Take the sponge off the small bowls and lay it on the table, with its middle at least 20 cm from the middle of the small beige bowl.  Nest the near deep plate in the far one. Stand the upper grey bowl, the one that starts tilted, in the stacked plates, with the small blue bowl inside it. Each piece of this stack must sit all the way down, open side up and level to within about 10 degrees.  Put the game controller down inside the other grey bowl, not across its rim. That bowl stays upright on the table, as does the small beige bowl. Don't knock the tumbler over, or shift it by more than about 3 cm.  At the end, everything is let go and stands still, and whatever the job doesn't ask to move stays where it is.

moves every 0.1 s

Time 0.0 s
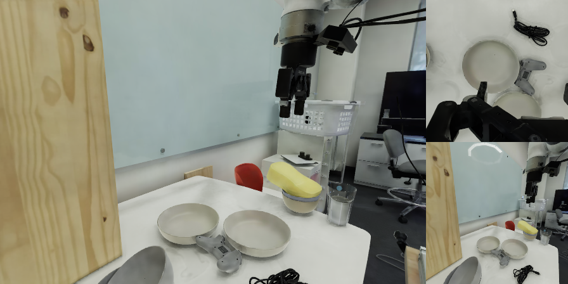C510 R548509376498600504436502423087e639433295

R497515500501497499460
R493529500502495498460
R490543501503492498460
R492536501503493498464
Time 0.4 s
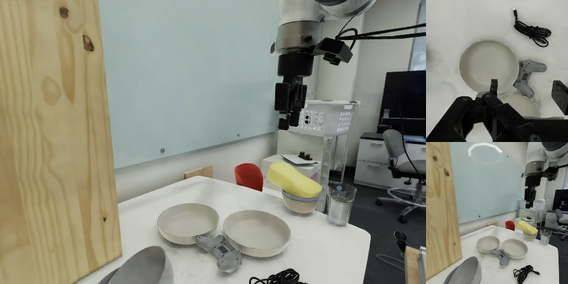C510 R547516376499600504438503421060e638433296

R492537502504492498473
R492538503504491498482
R491543503505490498491
R493533502504492498500
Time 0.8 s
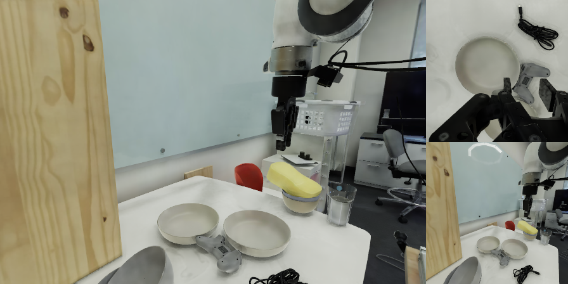C510 R544527376501600507444506417037e635431299

R493535501504492498500
R491537502504491498500
R490543502505490498500
R492534502504492498500
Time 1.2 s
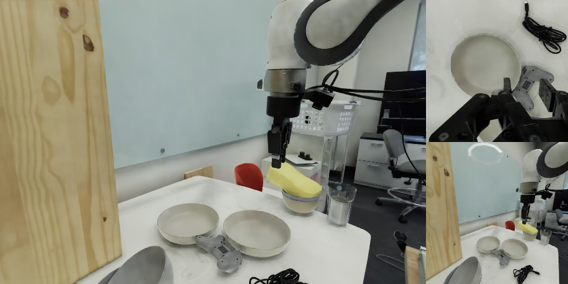C510 R542538376502599510450510414037e630430302

R492536501504491497500
R490537502504491498500
R489543502504490498500
R492534501503492498500
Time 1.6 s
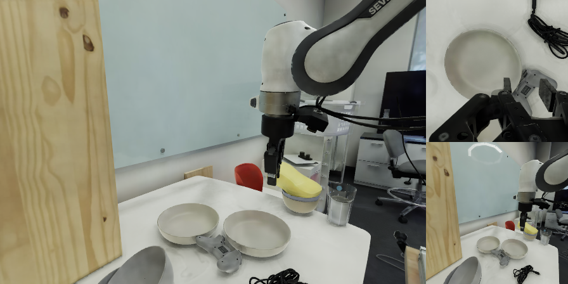C510 R540549376503599514457514411037e624428307

R492536502503492498500
R490538503504492498500
R489543503505492498500
R488549502504492498500
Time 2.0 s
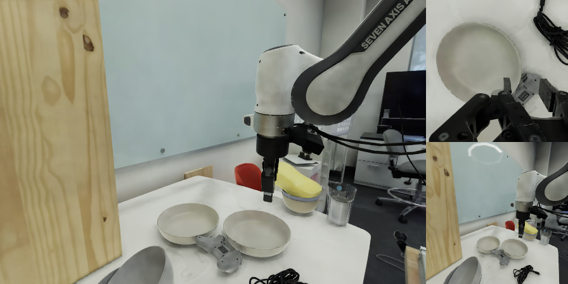C510 R537560377504598518466518408037e616428313

R488551502504492497500
R488549503503492498500
R490538503502495499500
R489531503502496499500
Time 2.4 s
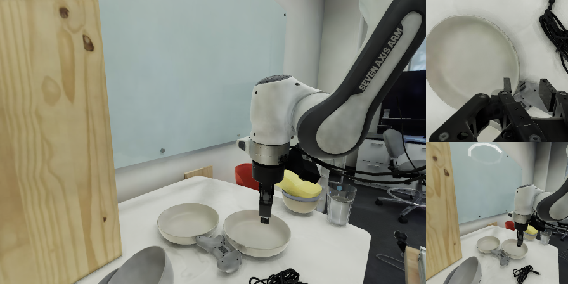C510 R535574376505598521474521406037e605429322

R488525505502496499500
R487521505503496500500
R488519505502497500500
R490517505
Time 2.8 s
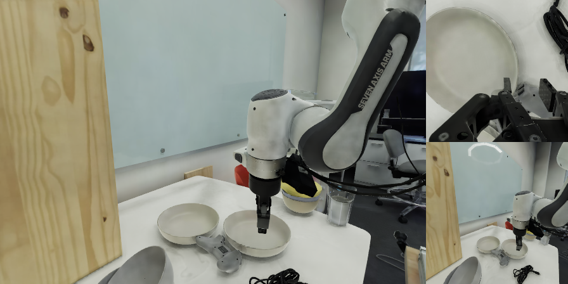C510 R534580376506597523479523405037e599431328

R491514505501499500500
R491511505501499501500
R491510505502499501500
R492510505
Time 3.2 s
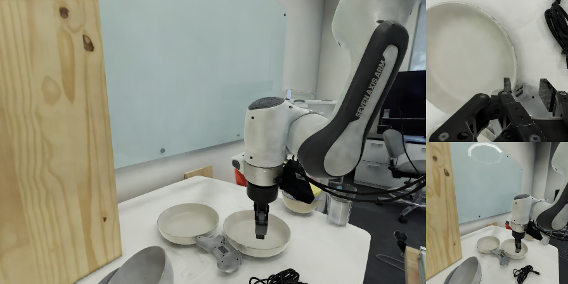C510 R533584376506597524481524405037e596432331

R493510506502499501500
R494507506
R495504506
R495501505
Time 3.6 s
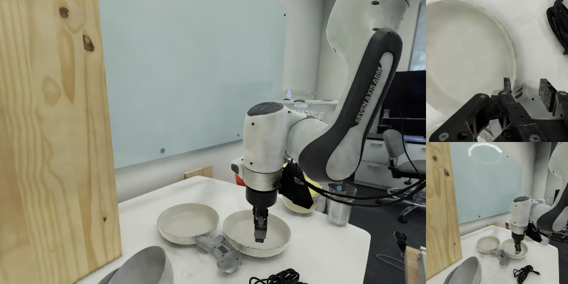C510 R532586376506597524482525405037e594433333

R495500505
R495499505
R496499504
R498500503
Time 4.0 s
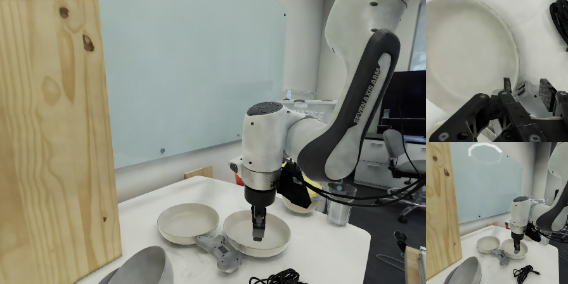C510 R531586377505597525482525405037e594434333

hold
hold
hold
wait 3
R501513503
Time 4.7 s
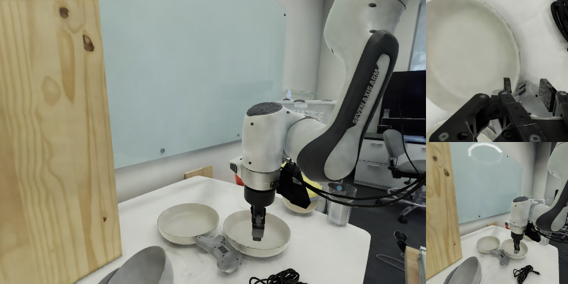C510 R531586378505597525481526405037e593434334

R502524505
R502530506
R501533506
R499530505
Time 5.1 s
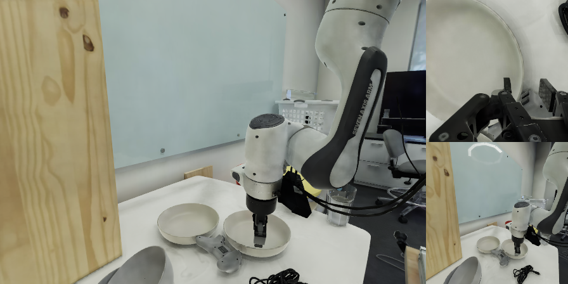C510 R533593379505597525481526405037e589437339

R497525505
R496520504
R496516503
R496513503
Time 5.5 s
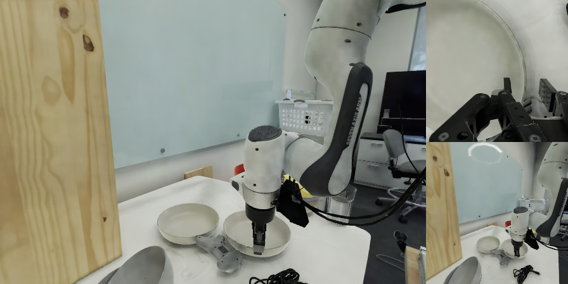C510 R533599381505597525481525405037e585441344

R497511502
R497508502
R498507502
R498507502
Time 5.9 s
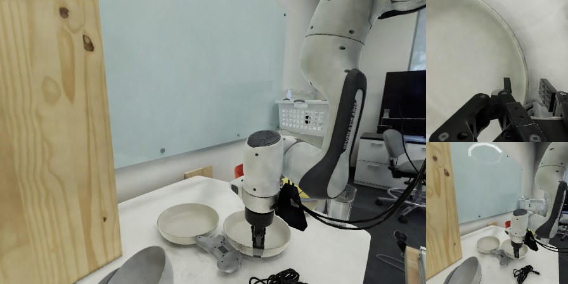C510 R533602381505597525481525405037e583442346

R498505501
R498504500
R498503500
R498501500
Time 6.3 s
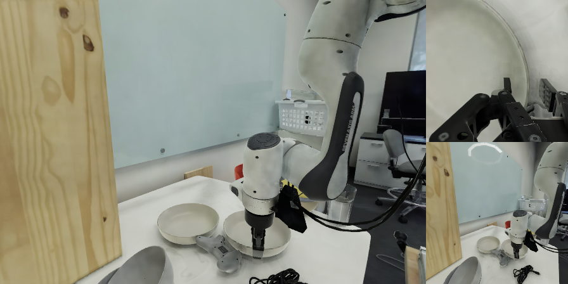C510 R533603382505597525481525405037e582443346

R498500500500500500462
R498500500500500500462
R498500499500500500466
R498500499500500500475
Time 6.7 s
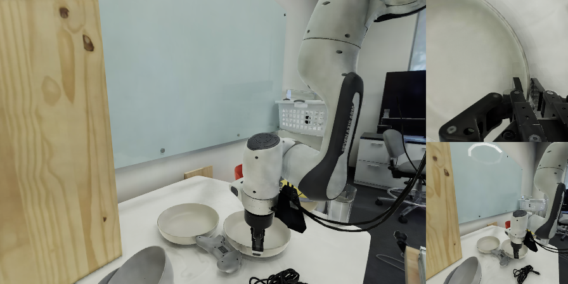C510 R532603382505597525481525405011e582443346

R499500499500500500484
R500500500500500500494
hold
hold
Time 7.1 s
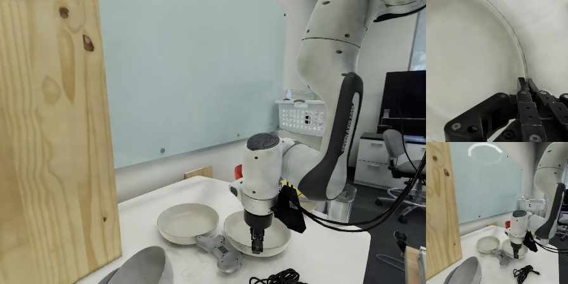C510 R532603382505597525482526405004e581443346

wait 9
R500487499
R500473499
R490455501
R482438503
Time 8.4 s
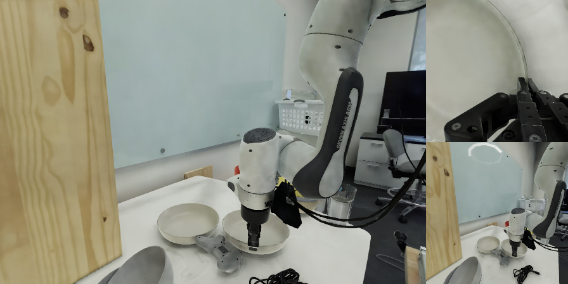C510 R529599382504597523479523405004e583442344

R471432508502498498496
R462433511503497497496
R459447512503497497496
R457463513502497497496
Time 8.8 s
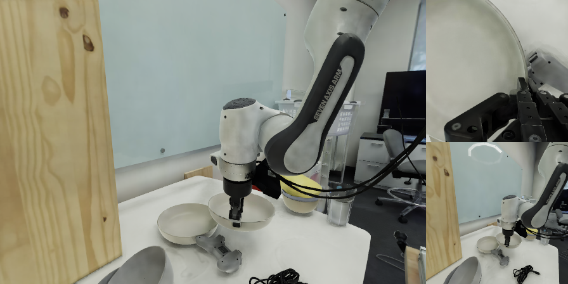C510 R516582384503597524479524405004e588437338

R458475513501497497496
R457485513501498497496
R454491512500498497497
R451494511500498496497
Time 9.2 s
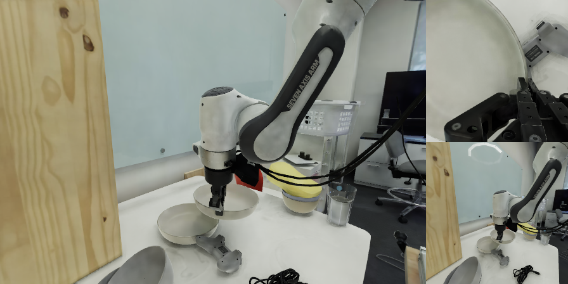C510 R504577388503597526479526406004e585438339

R462497508500498496497
R461497509500498496497
R459497510500498497497
R456495511500498497497
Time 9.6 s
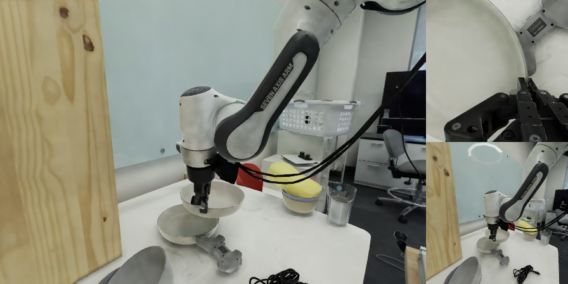C510 R493577391503596527480527406004e579443342

R462495509499498497497
R466496507499498497497
R470497506499498497497
R473496506499499497497
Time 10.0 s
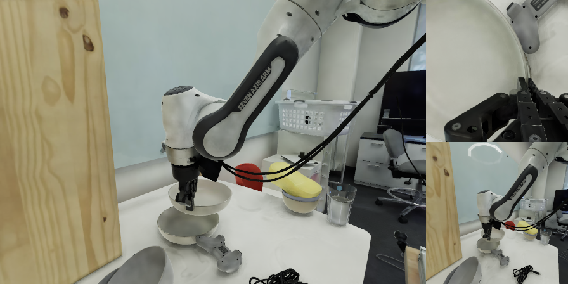C510 R483576393503596526480527406004e574447345

R477496505499499497497
R480495504499498497497
R484495503500498497497
R486495502500498497497
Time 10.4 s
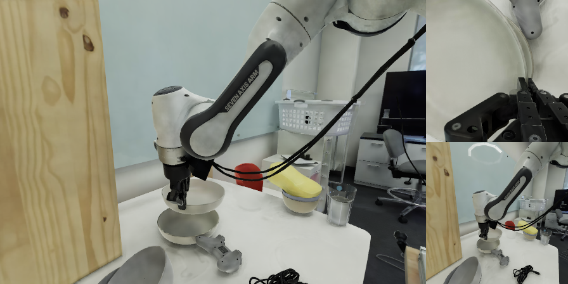C510 R477576394503596527480527406004e571450346

R488495501500498497497
R489495502499498497497
R489495502499499497497
R492495502499499497497
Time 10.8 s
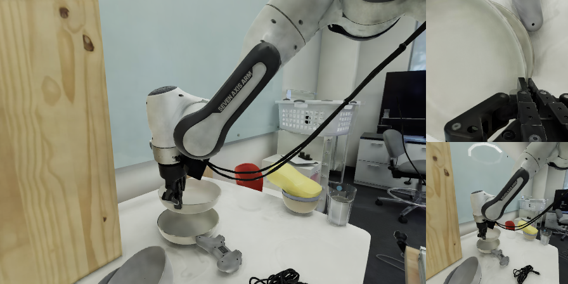C510 R474576395503596527480527406004e569452347

R494495500499498497497
R497495499499498497497
R499495498499498497497
R500494498499498497497
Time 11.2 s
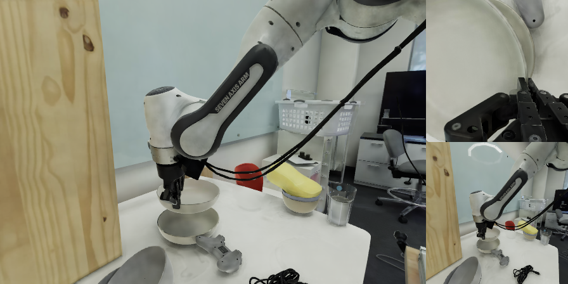C510 R473577395504596527480527406004e568453347

R500494498499498497497
R499495499
R499496500
hold
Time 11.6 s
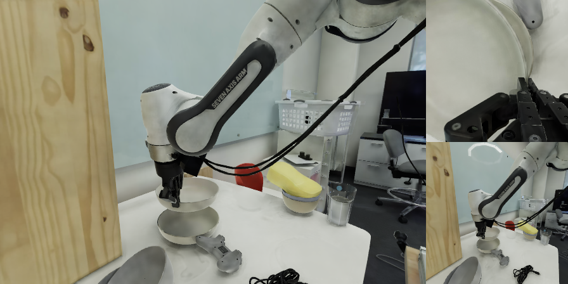C510 R473575395505596526482527405004e568453347

hold
R501502501
R501502500
hold
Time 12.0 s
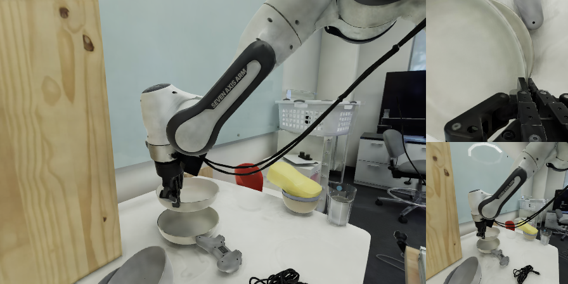C510 R473575395506596526482526405004e568453347

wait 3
R500514499502499499497
R500529498503498498497
R500541497504497497497
R498538499504497498497
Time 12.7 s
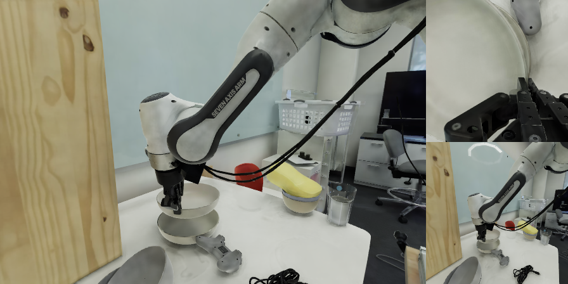C510 R475582393508596526485527405004e566455348

R496536501504498500497
R494529504504500501497
R494525506504500502497
R494521506504501502497
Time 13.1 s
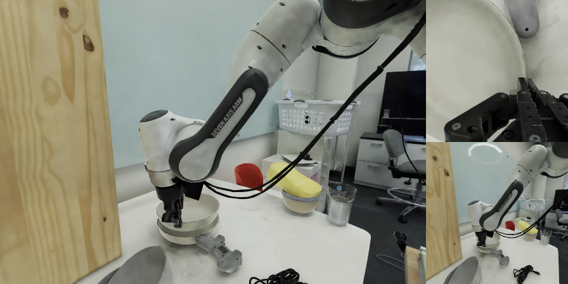C510 R475591393509596526487527405004e562460350

R495518506504501502497
R495514505504501502497
R495512505504501502497
R495511505504500502497
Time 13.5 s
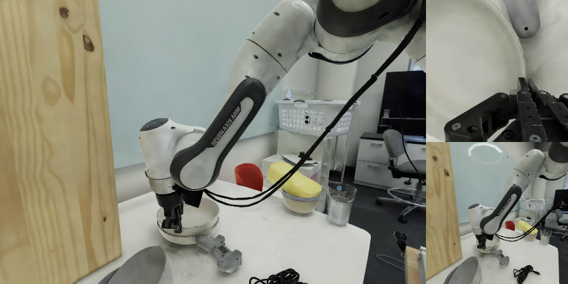C510 R474596393509596526487527405004e561463350

R495511505504500502497
R496511505503500502497
R496510504503501502497
R496508504503501502497
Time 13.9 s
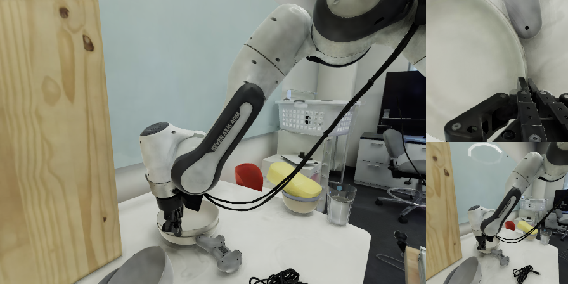C510 R474598393509596526487527405004e560464351

R496505503504501502497
R496503503504501502497
R496502503504500502497
R496501503503500502497
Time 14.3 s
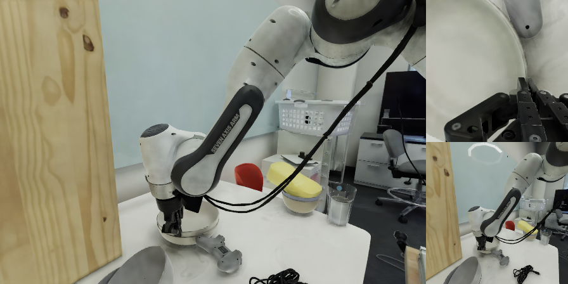C510 R474599393508596527487527405004e559465351

R497501503503500501497
R498501502
R499501501
hold
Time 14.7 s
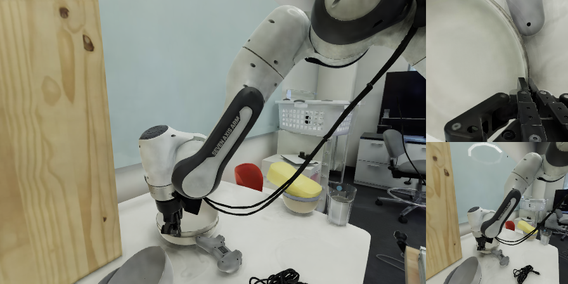C510 R473599394508595529486530405004e559465350

hold
hold
hold
R500500501500500500519
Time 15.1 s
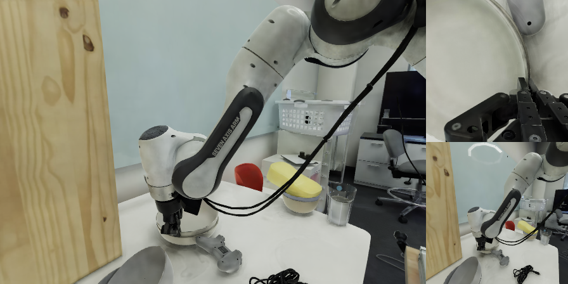C510 R473599394508595529486530406004e559465350

R500500501500500500519
R500500500500500500517
R501501499500500500508
R501501499
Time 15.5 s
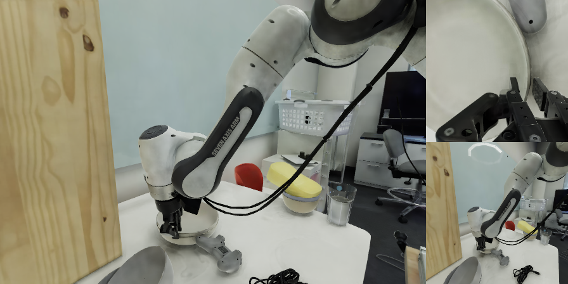C510 R473599394507595529486530406022e559464349

R501501499
R501501499
R501501499
R501501499
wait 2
R499480492500501500500
R498460485499502500500
R497448476498508498516
R500441469497515496516
R502443463496520494512
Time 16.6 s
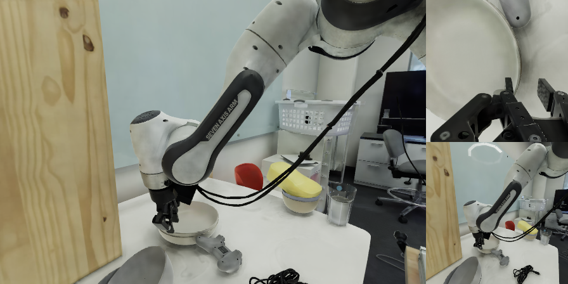C510 R471588390510596528479529407036e560460347

R502449461495523493500
R501456460495525493500
R500461460494526493500
R499467459494526493500
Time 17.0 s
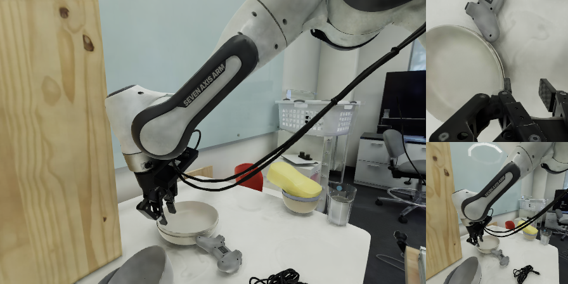C510 R470576379521595521458528414037e561457341

R498470457494526493500
R497478456494524494500
R495485458494522494500
R495492462494519495500
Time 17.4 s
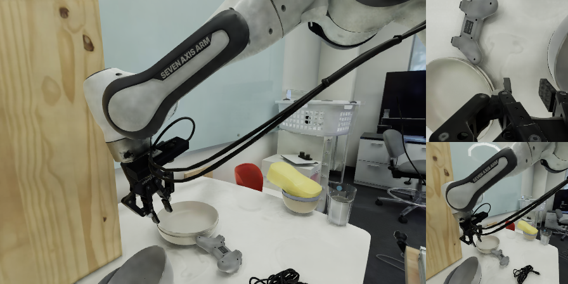C510 R470569368529595513440528425037e559458338

R495497467494515495500
R496500472494512496500
R497500476494510496500
R497499479495509497500
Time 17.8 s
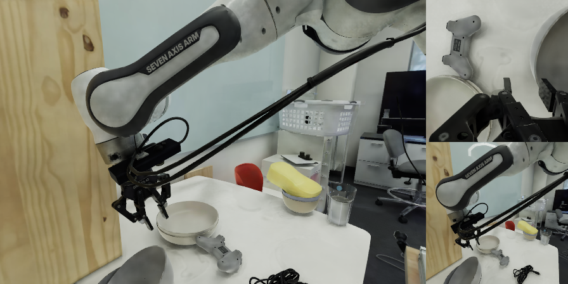C510 R469569362532594507433528432037e556460337

R498497481495508497500
R498497481495507497500
R498496481495506497500
R498496481495506497500
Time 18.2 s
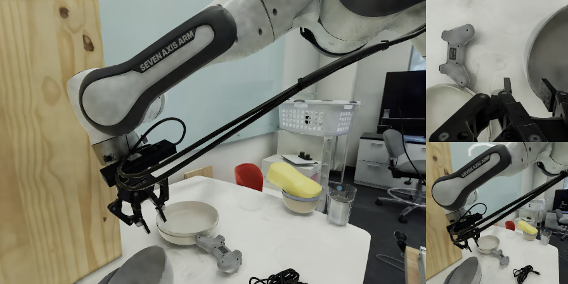C510 R468569359534594504429529436037e555461337

R499496483495505497500
R499497486495503497500
R500497489495502498500
R500497490496501498500
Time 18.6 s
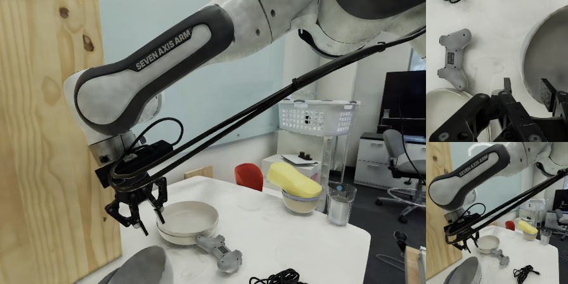C510 R468569357534594503427529437037e555462337

R501496491496501498500
R501496491496501498500
R500497492496501499500
R499498495
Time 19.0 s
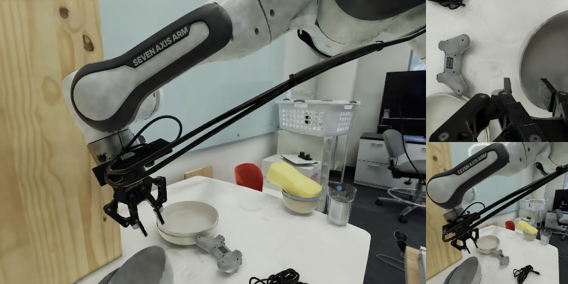C510 R468568355536593500427528438037e554462337

R500499498
hold
hold
hold
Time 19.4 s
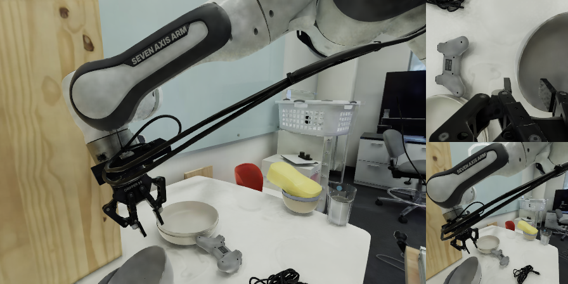C510 R468568355536593499427528438037e554463337

hold
hold
hold
hold
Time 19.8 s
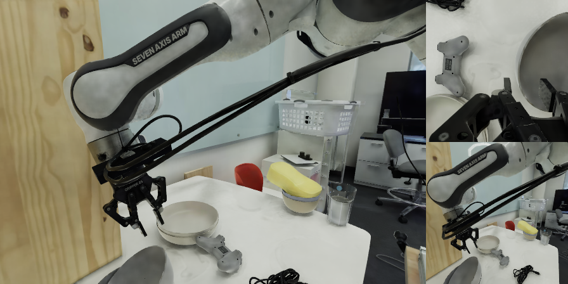C510 R468568355536593499427527437037e554463337

hold
R505513499501500500500
R510524499
R512530499502500499500
R512532499
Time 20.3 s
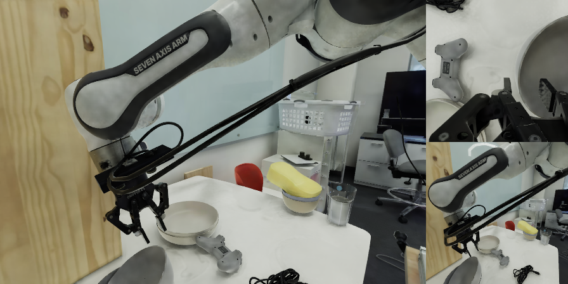C510 R470573354537593498428528437037e554464338

R511529501503500500500
R509524503504500501500
R508519505504500502500
R507515506505500502500
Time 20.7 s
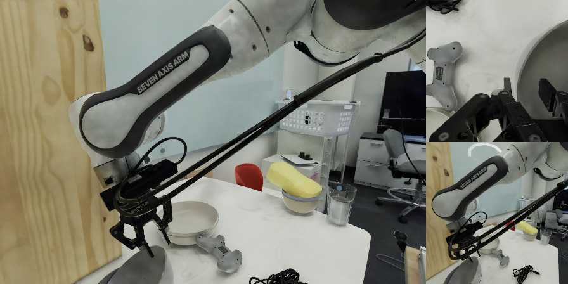C510 R472580352538593497428528436037e553465338

R507513506505501501500
R507512506505501501500
R505510506505501501500
R505510507505501502500
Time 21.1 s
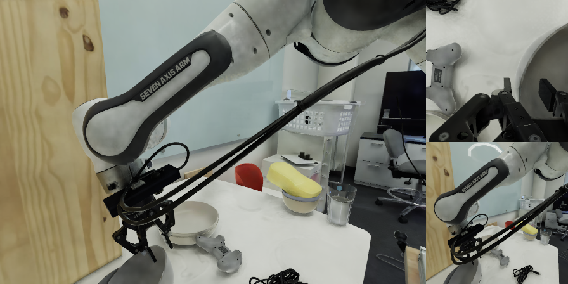C510 R473582352538592497428528436037e553465338

R505510507505501502500
R504508507505501502500
R504507507505500501500
R503505507505500501500
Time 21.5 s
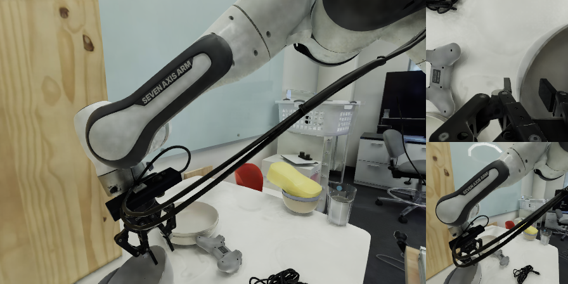C510 R473584353538593498428528436037e553465338

R503504506505501501500
R503504506505501501463
R503504506505501501463
R503503505504500501466
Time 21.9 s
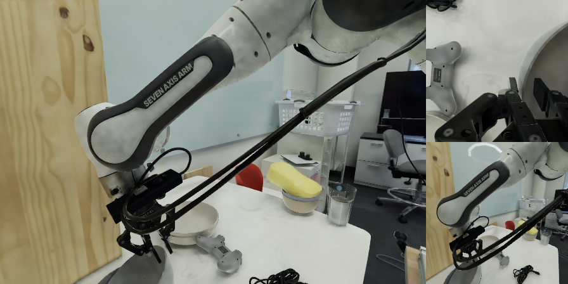C510 R474585354537593499428529437020e553465338

R502501503503500501475
R501499501502500501484
R501496500501500501493
R501496499
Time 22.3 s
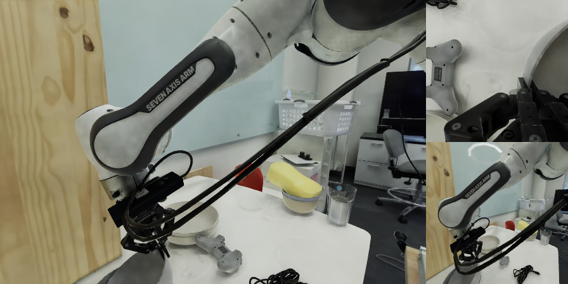C510 R474586354537593501428529438004e553465338

R501496500
R501497500
R500497500
hold
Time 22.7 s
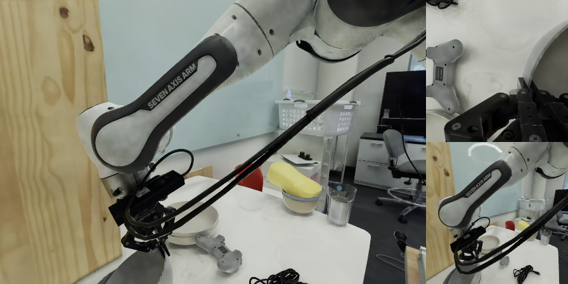C510 R474585354536593502427529438003e554463337

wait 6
R500487499
R500474499
R502455504499501500497
R504439507499502501497
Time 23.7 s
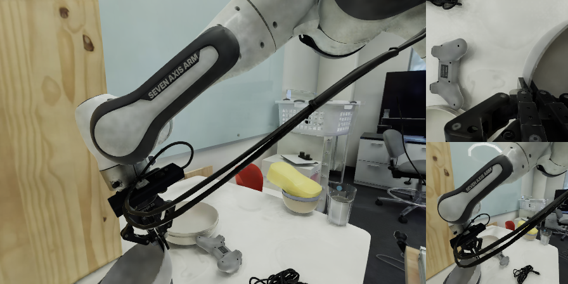C510 R474579355536593503427530438003e556461337

R510448519499505504497
R515464531498508507497
R521482539498510508497
R523496544498511510497
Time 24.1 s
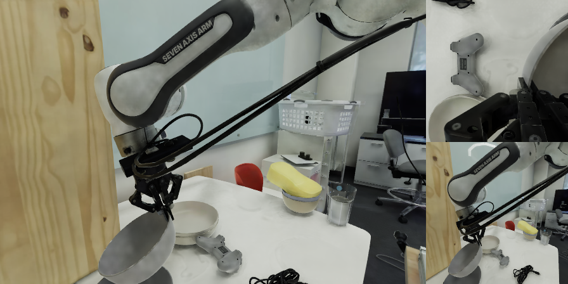C510 R476567364530596501420525445003e563453338

R522502544498511511497
R521502542498511512497
R516500528498508509497
R515499528499508509497
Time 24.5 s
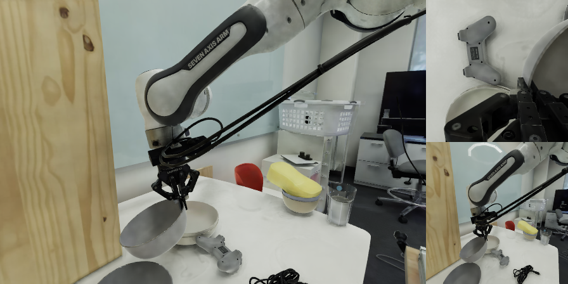C510 R482568378520598498412517455003e569449342

R514500529499509510497
R515501534499510512497
R513501528499508510497
R514503530499508510497
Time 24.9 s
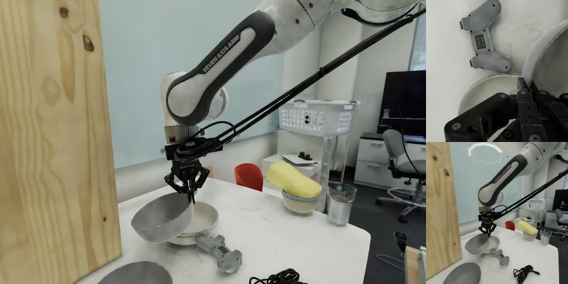C510 R486569389511599496407509464003e574447344

R513504532499508510497
R513505536499509511497
R511504529499507509497
R512505531500508510497
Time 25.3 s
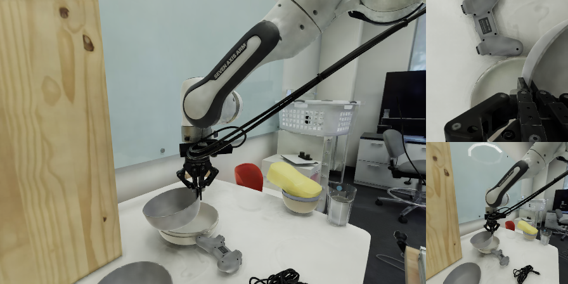C510 R490572399502600496404500474003e577446347

R511507532500508510497
R511508534500509511497
R510507528500507509497
R508506526500506509497
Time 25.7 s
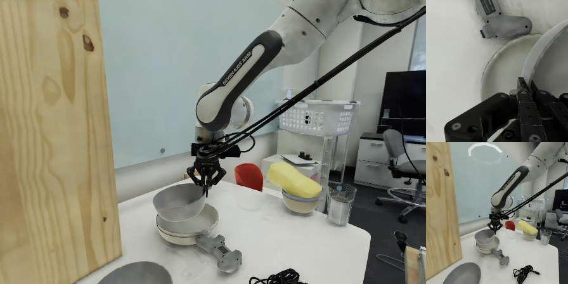C510 R495574409492600497402492483003e579446350

R505506522500505508497
R503506520499505507497
R502506518499504506497
R500506516499503506497
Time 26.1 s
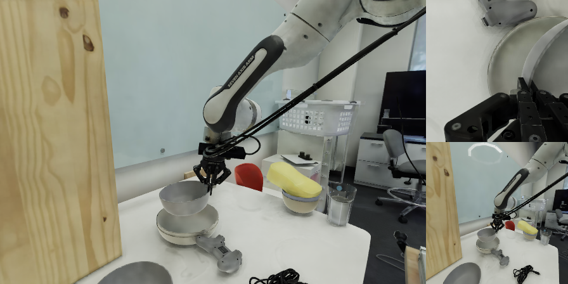C510 R498575415487599498402486489003e581446352

R498506513500502505497
R497507511500502505497
R496507509499501504497
R496507509499501504497
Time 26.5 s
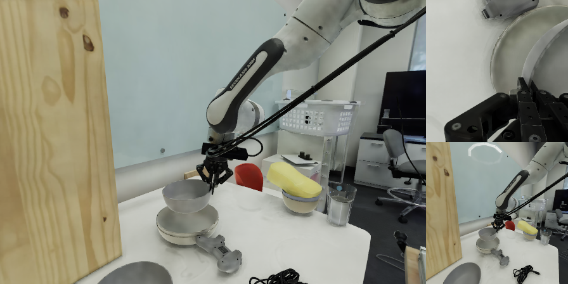C510 R499576418484599499402484492003e582446353

R496506510499501504497
R495506509500501504497
R494505506499500503497
R493504503
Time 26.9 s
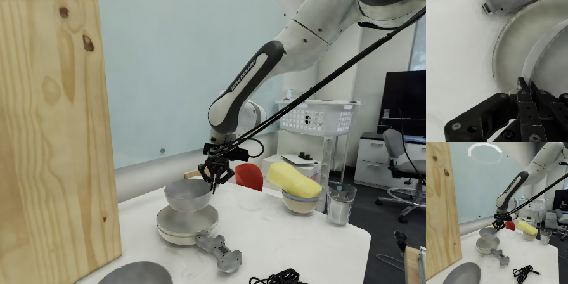C510 R500576420482598499402482494003e582447354

R492504501
R492503501
R492503501
R492503502
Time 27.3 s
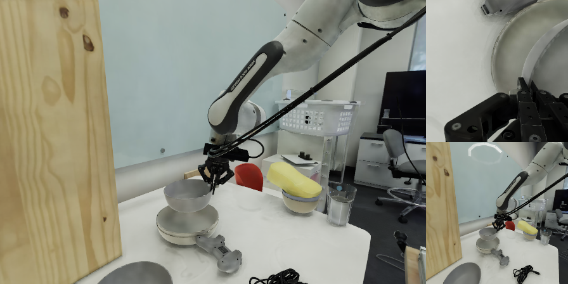C510 R499577420481598498402481494003e582447354

R494502503
R495501504
R496500503
R497500502
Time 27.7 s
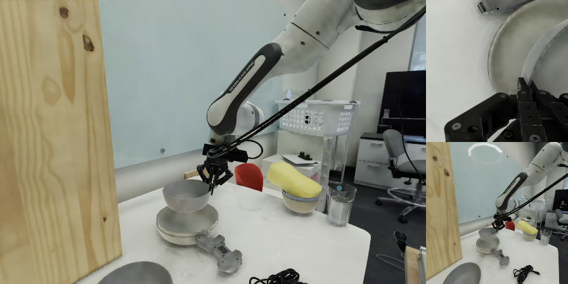C510 R498577421480598498402480493003e582448355

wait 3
R501500499
R501499499
R502499499
R502499499
R502499499
R502499499
R502499499
R501500499
R501500499
R501499499
R501499499
R501499499
R503514498501502500497
R505526498501503500497
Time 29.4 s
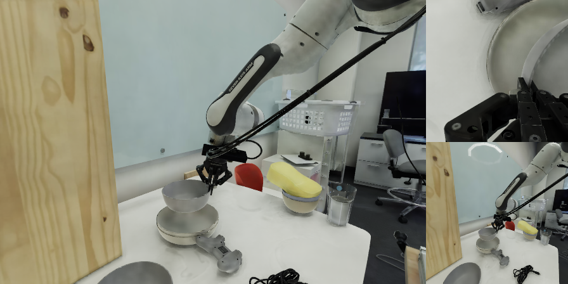C510 R498578421480598498402480493003e581449356

R505528498501503501497
R503533500501503501497
R501531501502502501497
R500528503502502501497
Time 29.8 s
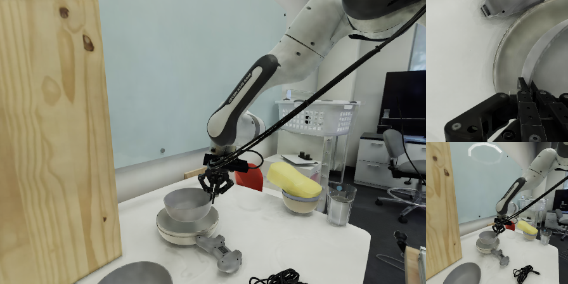C510 R499586419481598497402481495003e580451358

R499525503502502501497
R498521503
R498515504
R497513504
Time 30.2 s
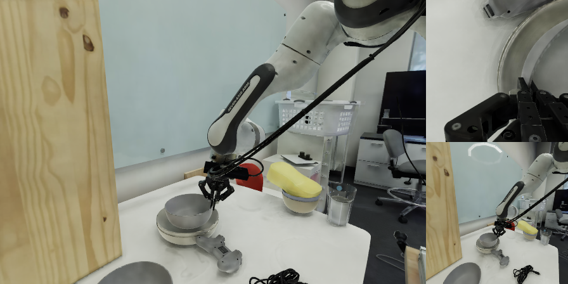C510 R500591419481598497402481496003e578454360

R497512505503501501497
R496512505503501501497
R496513505
R496513504
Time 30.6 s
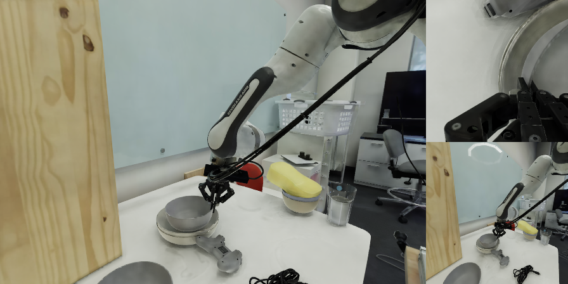C510 R500594419481598497402481496003e577455360

R496511505
R496508505
R496506506
R496504506
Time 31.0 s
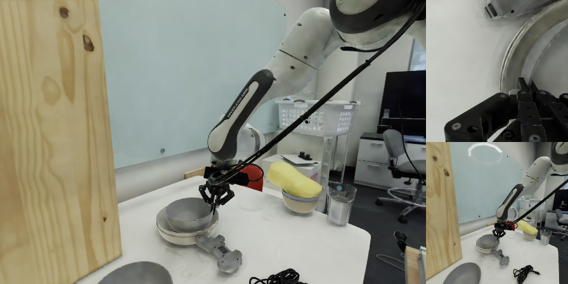C510 R500595419481598497402481496003e577456361

R496504506
R496504505
R496504504
R497503503
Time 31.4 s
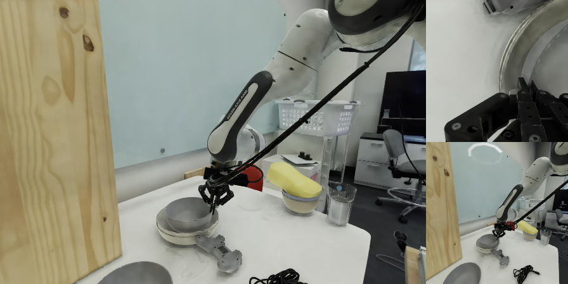C510 R499596420480598499402480496003e576456361

R498502502
hold
hold
hold
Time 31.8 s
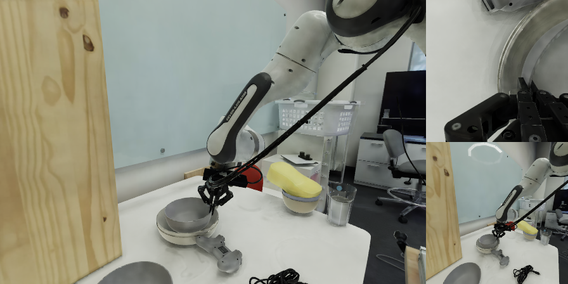C510 R499596421480598500402480496003e576457361

hold
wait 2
R500499499499500500521
R500499499499500500521
R501499499499499500518
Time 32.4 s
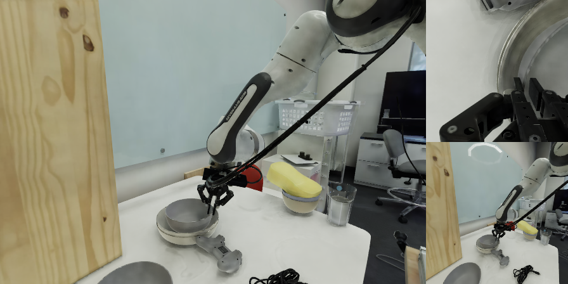C510 R498596421480598500402480496018e576457361

R501500498499499500509
R501500498
R501500498
R501500498
R501500498
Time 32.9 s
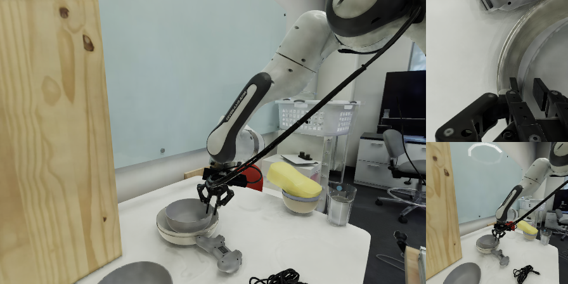C510 R499596421480598500402480496024e576457361

R501500498
hold
hold
hold
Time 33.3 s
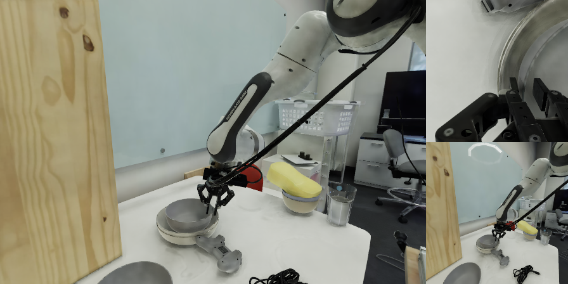C510 R499596420480598499402480496024e576456361

R506480502501500499540
R512460503501500498540
R523457512503501491540
R533460521505502484540
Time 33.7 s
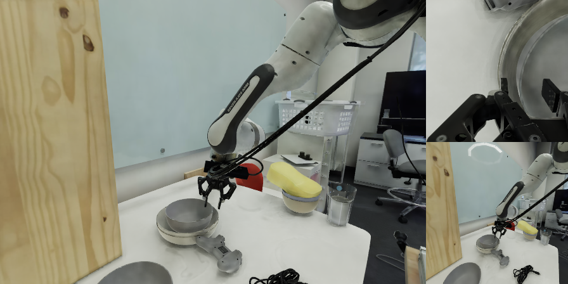C510 R501589422483599499402483495048e578454359

R541471528508503477540
R540482531510504474534
R538490533510504473525
R536493535511504473517
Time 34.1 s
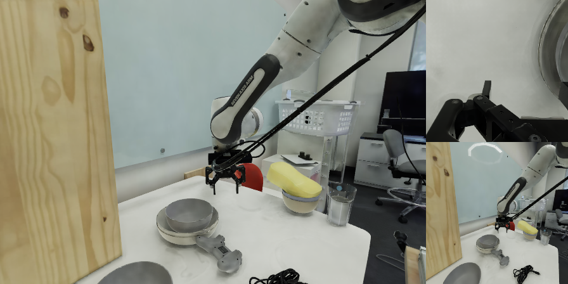C510 R514582430507600505400508496082e576451355

R535495539511504473508
R534496542512504472500
R533497544512504472500
R532497545513503472500
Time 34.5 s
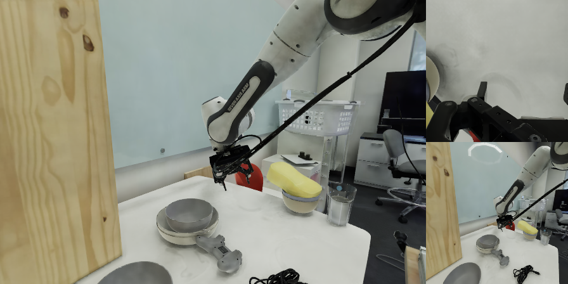C510 R526580439534593511406534500087e571455354

R531496545513503472500
R531495546513502472500
R530494546513502472500
R530493547514502472500
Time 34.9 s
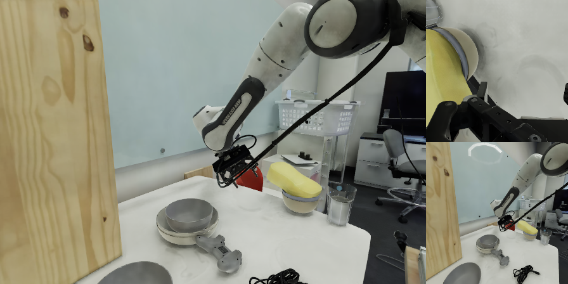C510 R538578449557580517418558505087e564464357

R529493547514502471500
R528492546514501471500
R525493544514500473500
R520493541513500476500
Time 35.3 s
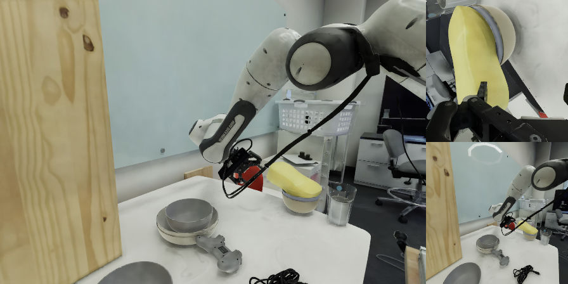C510 R550577459577561520436576511087e558476360

R515493536512499479500
R506493528511499485500
R503493525510498487500
R501491522509498489500
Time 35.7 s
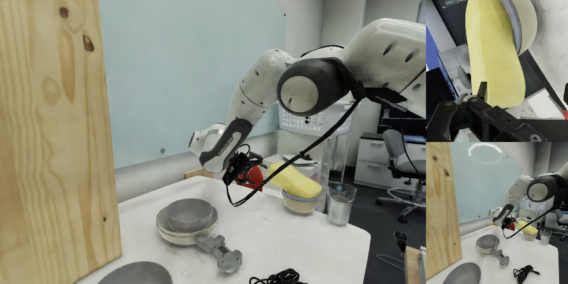C510 R555577465585548522448584516087e555486362

R501491521508498489500
R501492519508497490500
R500493519507497491500
R500493518506497492500
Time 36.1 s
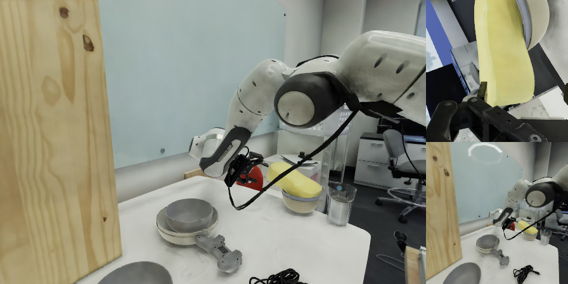C510 R557576467589541522455587519087e554491363

R500493517506497492500
R500493517506497492500
R498494516505497494500
R496495514504496495500
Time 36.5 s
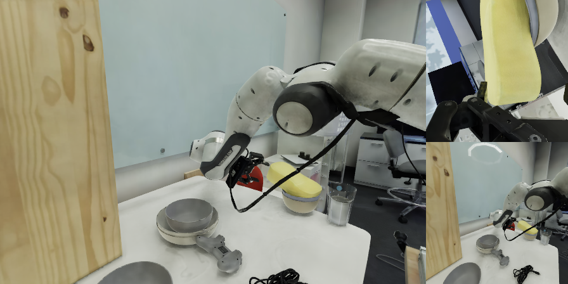C510 R559575469591536523459589521087e554494364

R494495512504496497500
R493494511504496497500
R493494510503496497500
R493494510503496498500
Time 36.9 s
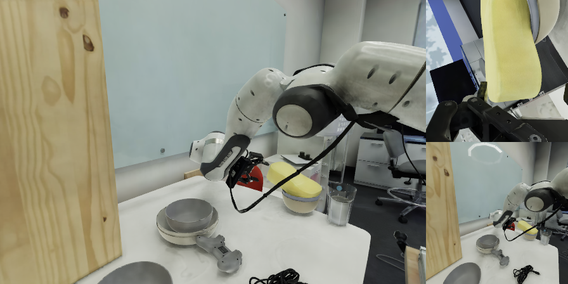C510 R559575470591535524460589522087e554496364

R495496508503497498500
R496498505502498498500
R498499503
hold
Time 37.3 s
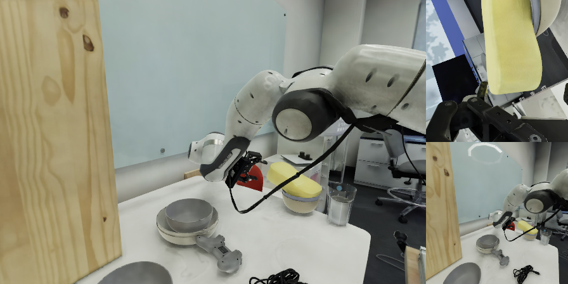C510 R558574472591533527461589523087e554497364

hold
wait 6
R512505502500500501500
R522509506501500501500
R523510506
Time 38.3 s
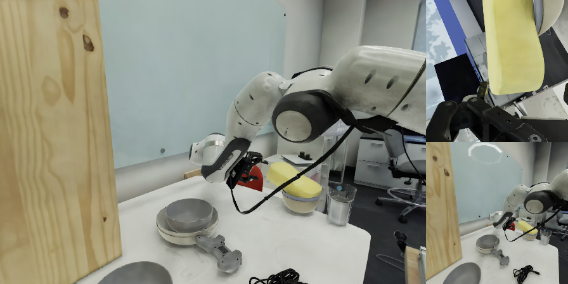C510 R560574473591531527463590523087e554497365

R526512508
R525511507501499503500
R522509505502499503500
R520507503501499503500
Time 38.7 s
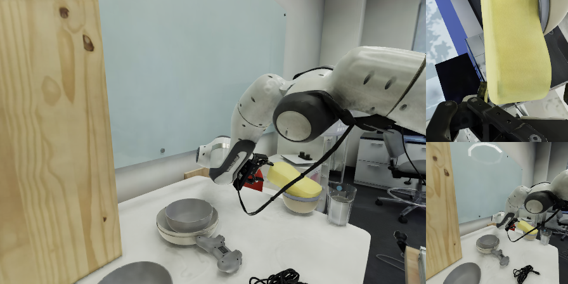C510 R567577476591530527463590523087e555497366

R517505500501499503500
R514503499501500503500
R513503499501500504500
R512503499500500504500
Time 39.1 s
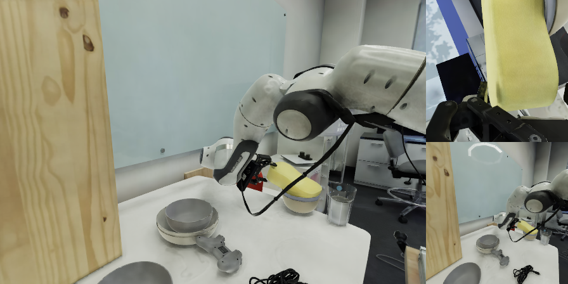C510 R570578477592530527464590524087e555496366

R510503499500499504500
R510503499500499504500
R510503499501499503500
R508503498501499503500
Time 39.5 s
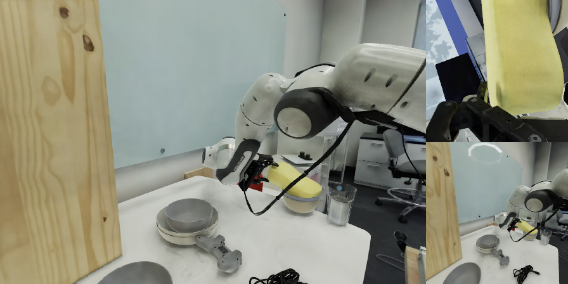C510 R572578477591530527463590524087e556495367

R507503498501500504500
R505503497500500504500
R504502497500500504500
R504502497500499504460
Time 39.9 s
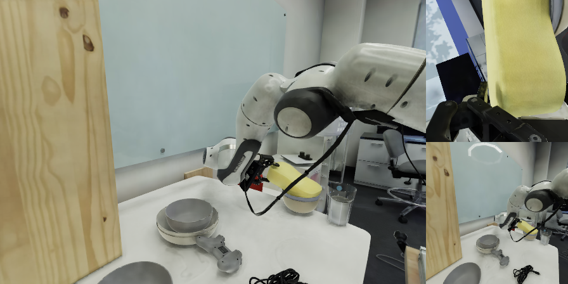C510 R573578477591530527463590524085e556495367

R503502497500499504460
R503501497500500503460
R503501496500500502460
R501502496500500501460
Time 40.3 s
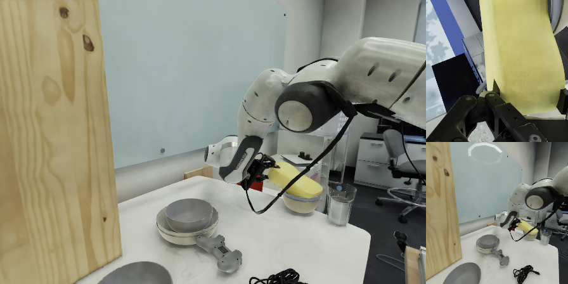C510 R574578477590533528461589524060e556492366

R501503496500500500460
R500503497500500500460
R500503499500500500460
R499502500
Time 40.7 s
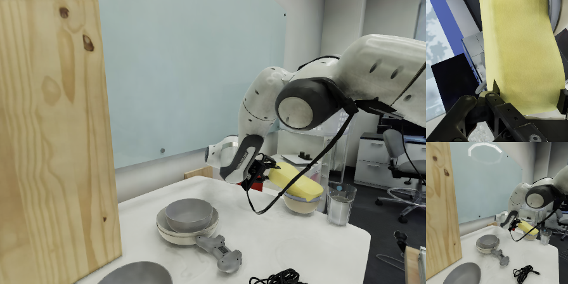C510 R574578476590533528460589524059e556491366

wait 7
R500489501
R500476501
R500454501
R501433500
R503440498
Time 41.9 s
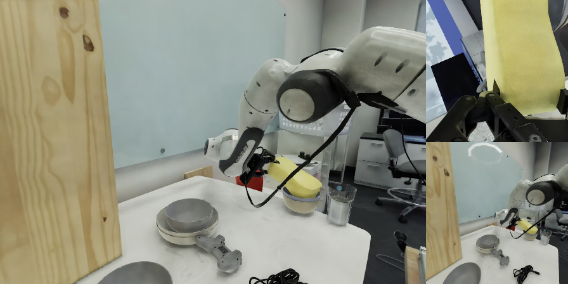C510 R573570478589534529458587526059e557487365

R504456495498501498490
R505475494497501497490
R506488494497500496490
R506492495497500495490
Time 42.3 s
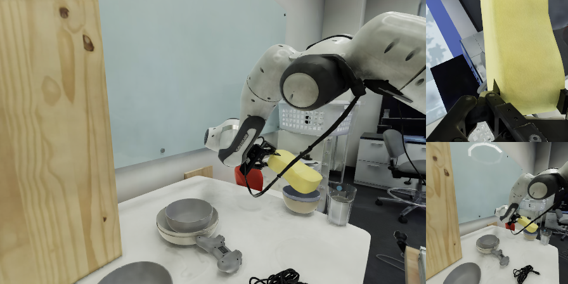C510 R573563477589535528457587526059e558481363

R505492496497500495490
R503491498498500496490
R502491501
R501494502
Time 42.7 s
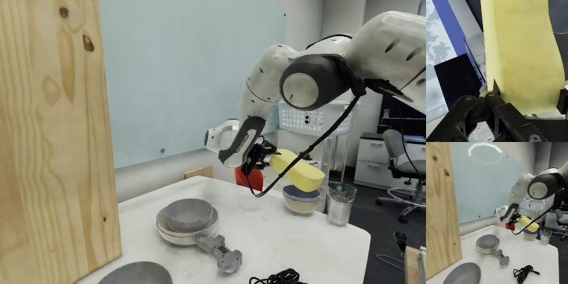C510 R574562476590533527461589524059e558481363

R501496502
hold
hold
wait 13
R491498487498502501490
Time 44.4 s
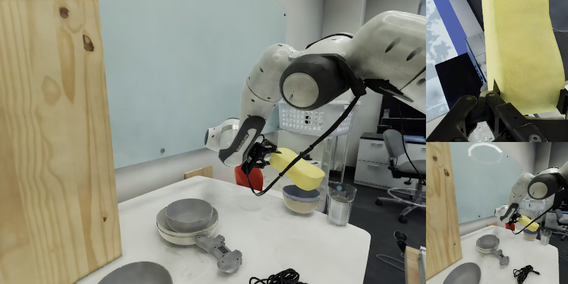C510 R574561477591532527461589524059e558481363

R484494475497505501490
R476491464495507501490
R478492468495506501490
R481493464494507502490
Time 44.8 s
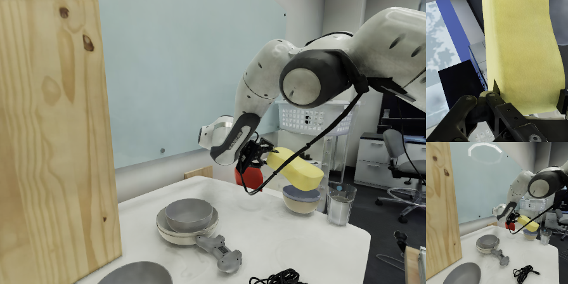C510 R568558468592532522463590523059e556480360

R486495460494508502490
R489496455493509502490
R493497451493509502490
R496499448492509502490
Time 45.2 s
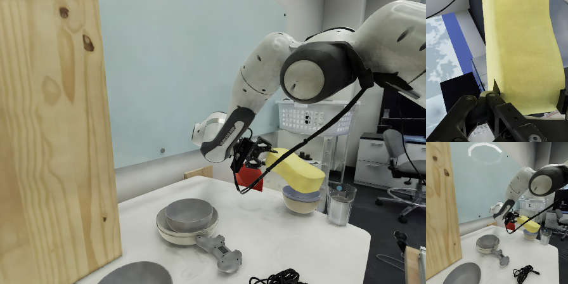C510 R564556457593533513465591521059e555478358

R501500446492510502490
R504501458494507502490
R509505458494508502490
R512509455494509502490
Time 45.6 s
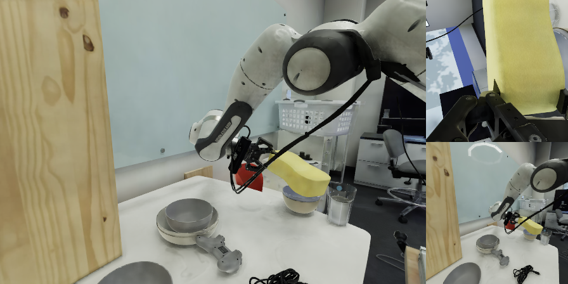C510 R564556445594534504466592518059e555475355

R514512451494510502490
R517519450494510502490
R519524451495510502490
R519526455495510502490
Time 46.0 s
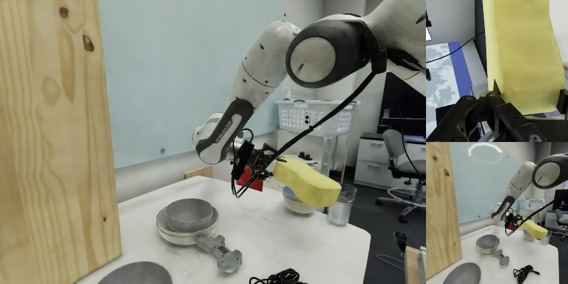C510 R567561433594534493467593513059e556473354

R521531460496511501490
R523535465496511501490
R524539468496511501490
R519532479498509501490
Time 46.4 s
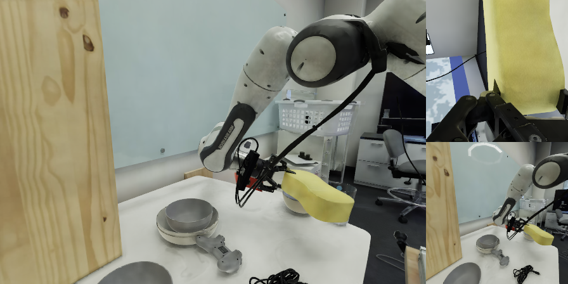C510 R573568424593533483469594510059e556473355

R519536482498508501490
R518541483498508502490
R520548481498509502490
R517541485499508501490
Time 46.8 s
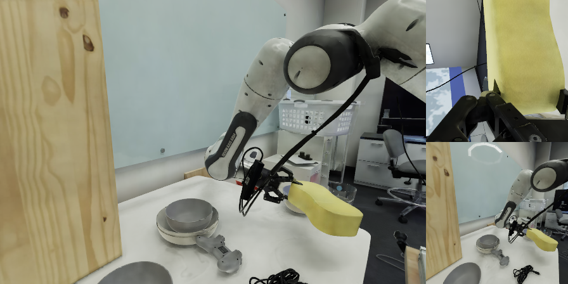C510 R577577419591532475469595507058e556476357

R513542490501506501490
R508540494502505501490
R505539496502504501490
R503536498503503501490
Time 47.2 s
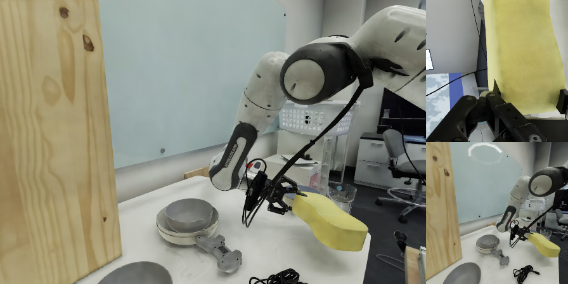C510 R580586416591531472469595505058e556481360

R502533500503503501490
R501529501503503501490
R500524502503503501490
R500522502503503501490
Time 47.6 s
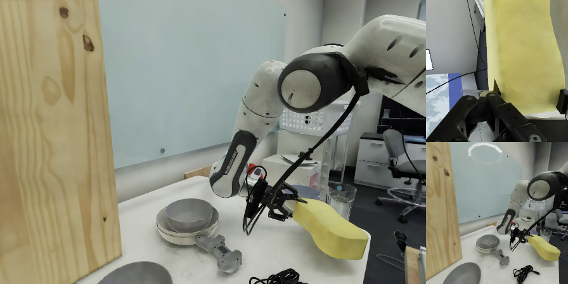C510 R581591415591531471469595505058e555484361

R500521503504503501490
R500521503504503501490
R500522503504503501490
R501521502504503501490
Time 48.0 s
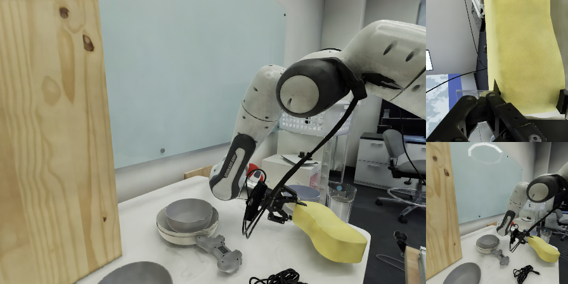C510 R580594416591531471469595505058e554487362

R501519502504503501490
R501516502503503501490
R500513502503503501490
R500512502503502502490
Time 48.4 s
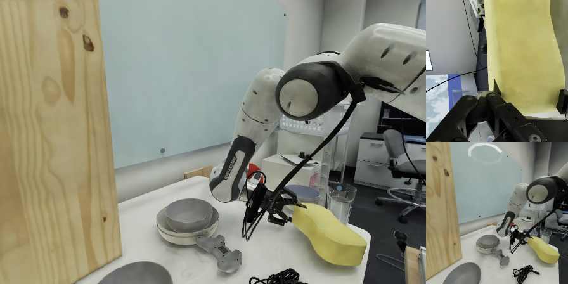C510 R580595416591531471469595505058e554488362

R501511502503502501490
R501511501503502501490
R501509501503502501490
R501507501
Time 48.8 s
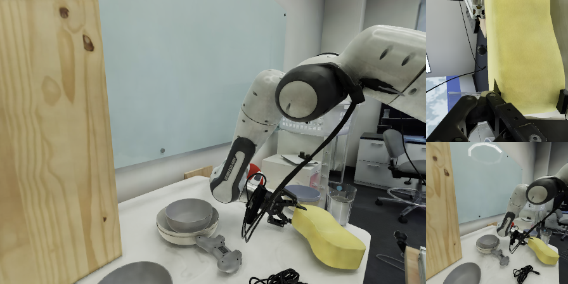C510 R580597416590532470469595508058e554489362

R501504501
hold
hold
hold
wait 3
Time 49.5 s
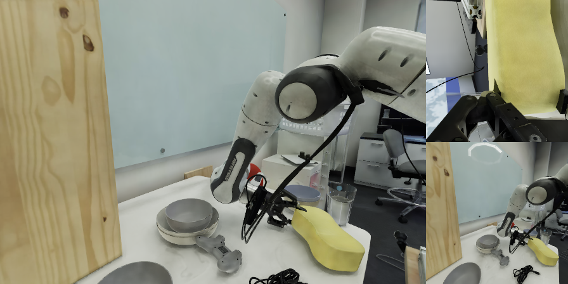C510 R581598416590533470468594509058e555489363

R500499500500500500529
R500499500500500500529
R500499500500500500529
R500499500500500500521
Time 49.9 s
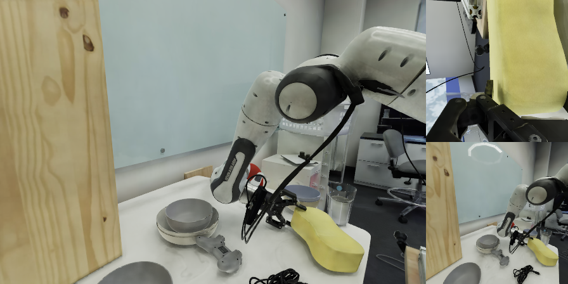C510 R581598416590533470468594509078e555489363

R500499500500500500513
hold
hold
hold
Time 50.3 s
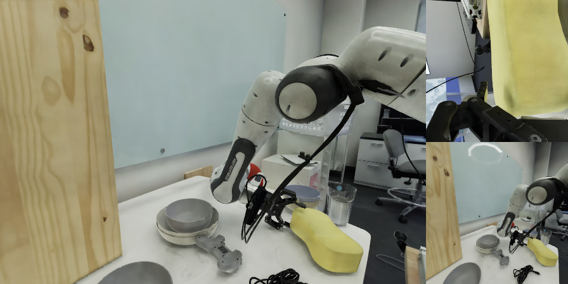C510 R581598416590533470468594509087e554489363

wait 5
R490498503
R480498506
R471491509
R467485510
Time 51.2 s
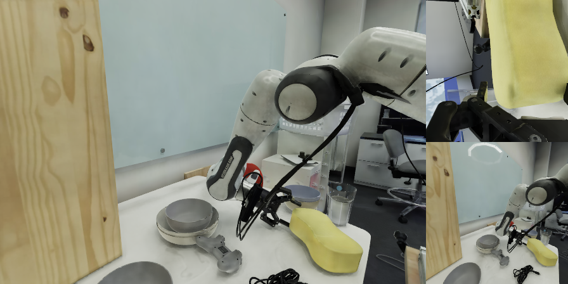C510 R576596418589535471467594511087e554489362

R472475512498498501460
R478468514497496505460
R489472517497493511460
R499473520498490516464
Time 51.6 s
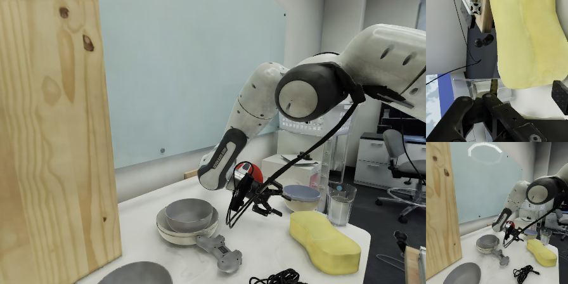C510 R568590423588540474461592509060e555487361

R506478523498487520474
R512481520498486522482
R515483517497485524491
R515484515497485524500
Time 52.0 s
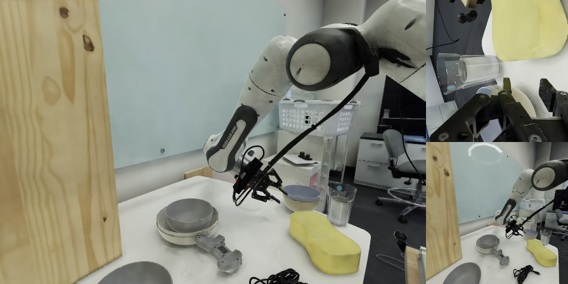C510 R567586432580559485441581504038e560473360

R515484513498484524500
R514485512498484524500
R513485511498484524500
R512486511498484525500
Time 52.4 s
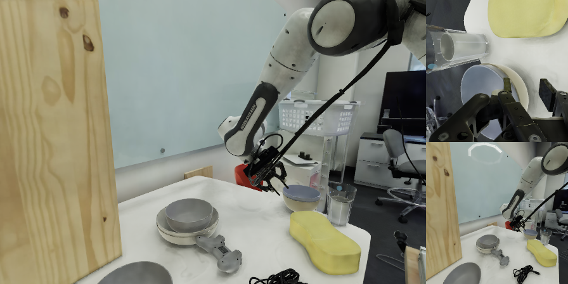C510 R570582439565576494424564495038e570459358

R511486511498483525500
R510486511498483524500
R508489503498487517500
R505490501498488516500
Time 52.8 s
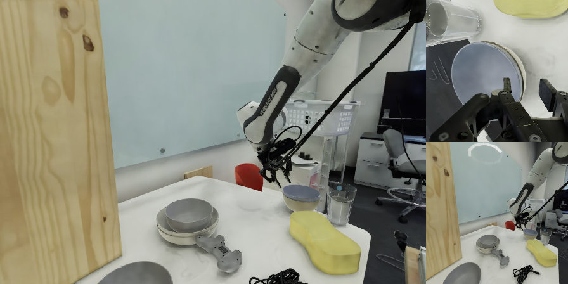C510 R573578446547588502413547485038e581450357

R501493500499488516500
R499494501499489516500
R501495498498491512500
R502495498498492510500
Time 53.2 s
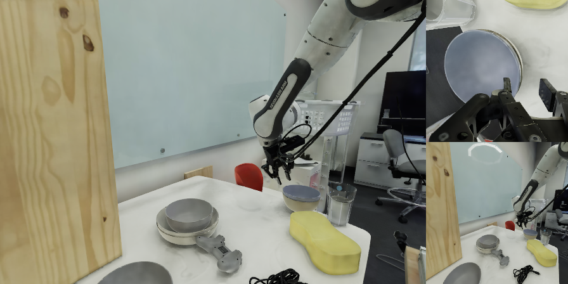C510 R573577449536593505409536478038e587446356

R500496498498492510500
R499496499499492510500
R500496500499492510500
R501495500499492510500
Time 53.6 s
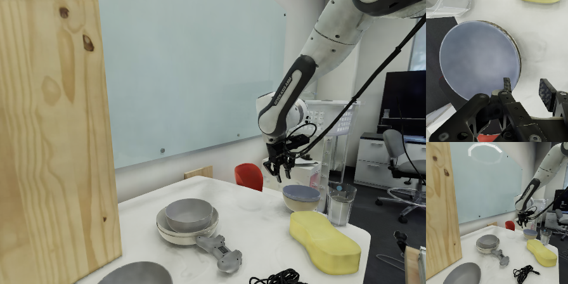C510 R573576451527596507408528473038e590444356

R500496498499493508500
R500497495499495506500
R499498493499496504500
R498499492499496503500
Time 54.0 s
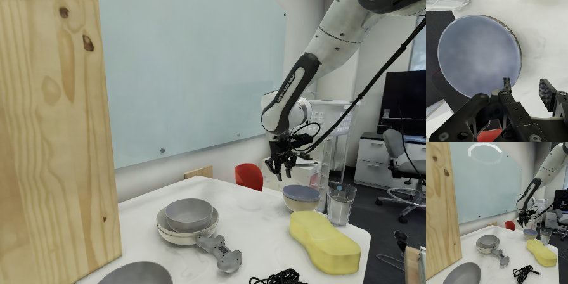C510 R574575452522597507407523471038e592443356

R498500492499497502500
R498500492499497502500
R499499494
R500499496
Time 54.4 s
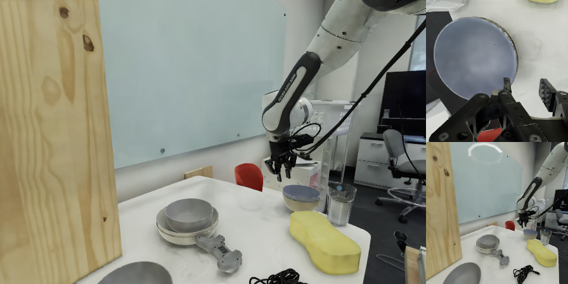C510 R573575451521598507408522469038e593443355

R501499498
hold
hold
hold
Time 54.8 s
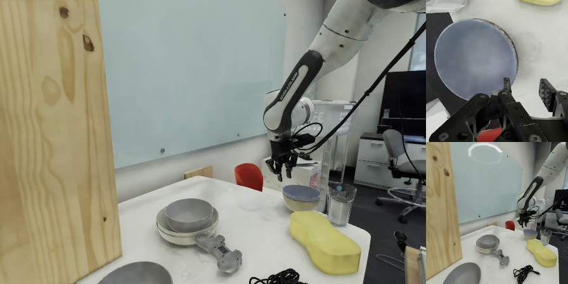C510 R574575450520598507408521468038e594442355

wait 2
R503515502
R506526502
R508532503
R509535504
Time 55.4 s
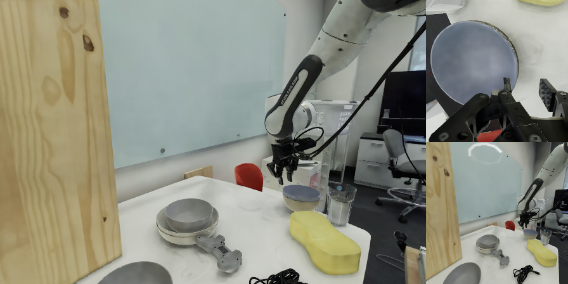C510 R575579449520598507407521468038e593443356

R507533505
R505528505
R504524505
R503519505
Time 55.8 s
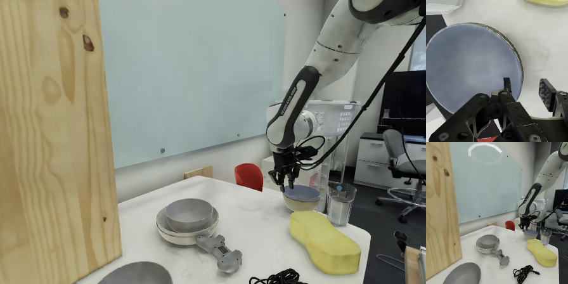C510 R577587450520598507407521469038e591446360

R502516505
R502515505
R501513505
R501513505
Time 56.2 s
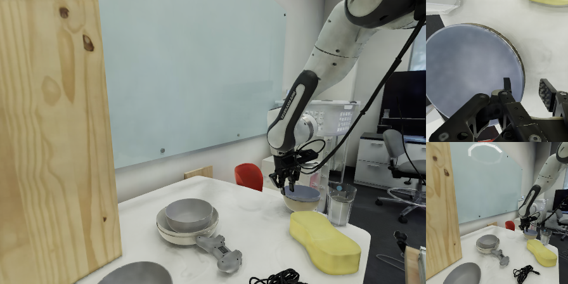C510 R578590450520598507407521469038e591448361

R501512505
R501511505
R501509505
R500508506
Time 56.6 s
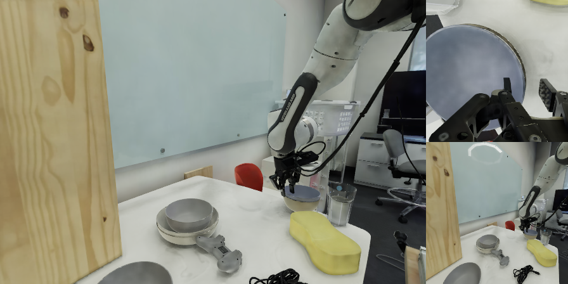C510 R578591450520598507407521469038e590449362

R500507506
R500506506500500499462
R500506506500500499462
R500506506500500499466
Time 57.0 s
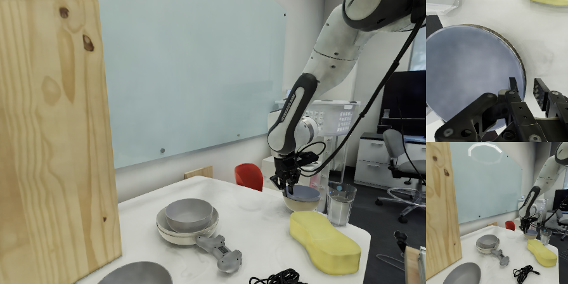C510 R578592450520598507407521469020e590449362

R499505506500500499475
R499504506500500499484
R499502504500500499494
R500501502
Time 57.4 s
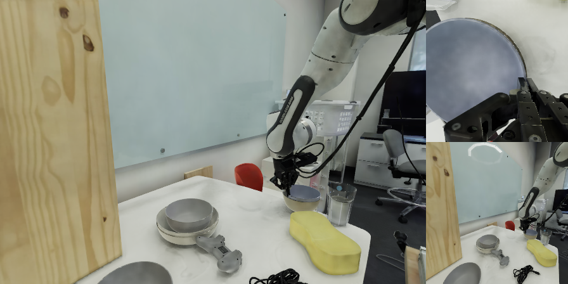C510 R578593451520598507408522468004e589450363

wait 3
R501499498
R501499498
R501499498
R501499498
R501499498
hold
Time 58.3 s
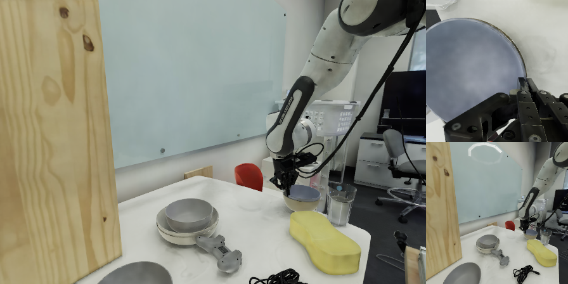C510 R578593451521598507408522468004e589450364

hold
hold
hold
R500486499
R500473499
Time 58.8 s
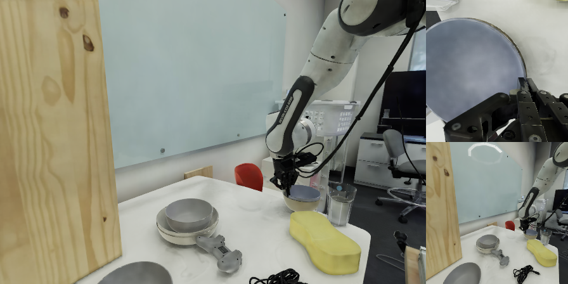C510 R578592451521598506408522468004e590450363

R497453498
R494435498501498501496
R481440491501495501496
R471452485501492501496
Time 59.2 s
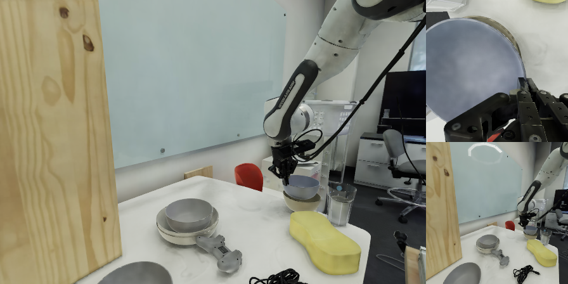C510 R574579451521598506408522468004e592445358

R466469480501490500496
R462483476501489500496
R460490475501489500496
R460491475501489500496
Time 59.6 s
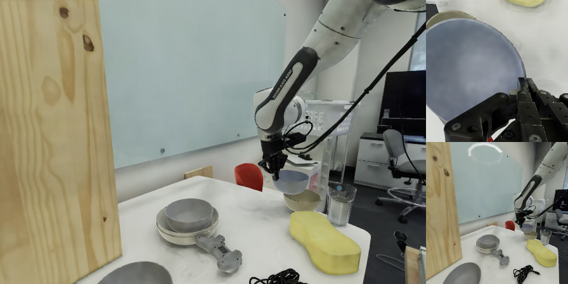C510 R562574446520598508412521458004e591442353

R472491481501492500496
R472489481502493500496
R470487481502493500496
R465486479502492500496
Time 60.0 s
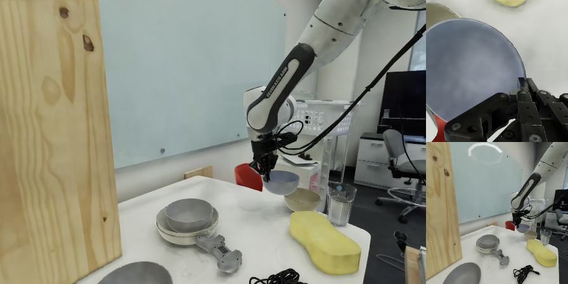C510 R552573440520598509415522451004e589442350

R472488483502493500496
R470488483502493500496
R468488484502492500496
R463488483502491500496
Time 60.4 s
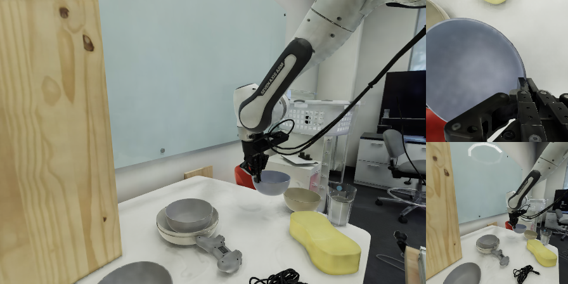C510 R541571435519598511420521445004e588441348

R470489487502493500496
R467489487502493500496
R466489487502493500496
R461490486502492500496
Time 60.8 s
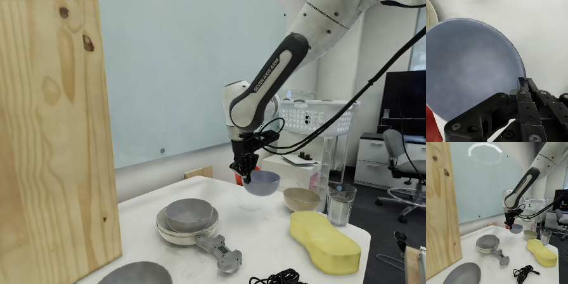C510 R531570429517598512424521438004e586441346

R469492490502493500496
R466494490503493500496
R464496490503492499496
R459497488502491499496
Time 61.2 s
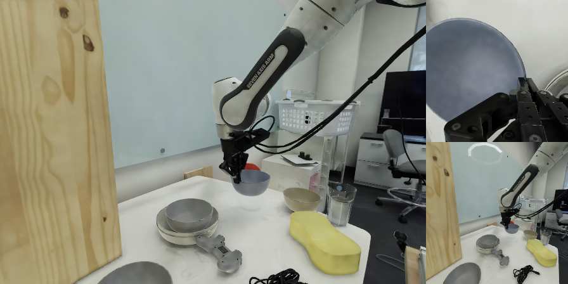C510 R521568424516598514429521433004e584441344

R466498492502494499496
R463499492502493500496
R462500492502493500496
R457500490502491500496
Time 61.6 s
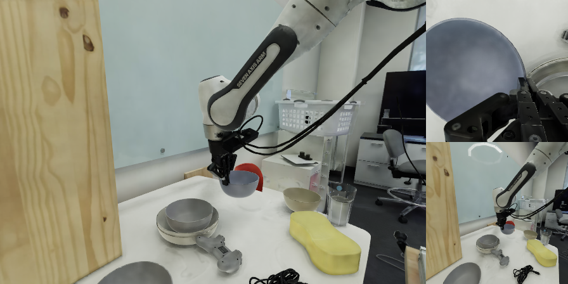C510 R511568419515598515434521428004e580443344

R465500493502493499496
R463500492502492499496
R461501492502492500496
R456501490502491500496
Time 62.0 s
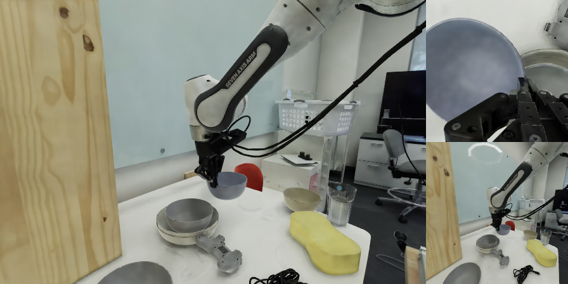C510 R500568414514598516440522423004e576445343

R464501493502492500496
R462501493502491500496
R460502492502491500496
R457501491502490500496
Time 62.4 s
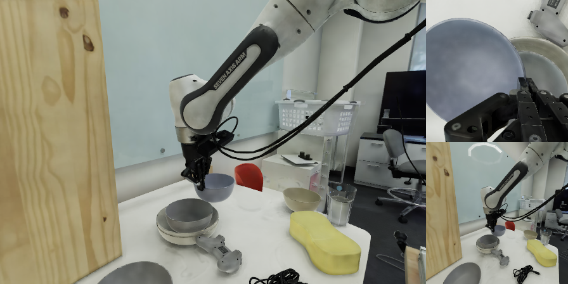C510 R490568409513598518445522419004e572448343

R463501493502491499496
R466501495502492499496
R470501497501493500496
R473501499501493500496
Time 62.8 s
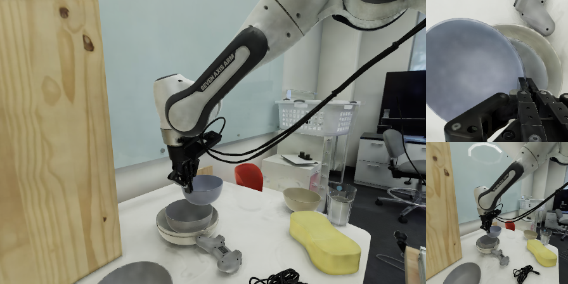C510 R481569405512597519450522416004e568451343

R476501500501493500496
R479501501501494500496
R482500501502495500496
R484500501502495500496
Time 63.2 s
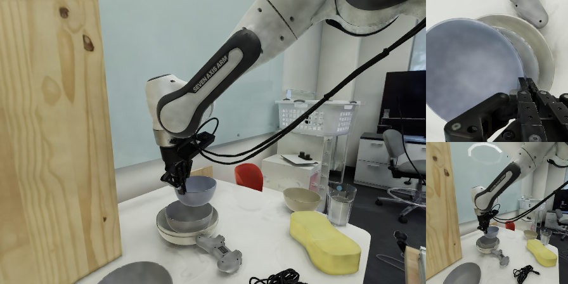C510 R476569404512597519453522414004e565453343

R485500501502496500496
R485499501501496500496
R485499501501496500496
R488499503501496500496
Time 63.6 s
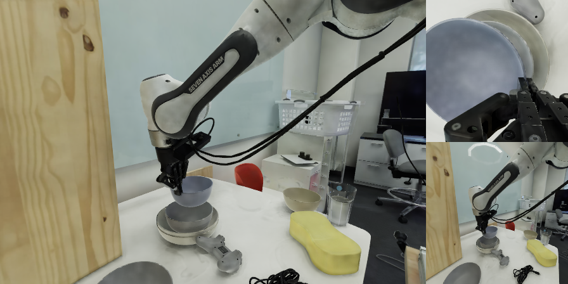C510 R473569402512597520455523414004e564454343

R491500504501497500496
R493500505501497500496
R494500505
R495499504
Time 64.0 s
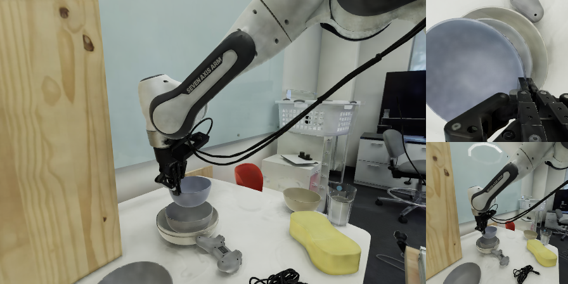C510 R473569403512597520456523413004e563455343

R495499504
R496499504
R497500503
R498500502
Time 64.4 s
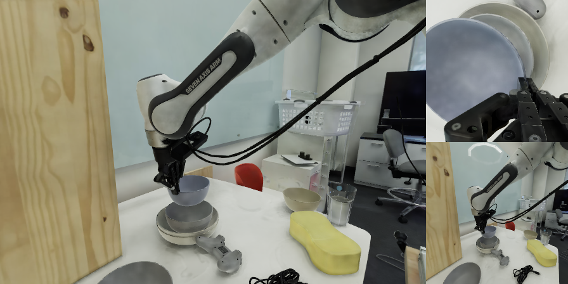C510 R471569403511597521458524413004e563456343

hold
hold
hold
hold
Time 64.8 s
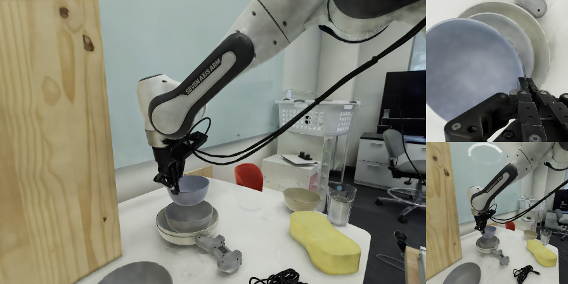C510 R471569404511597521458523412004e563456344

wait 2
R501515500500499501496
R502529501
R502533501500498501496
R501537501
R501534500
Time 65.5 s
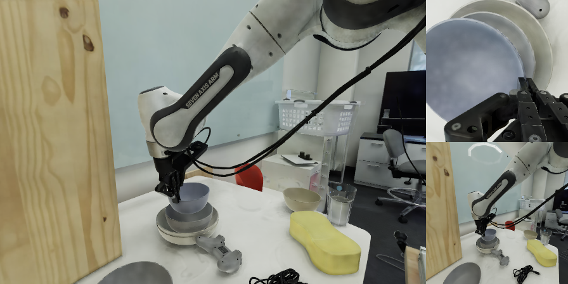C510 R472578404512597520459523412004e561459345

R501529500
R500524500
R500519500
R500514501
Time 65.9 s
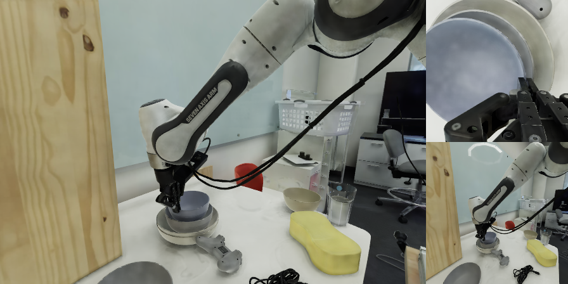C510 R472585403512597520460523411004e559462346

R500511501
R500510502502501502496
R500510502502501502496
R500511502502502502496
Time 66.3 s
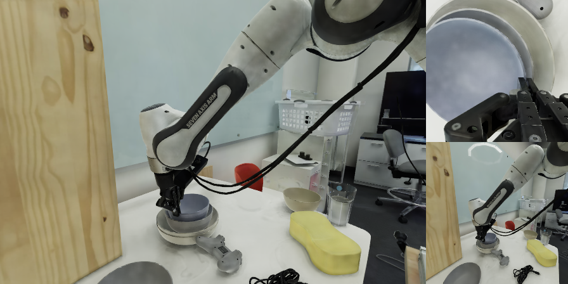C510 R472588403511597520461523411004e558464347

R500510502502502502496
R500507502502502502496
R500504503502502502496
R500502503502502502496
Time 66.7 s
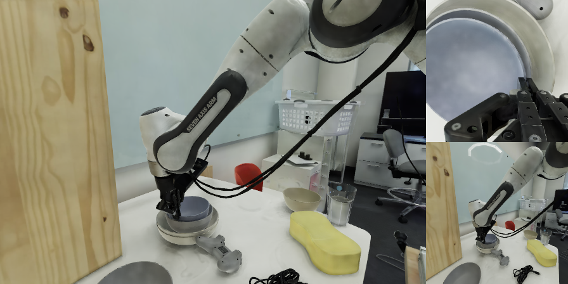C510 R472590403511597520461523411004e557465347

R500501503502502502496
R501501502
R502502500
R502501498
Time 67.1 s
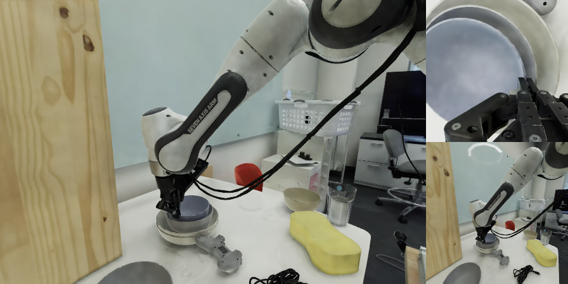C510 R471590404510597521459523412004e557465347

R502501497
R501500498
R501499499
R501498500
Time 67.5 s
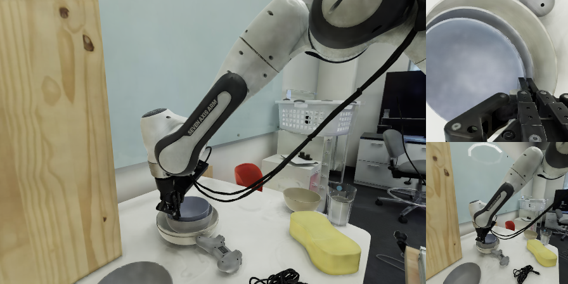C510 R471590404510597521459524412004e557465347

R501498500
R501498500
R501498500
R501498500
R501498500
R501498500
R501498500
R501498499
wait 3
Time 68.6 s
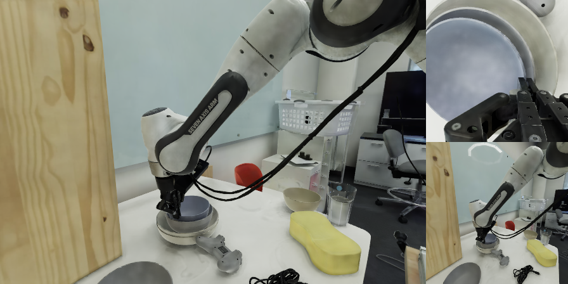C510 R472590404510597521459524412004e557464346

hold
hold
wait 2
R500500500499500500514
R500500500499500500514
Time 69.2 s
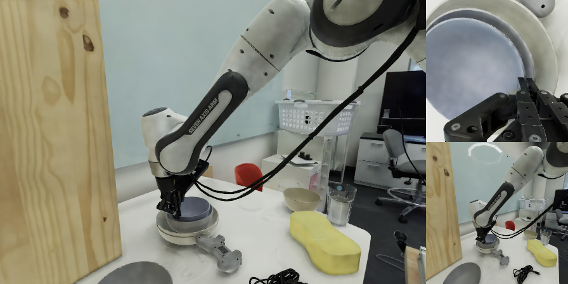C510 R472590404510597521459524412009e557464346

R500500500499500500513
hold
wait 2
R499502499
R499502498
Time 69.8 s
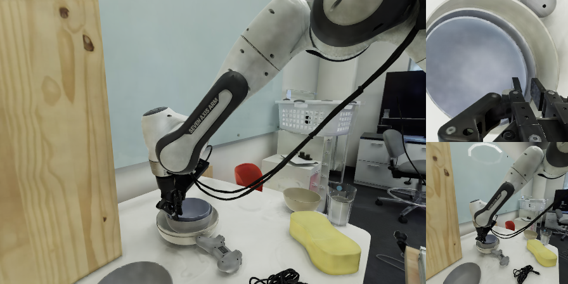C510 R472590404510597521459523412018e557464347

R499502499
R500501499
hold
R501482494500502500540
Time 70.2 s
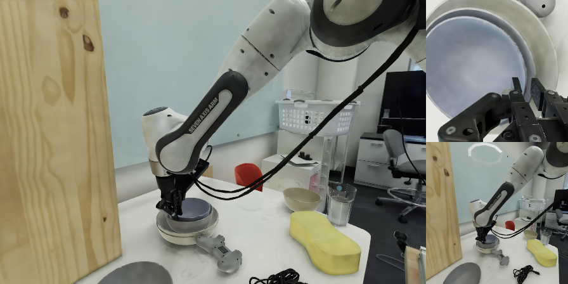C510 R472590404510597521459523412019e558463347

R502462489499503501540
R516462483498508502540
R531469479496513504536
R538482480496515503527
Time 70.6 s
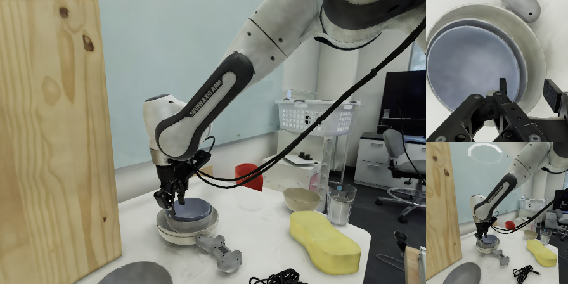C510 R474581400509598517453519414051e562458345

R546494480495517504519
R547500480495519505510
R544502481496519506500
R545501480496520507500
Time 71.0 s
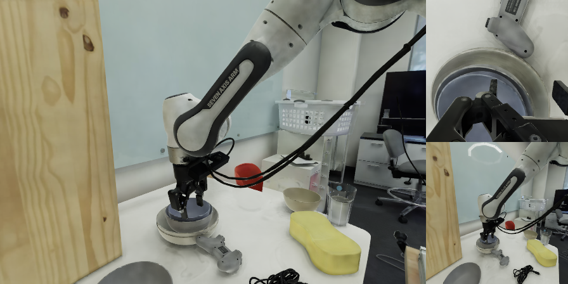C510 R487582395509599509440513421066e568451343

R543499480496520507500
R541498480497519507500
R530496485498514506500
R525495487499512505500
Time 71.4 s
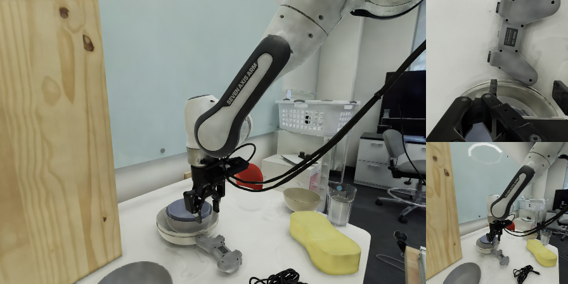C510 R498583391506600504428507431066e575445342

R521495489499511505500
R518496491499511504500
R516496493499510504500
R513496495500509504500
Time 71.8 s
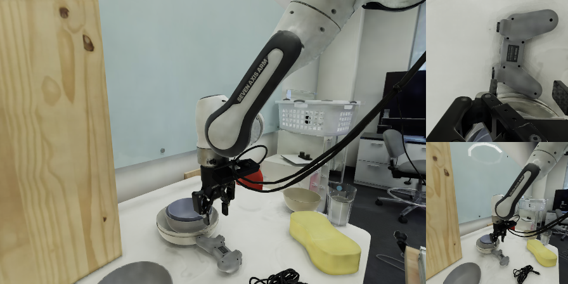C510 R504583388504600501423504436066e578443341

R510496496500508504500
R509496496501508504500
R508496496501507503500
R508496496501507503500
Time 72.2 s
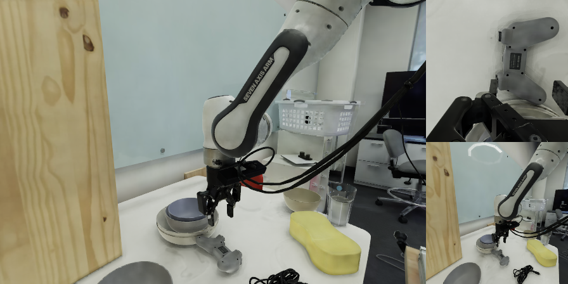C510 R507584386503600499420502440066e580441340

R506496497501506503500
R503496499501505503500
R500495501501504503500
R498495502501504503500
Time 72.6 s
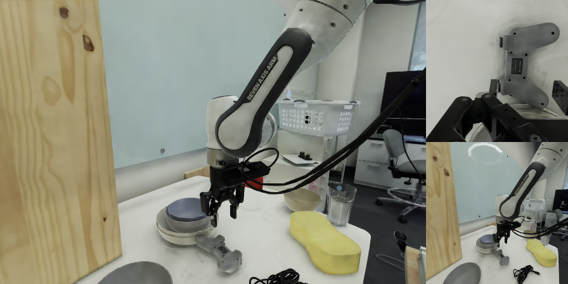C510 R509584386502600498419501442066e582440339

R497495502501503502500
R497496502502503502500
R498496501502503502500
R499497500
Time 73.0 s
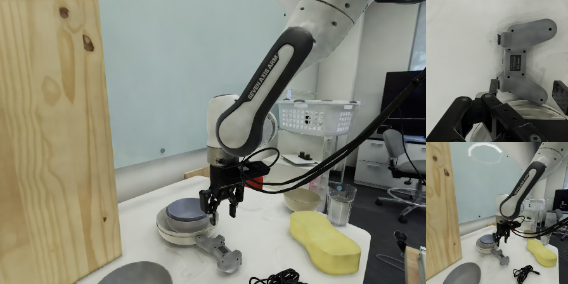C510 R508583386500600499417500444066e582440339

hold
hold
hold
hold
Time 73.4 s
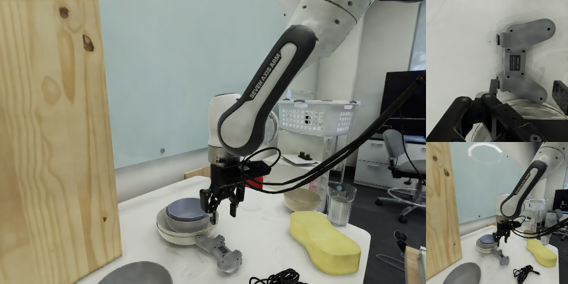C510 R508582386500600500417500445066e583439339

hold
hold
hold
hold
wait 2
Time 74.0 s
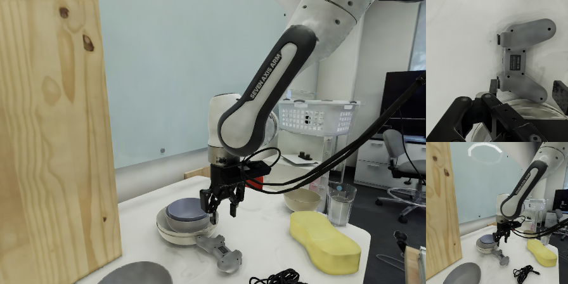C510 R508582386500600500417500445066e582440339

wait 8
R500516501
R501531500500499500500
R501534500
R501542499
R500543500
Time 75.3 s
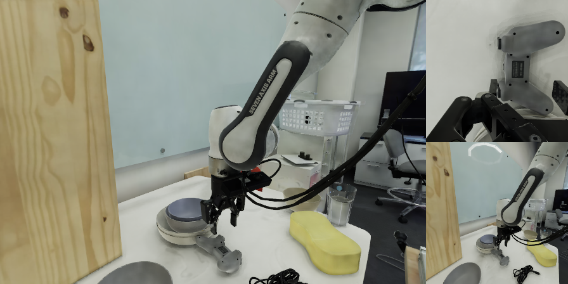C510 R509591385500600500417500444066e578443342

R499539501
R498535501
R496529503
R495524504
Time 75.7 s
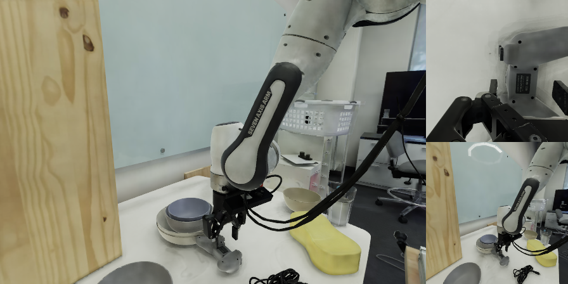C510 R510601384500600500417500444066e573448345

R494520505
R494517505
R494515504
R494514504
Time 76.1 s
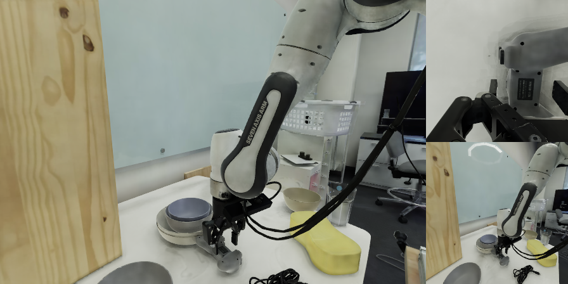C510 R510605385500600500417500444066e571450346

R494511504
R495511504
R495511504
R495509504
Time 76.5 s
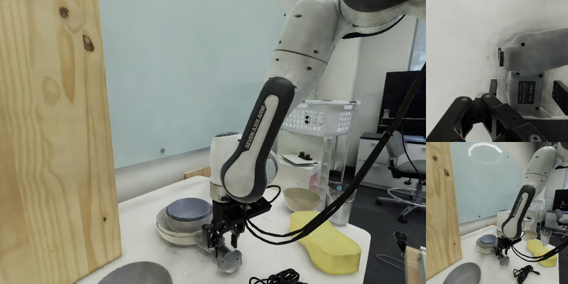C510 R510607385500600500417500444066e570452347

R495508504
R495506504
R495504504
R496504504500500500460
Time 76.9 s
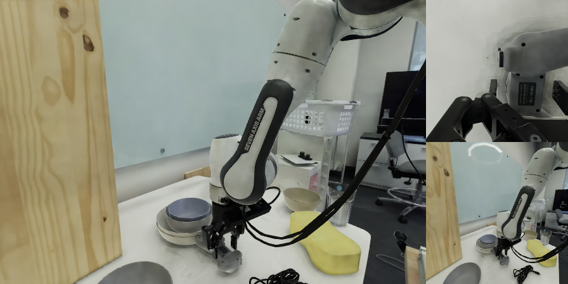C510 R509608385500600500417500444064e569453348

R496503504500500500460
R497503503500500499460
R498503502500500499460
R499502501499500499460
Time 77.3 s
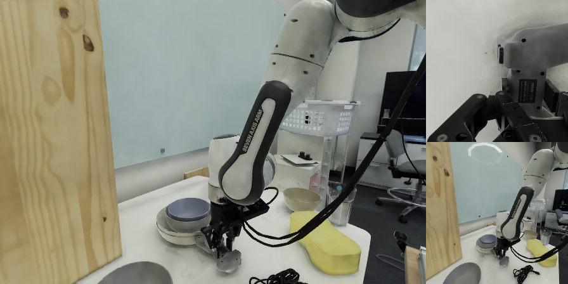C510 R508609386500600500417500444042e568453348

R501502500499500499460
R501502499499500499460
R501502499499500499460
R501502499
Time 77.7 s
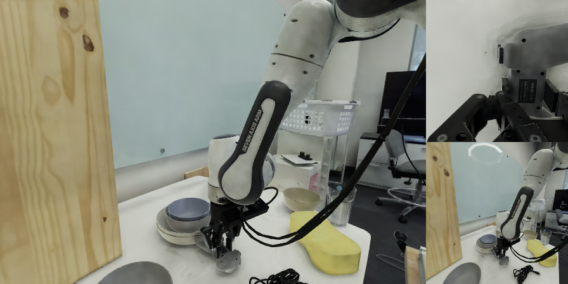C510 R508609386500600500417500444042e568453348

R501502499
R501502499
R501502499
R501502499
R501502499
R501502499
R501502499
R501502499
R501502499
R501502499
R501502499
R504491494
R506481488
R503461480
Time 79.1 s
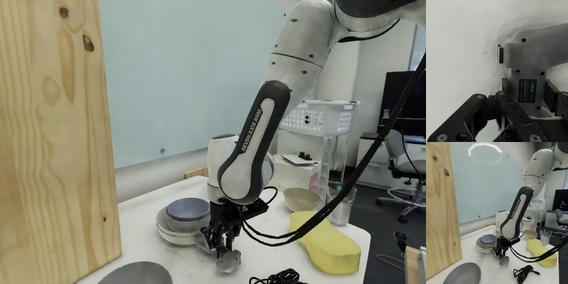C510 R508608385501600500417501444042e569453347

R500442472
R490438466500500500490
R484441462501500500490
R480450461
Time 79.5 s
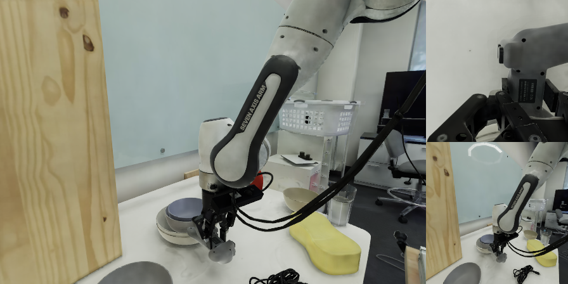C510 R502596379501600501417501444042e572447341

R488465469501500499490
R485472472
R481474475501500498490
R474472473
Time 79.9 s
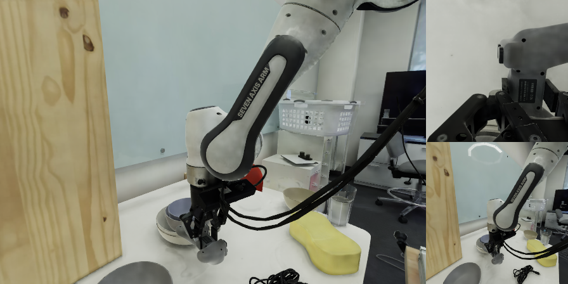C510 R496589371503600501417503444042e573444336

R478475478
R475478476501500499490
R474481475
R469482471501500498490
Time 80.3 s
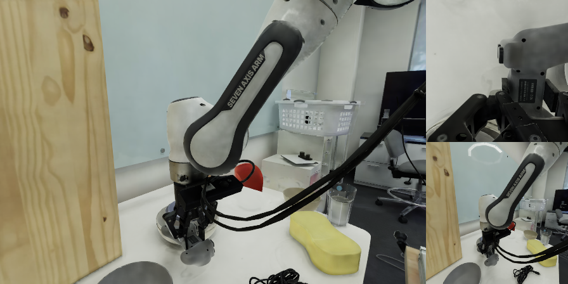C510 R488585364504600503417505444042e571444333

R476487477
R472493476
R470498476501500498490
R467500474
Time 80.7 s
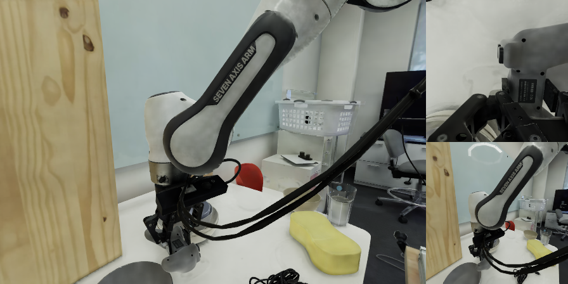C510 R480583357505600504418506444042e568446331

R471500477
R473501479
R477500483
R480499485
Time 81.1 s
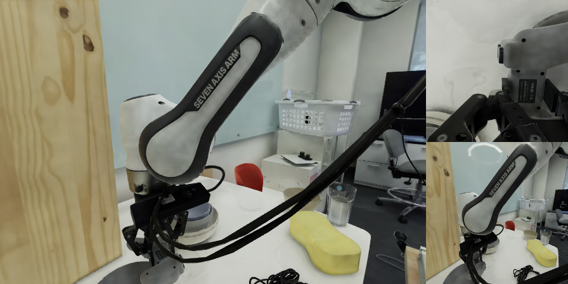C510 R472585351506600504418507444042e563450329

R482498486500500499490
R485498487
R487497489
R489497490
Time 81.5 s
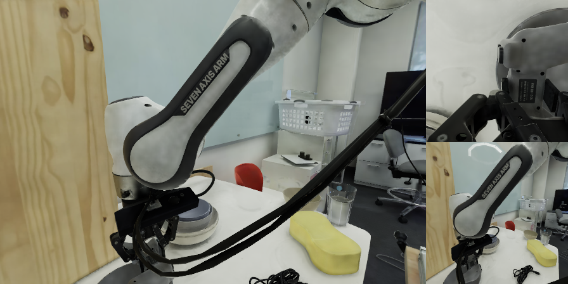C510 R468586348507600505417508444042e560453328

R490496491
R491496491
R491496490500500499490
R493495491
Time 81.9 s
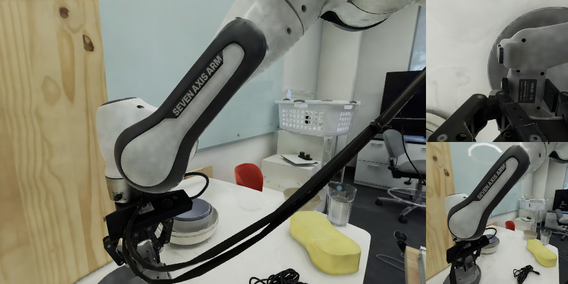C510 R465586347507600505417509444042e559454328

R496495493
R498494495
R499494496
R500494496
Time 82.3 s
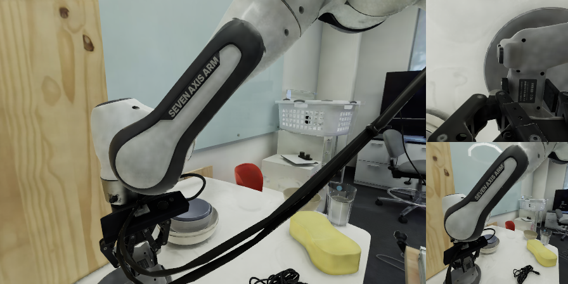C510 R464586346507600505417509444042e558455328

R500494496
R500494496
R501495497
R502496499
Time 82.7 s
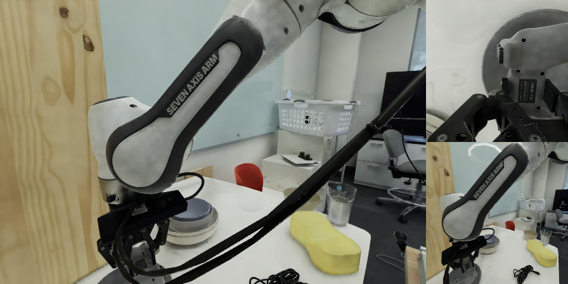C510 R464586345508600505418509444042e558455328

R502496500
R503497501
R503497501
R503498500
R503499500
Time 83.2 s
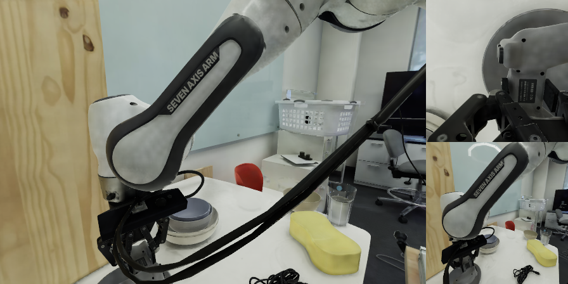C510 R464585345508600505417509444042e558455328

R503500499
R503500499
R503501499
R502500499
hold
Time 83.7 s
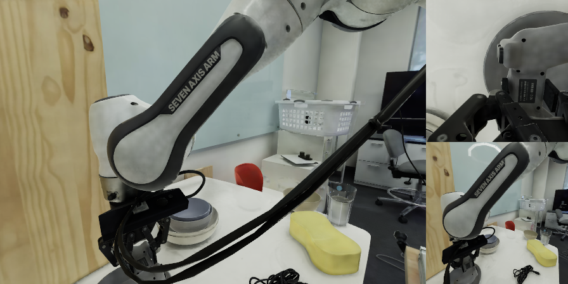C510 R465585345508600505418509444042e558454328

hold
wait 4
R499515500
R499527499
R498530499
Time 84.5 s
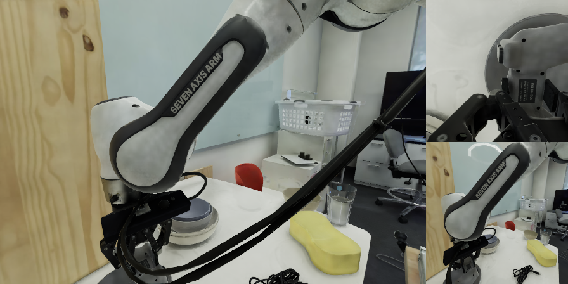C510 R466587345508600505418509444042e558455328

R495535500
R493534500
R491531500
R490527501
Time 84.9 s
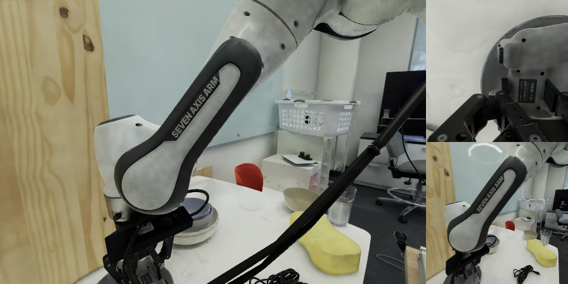C510 R467594344509600504418509444042e556458328

R489523501
R488520502
R488518502
R487518502
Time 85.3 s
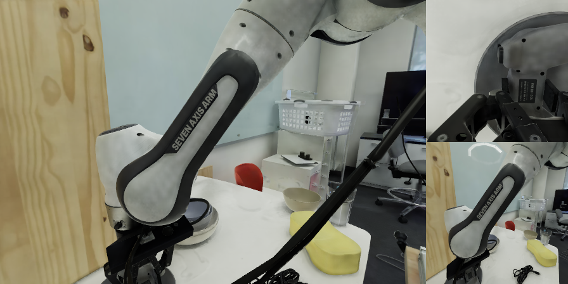C510 R467598344508600504418509444042e554460329

R487518502
R487518502
R487515502
R488513502
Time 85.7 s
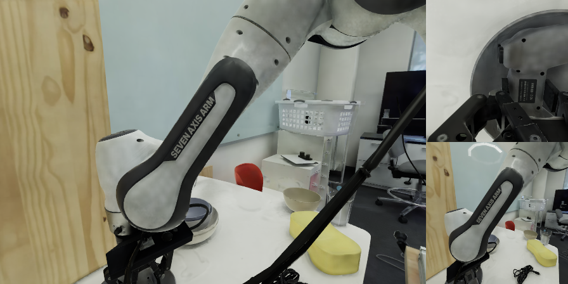C510 R466600344508600504418509444042e553461329

R488510502
R488509502
R488508502
R489508502
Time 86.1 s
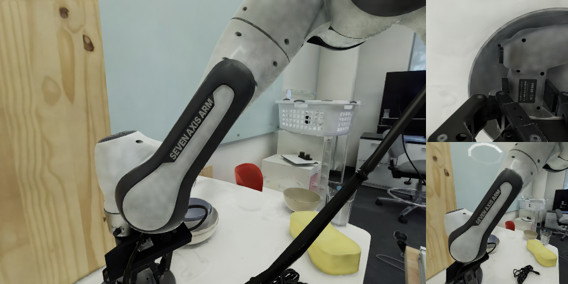C510 R466601343508600504418509444042e552462329

R490508502
R493507503
R496504503
R498501502
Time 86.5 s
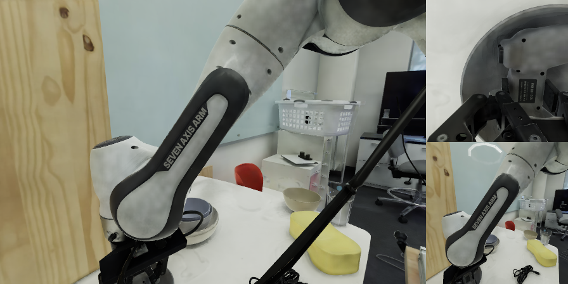C510 R463603344508600505418509444042e551464329

hold
R501498501
R502498500
R502498500
R502498499
R502498499
R502498499
R502498499
R502498499
R502498499
R502498499
R502498499
R502498499
R502499500
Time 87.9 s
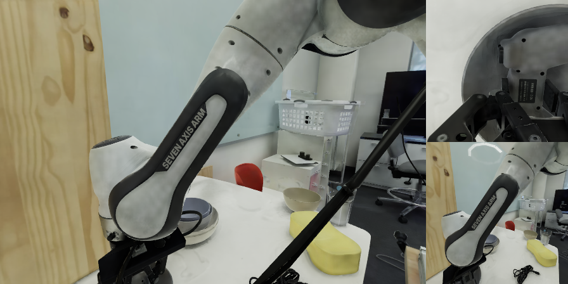C510 R463603344507600505418509444042e551465329

R503499500
R503500500
R503500499
R502500500
R502500500500500499514
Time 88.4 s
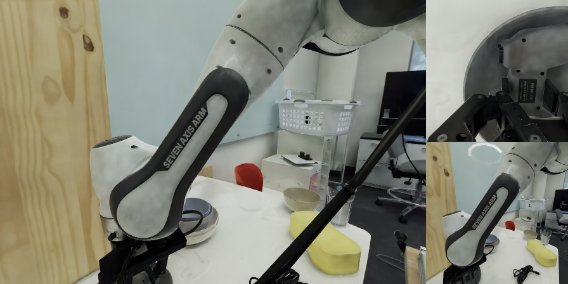C510 R463603344508600505418509444042e551464328

R501500500501500499513
R500500500501500499513
R501500500501500499507
hold
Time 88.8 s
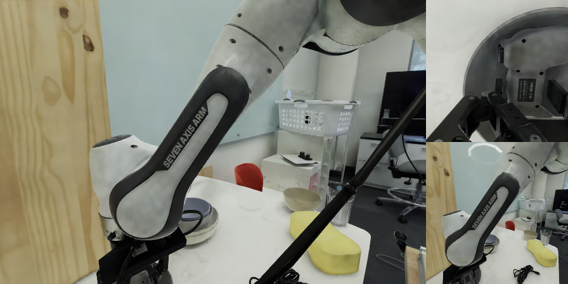C510 R463603344507600505418509444055e551464328

hold
hold
hold
hold
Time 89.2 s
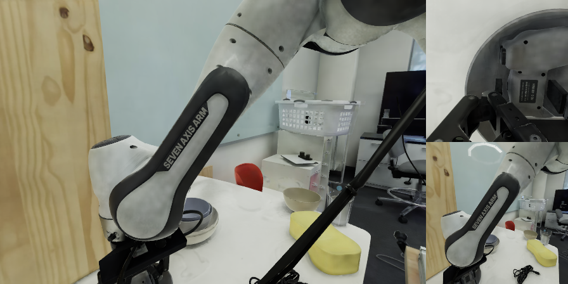C510 R464603344508599506418510444055e551464328

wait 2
R498489500
R498477500
R499455500
R500437500
R504425501
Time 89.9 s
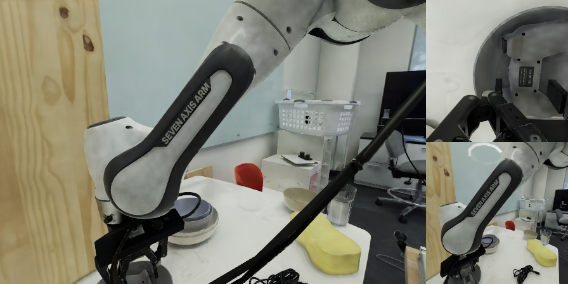C510 R463591345509599507417511445055e555459327

R508419500
R512419500
R515421499497498501500
R515423498496498501500
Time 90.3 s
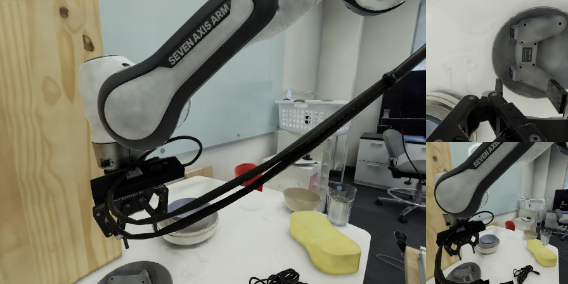C510 R464567347509599509417512446055e565448325

R515425498495498501500
R514426499495498501500
R513426499496498501500
R511425499496497501500
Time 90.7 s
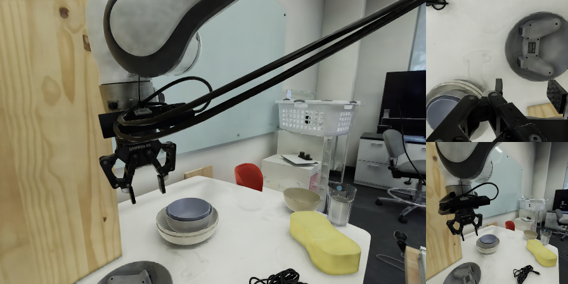C510 R469543349509599509416512446055e575440323

R508425499496497501500
R502447497495497501500
R498471496495497501500
R494492496495497500500
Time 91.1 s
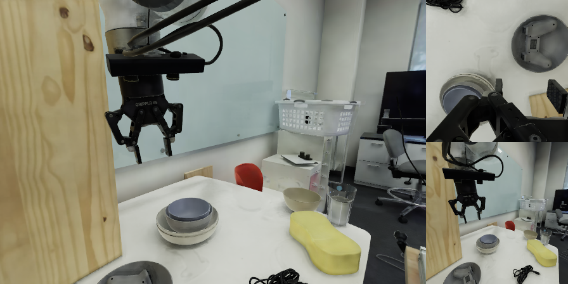C510 R472526349508599509416512446055e582436322

R493504496496497500500
R491506496496497500500
R490505496496497501500
R491504497497498501500
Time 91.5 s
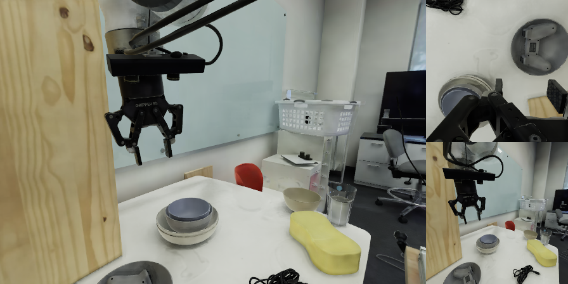C510 R472527348509599507417511445055e582436322

R491502499
R493501500
R495500500
R497499500
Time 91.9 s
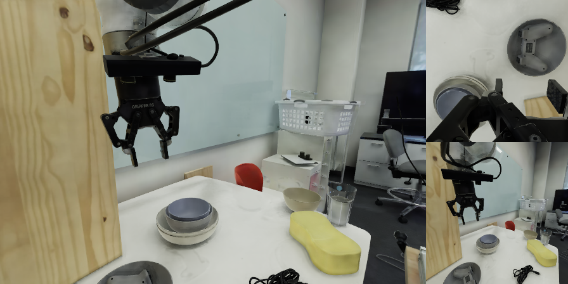C510 R470528348508599505418510444055e581437323

hold
hold
hold
hold
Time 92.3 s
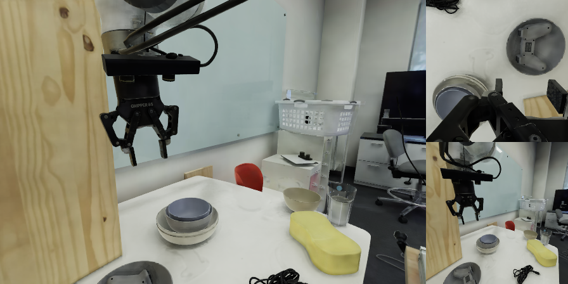C510 R470527348508600505418510444055e581437323

hold
hold
hold
hold
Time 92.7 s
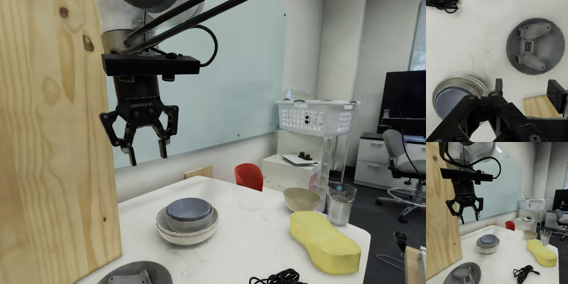C510 R470527348508600505418510444055e581437323

hold
hold
hold
hold
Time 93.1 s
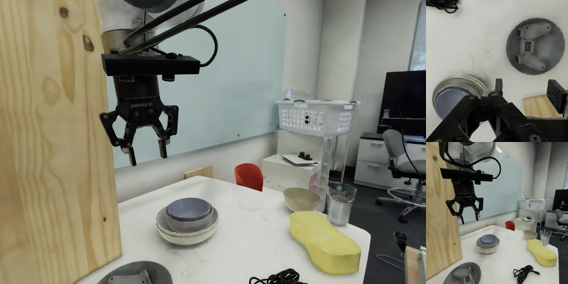C510 R470527348508600505418510444055e581437323

done
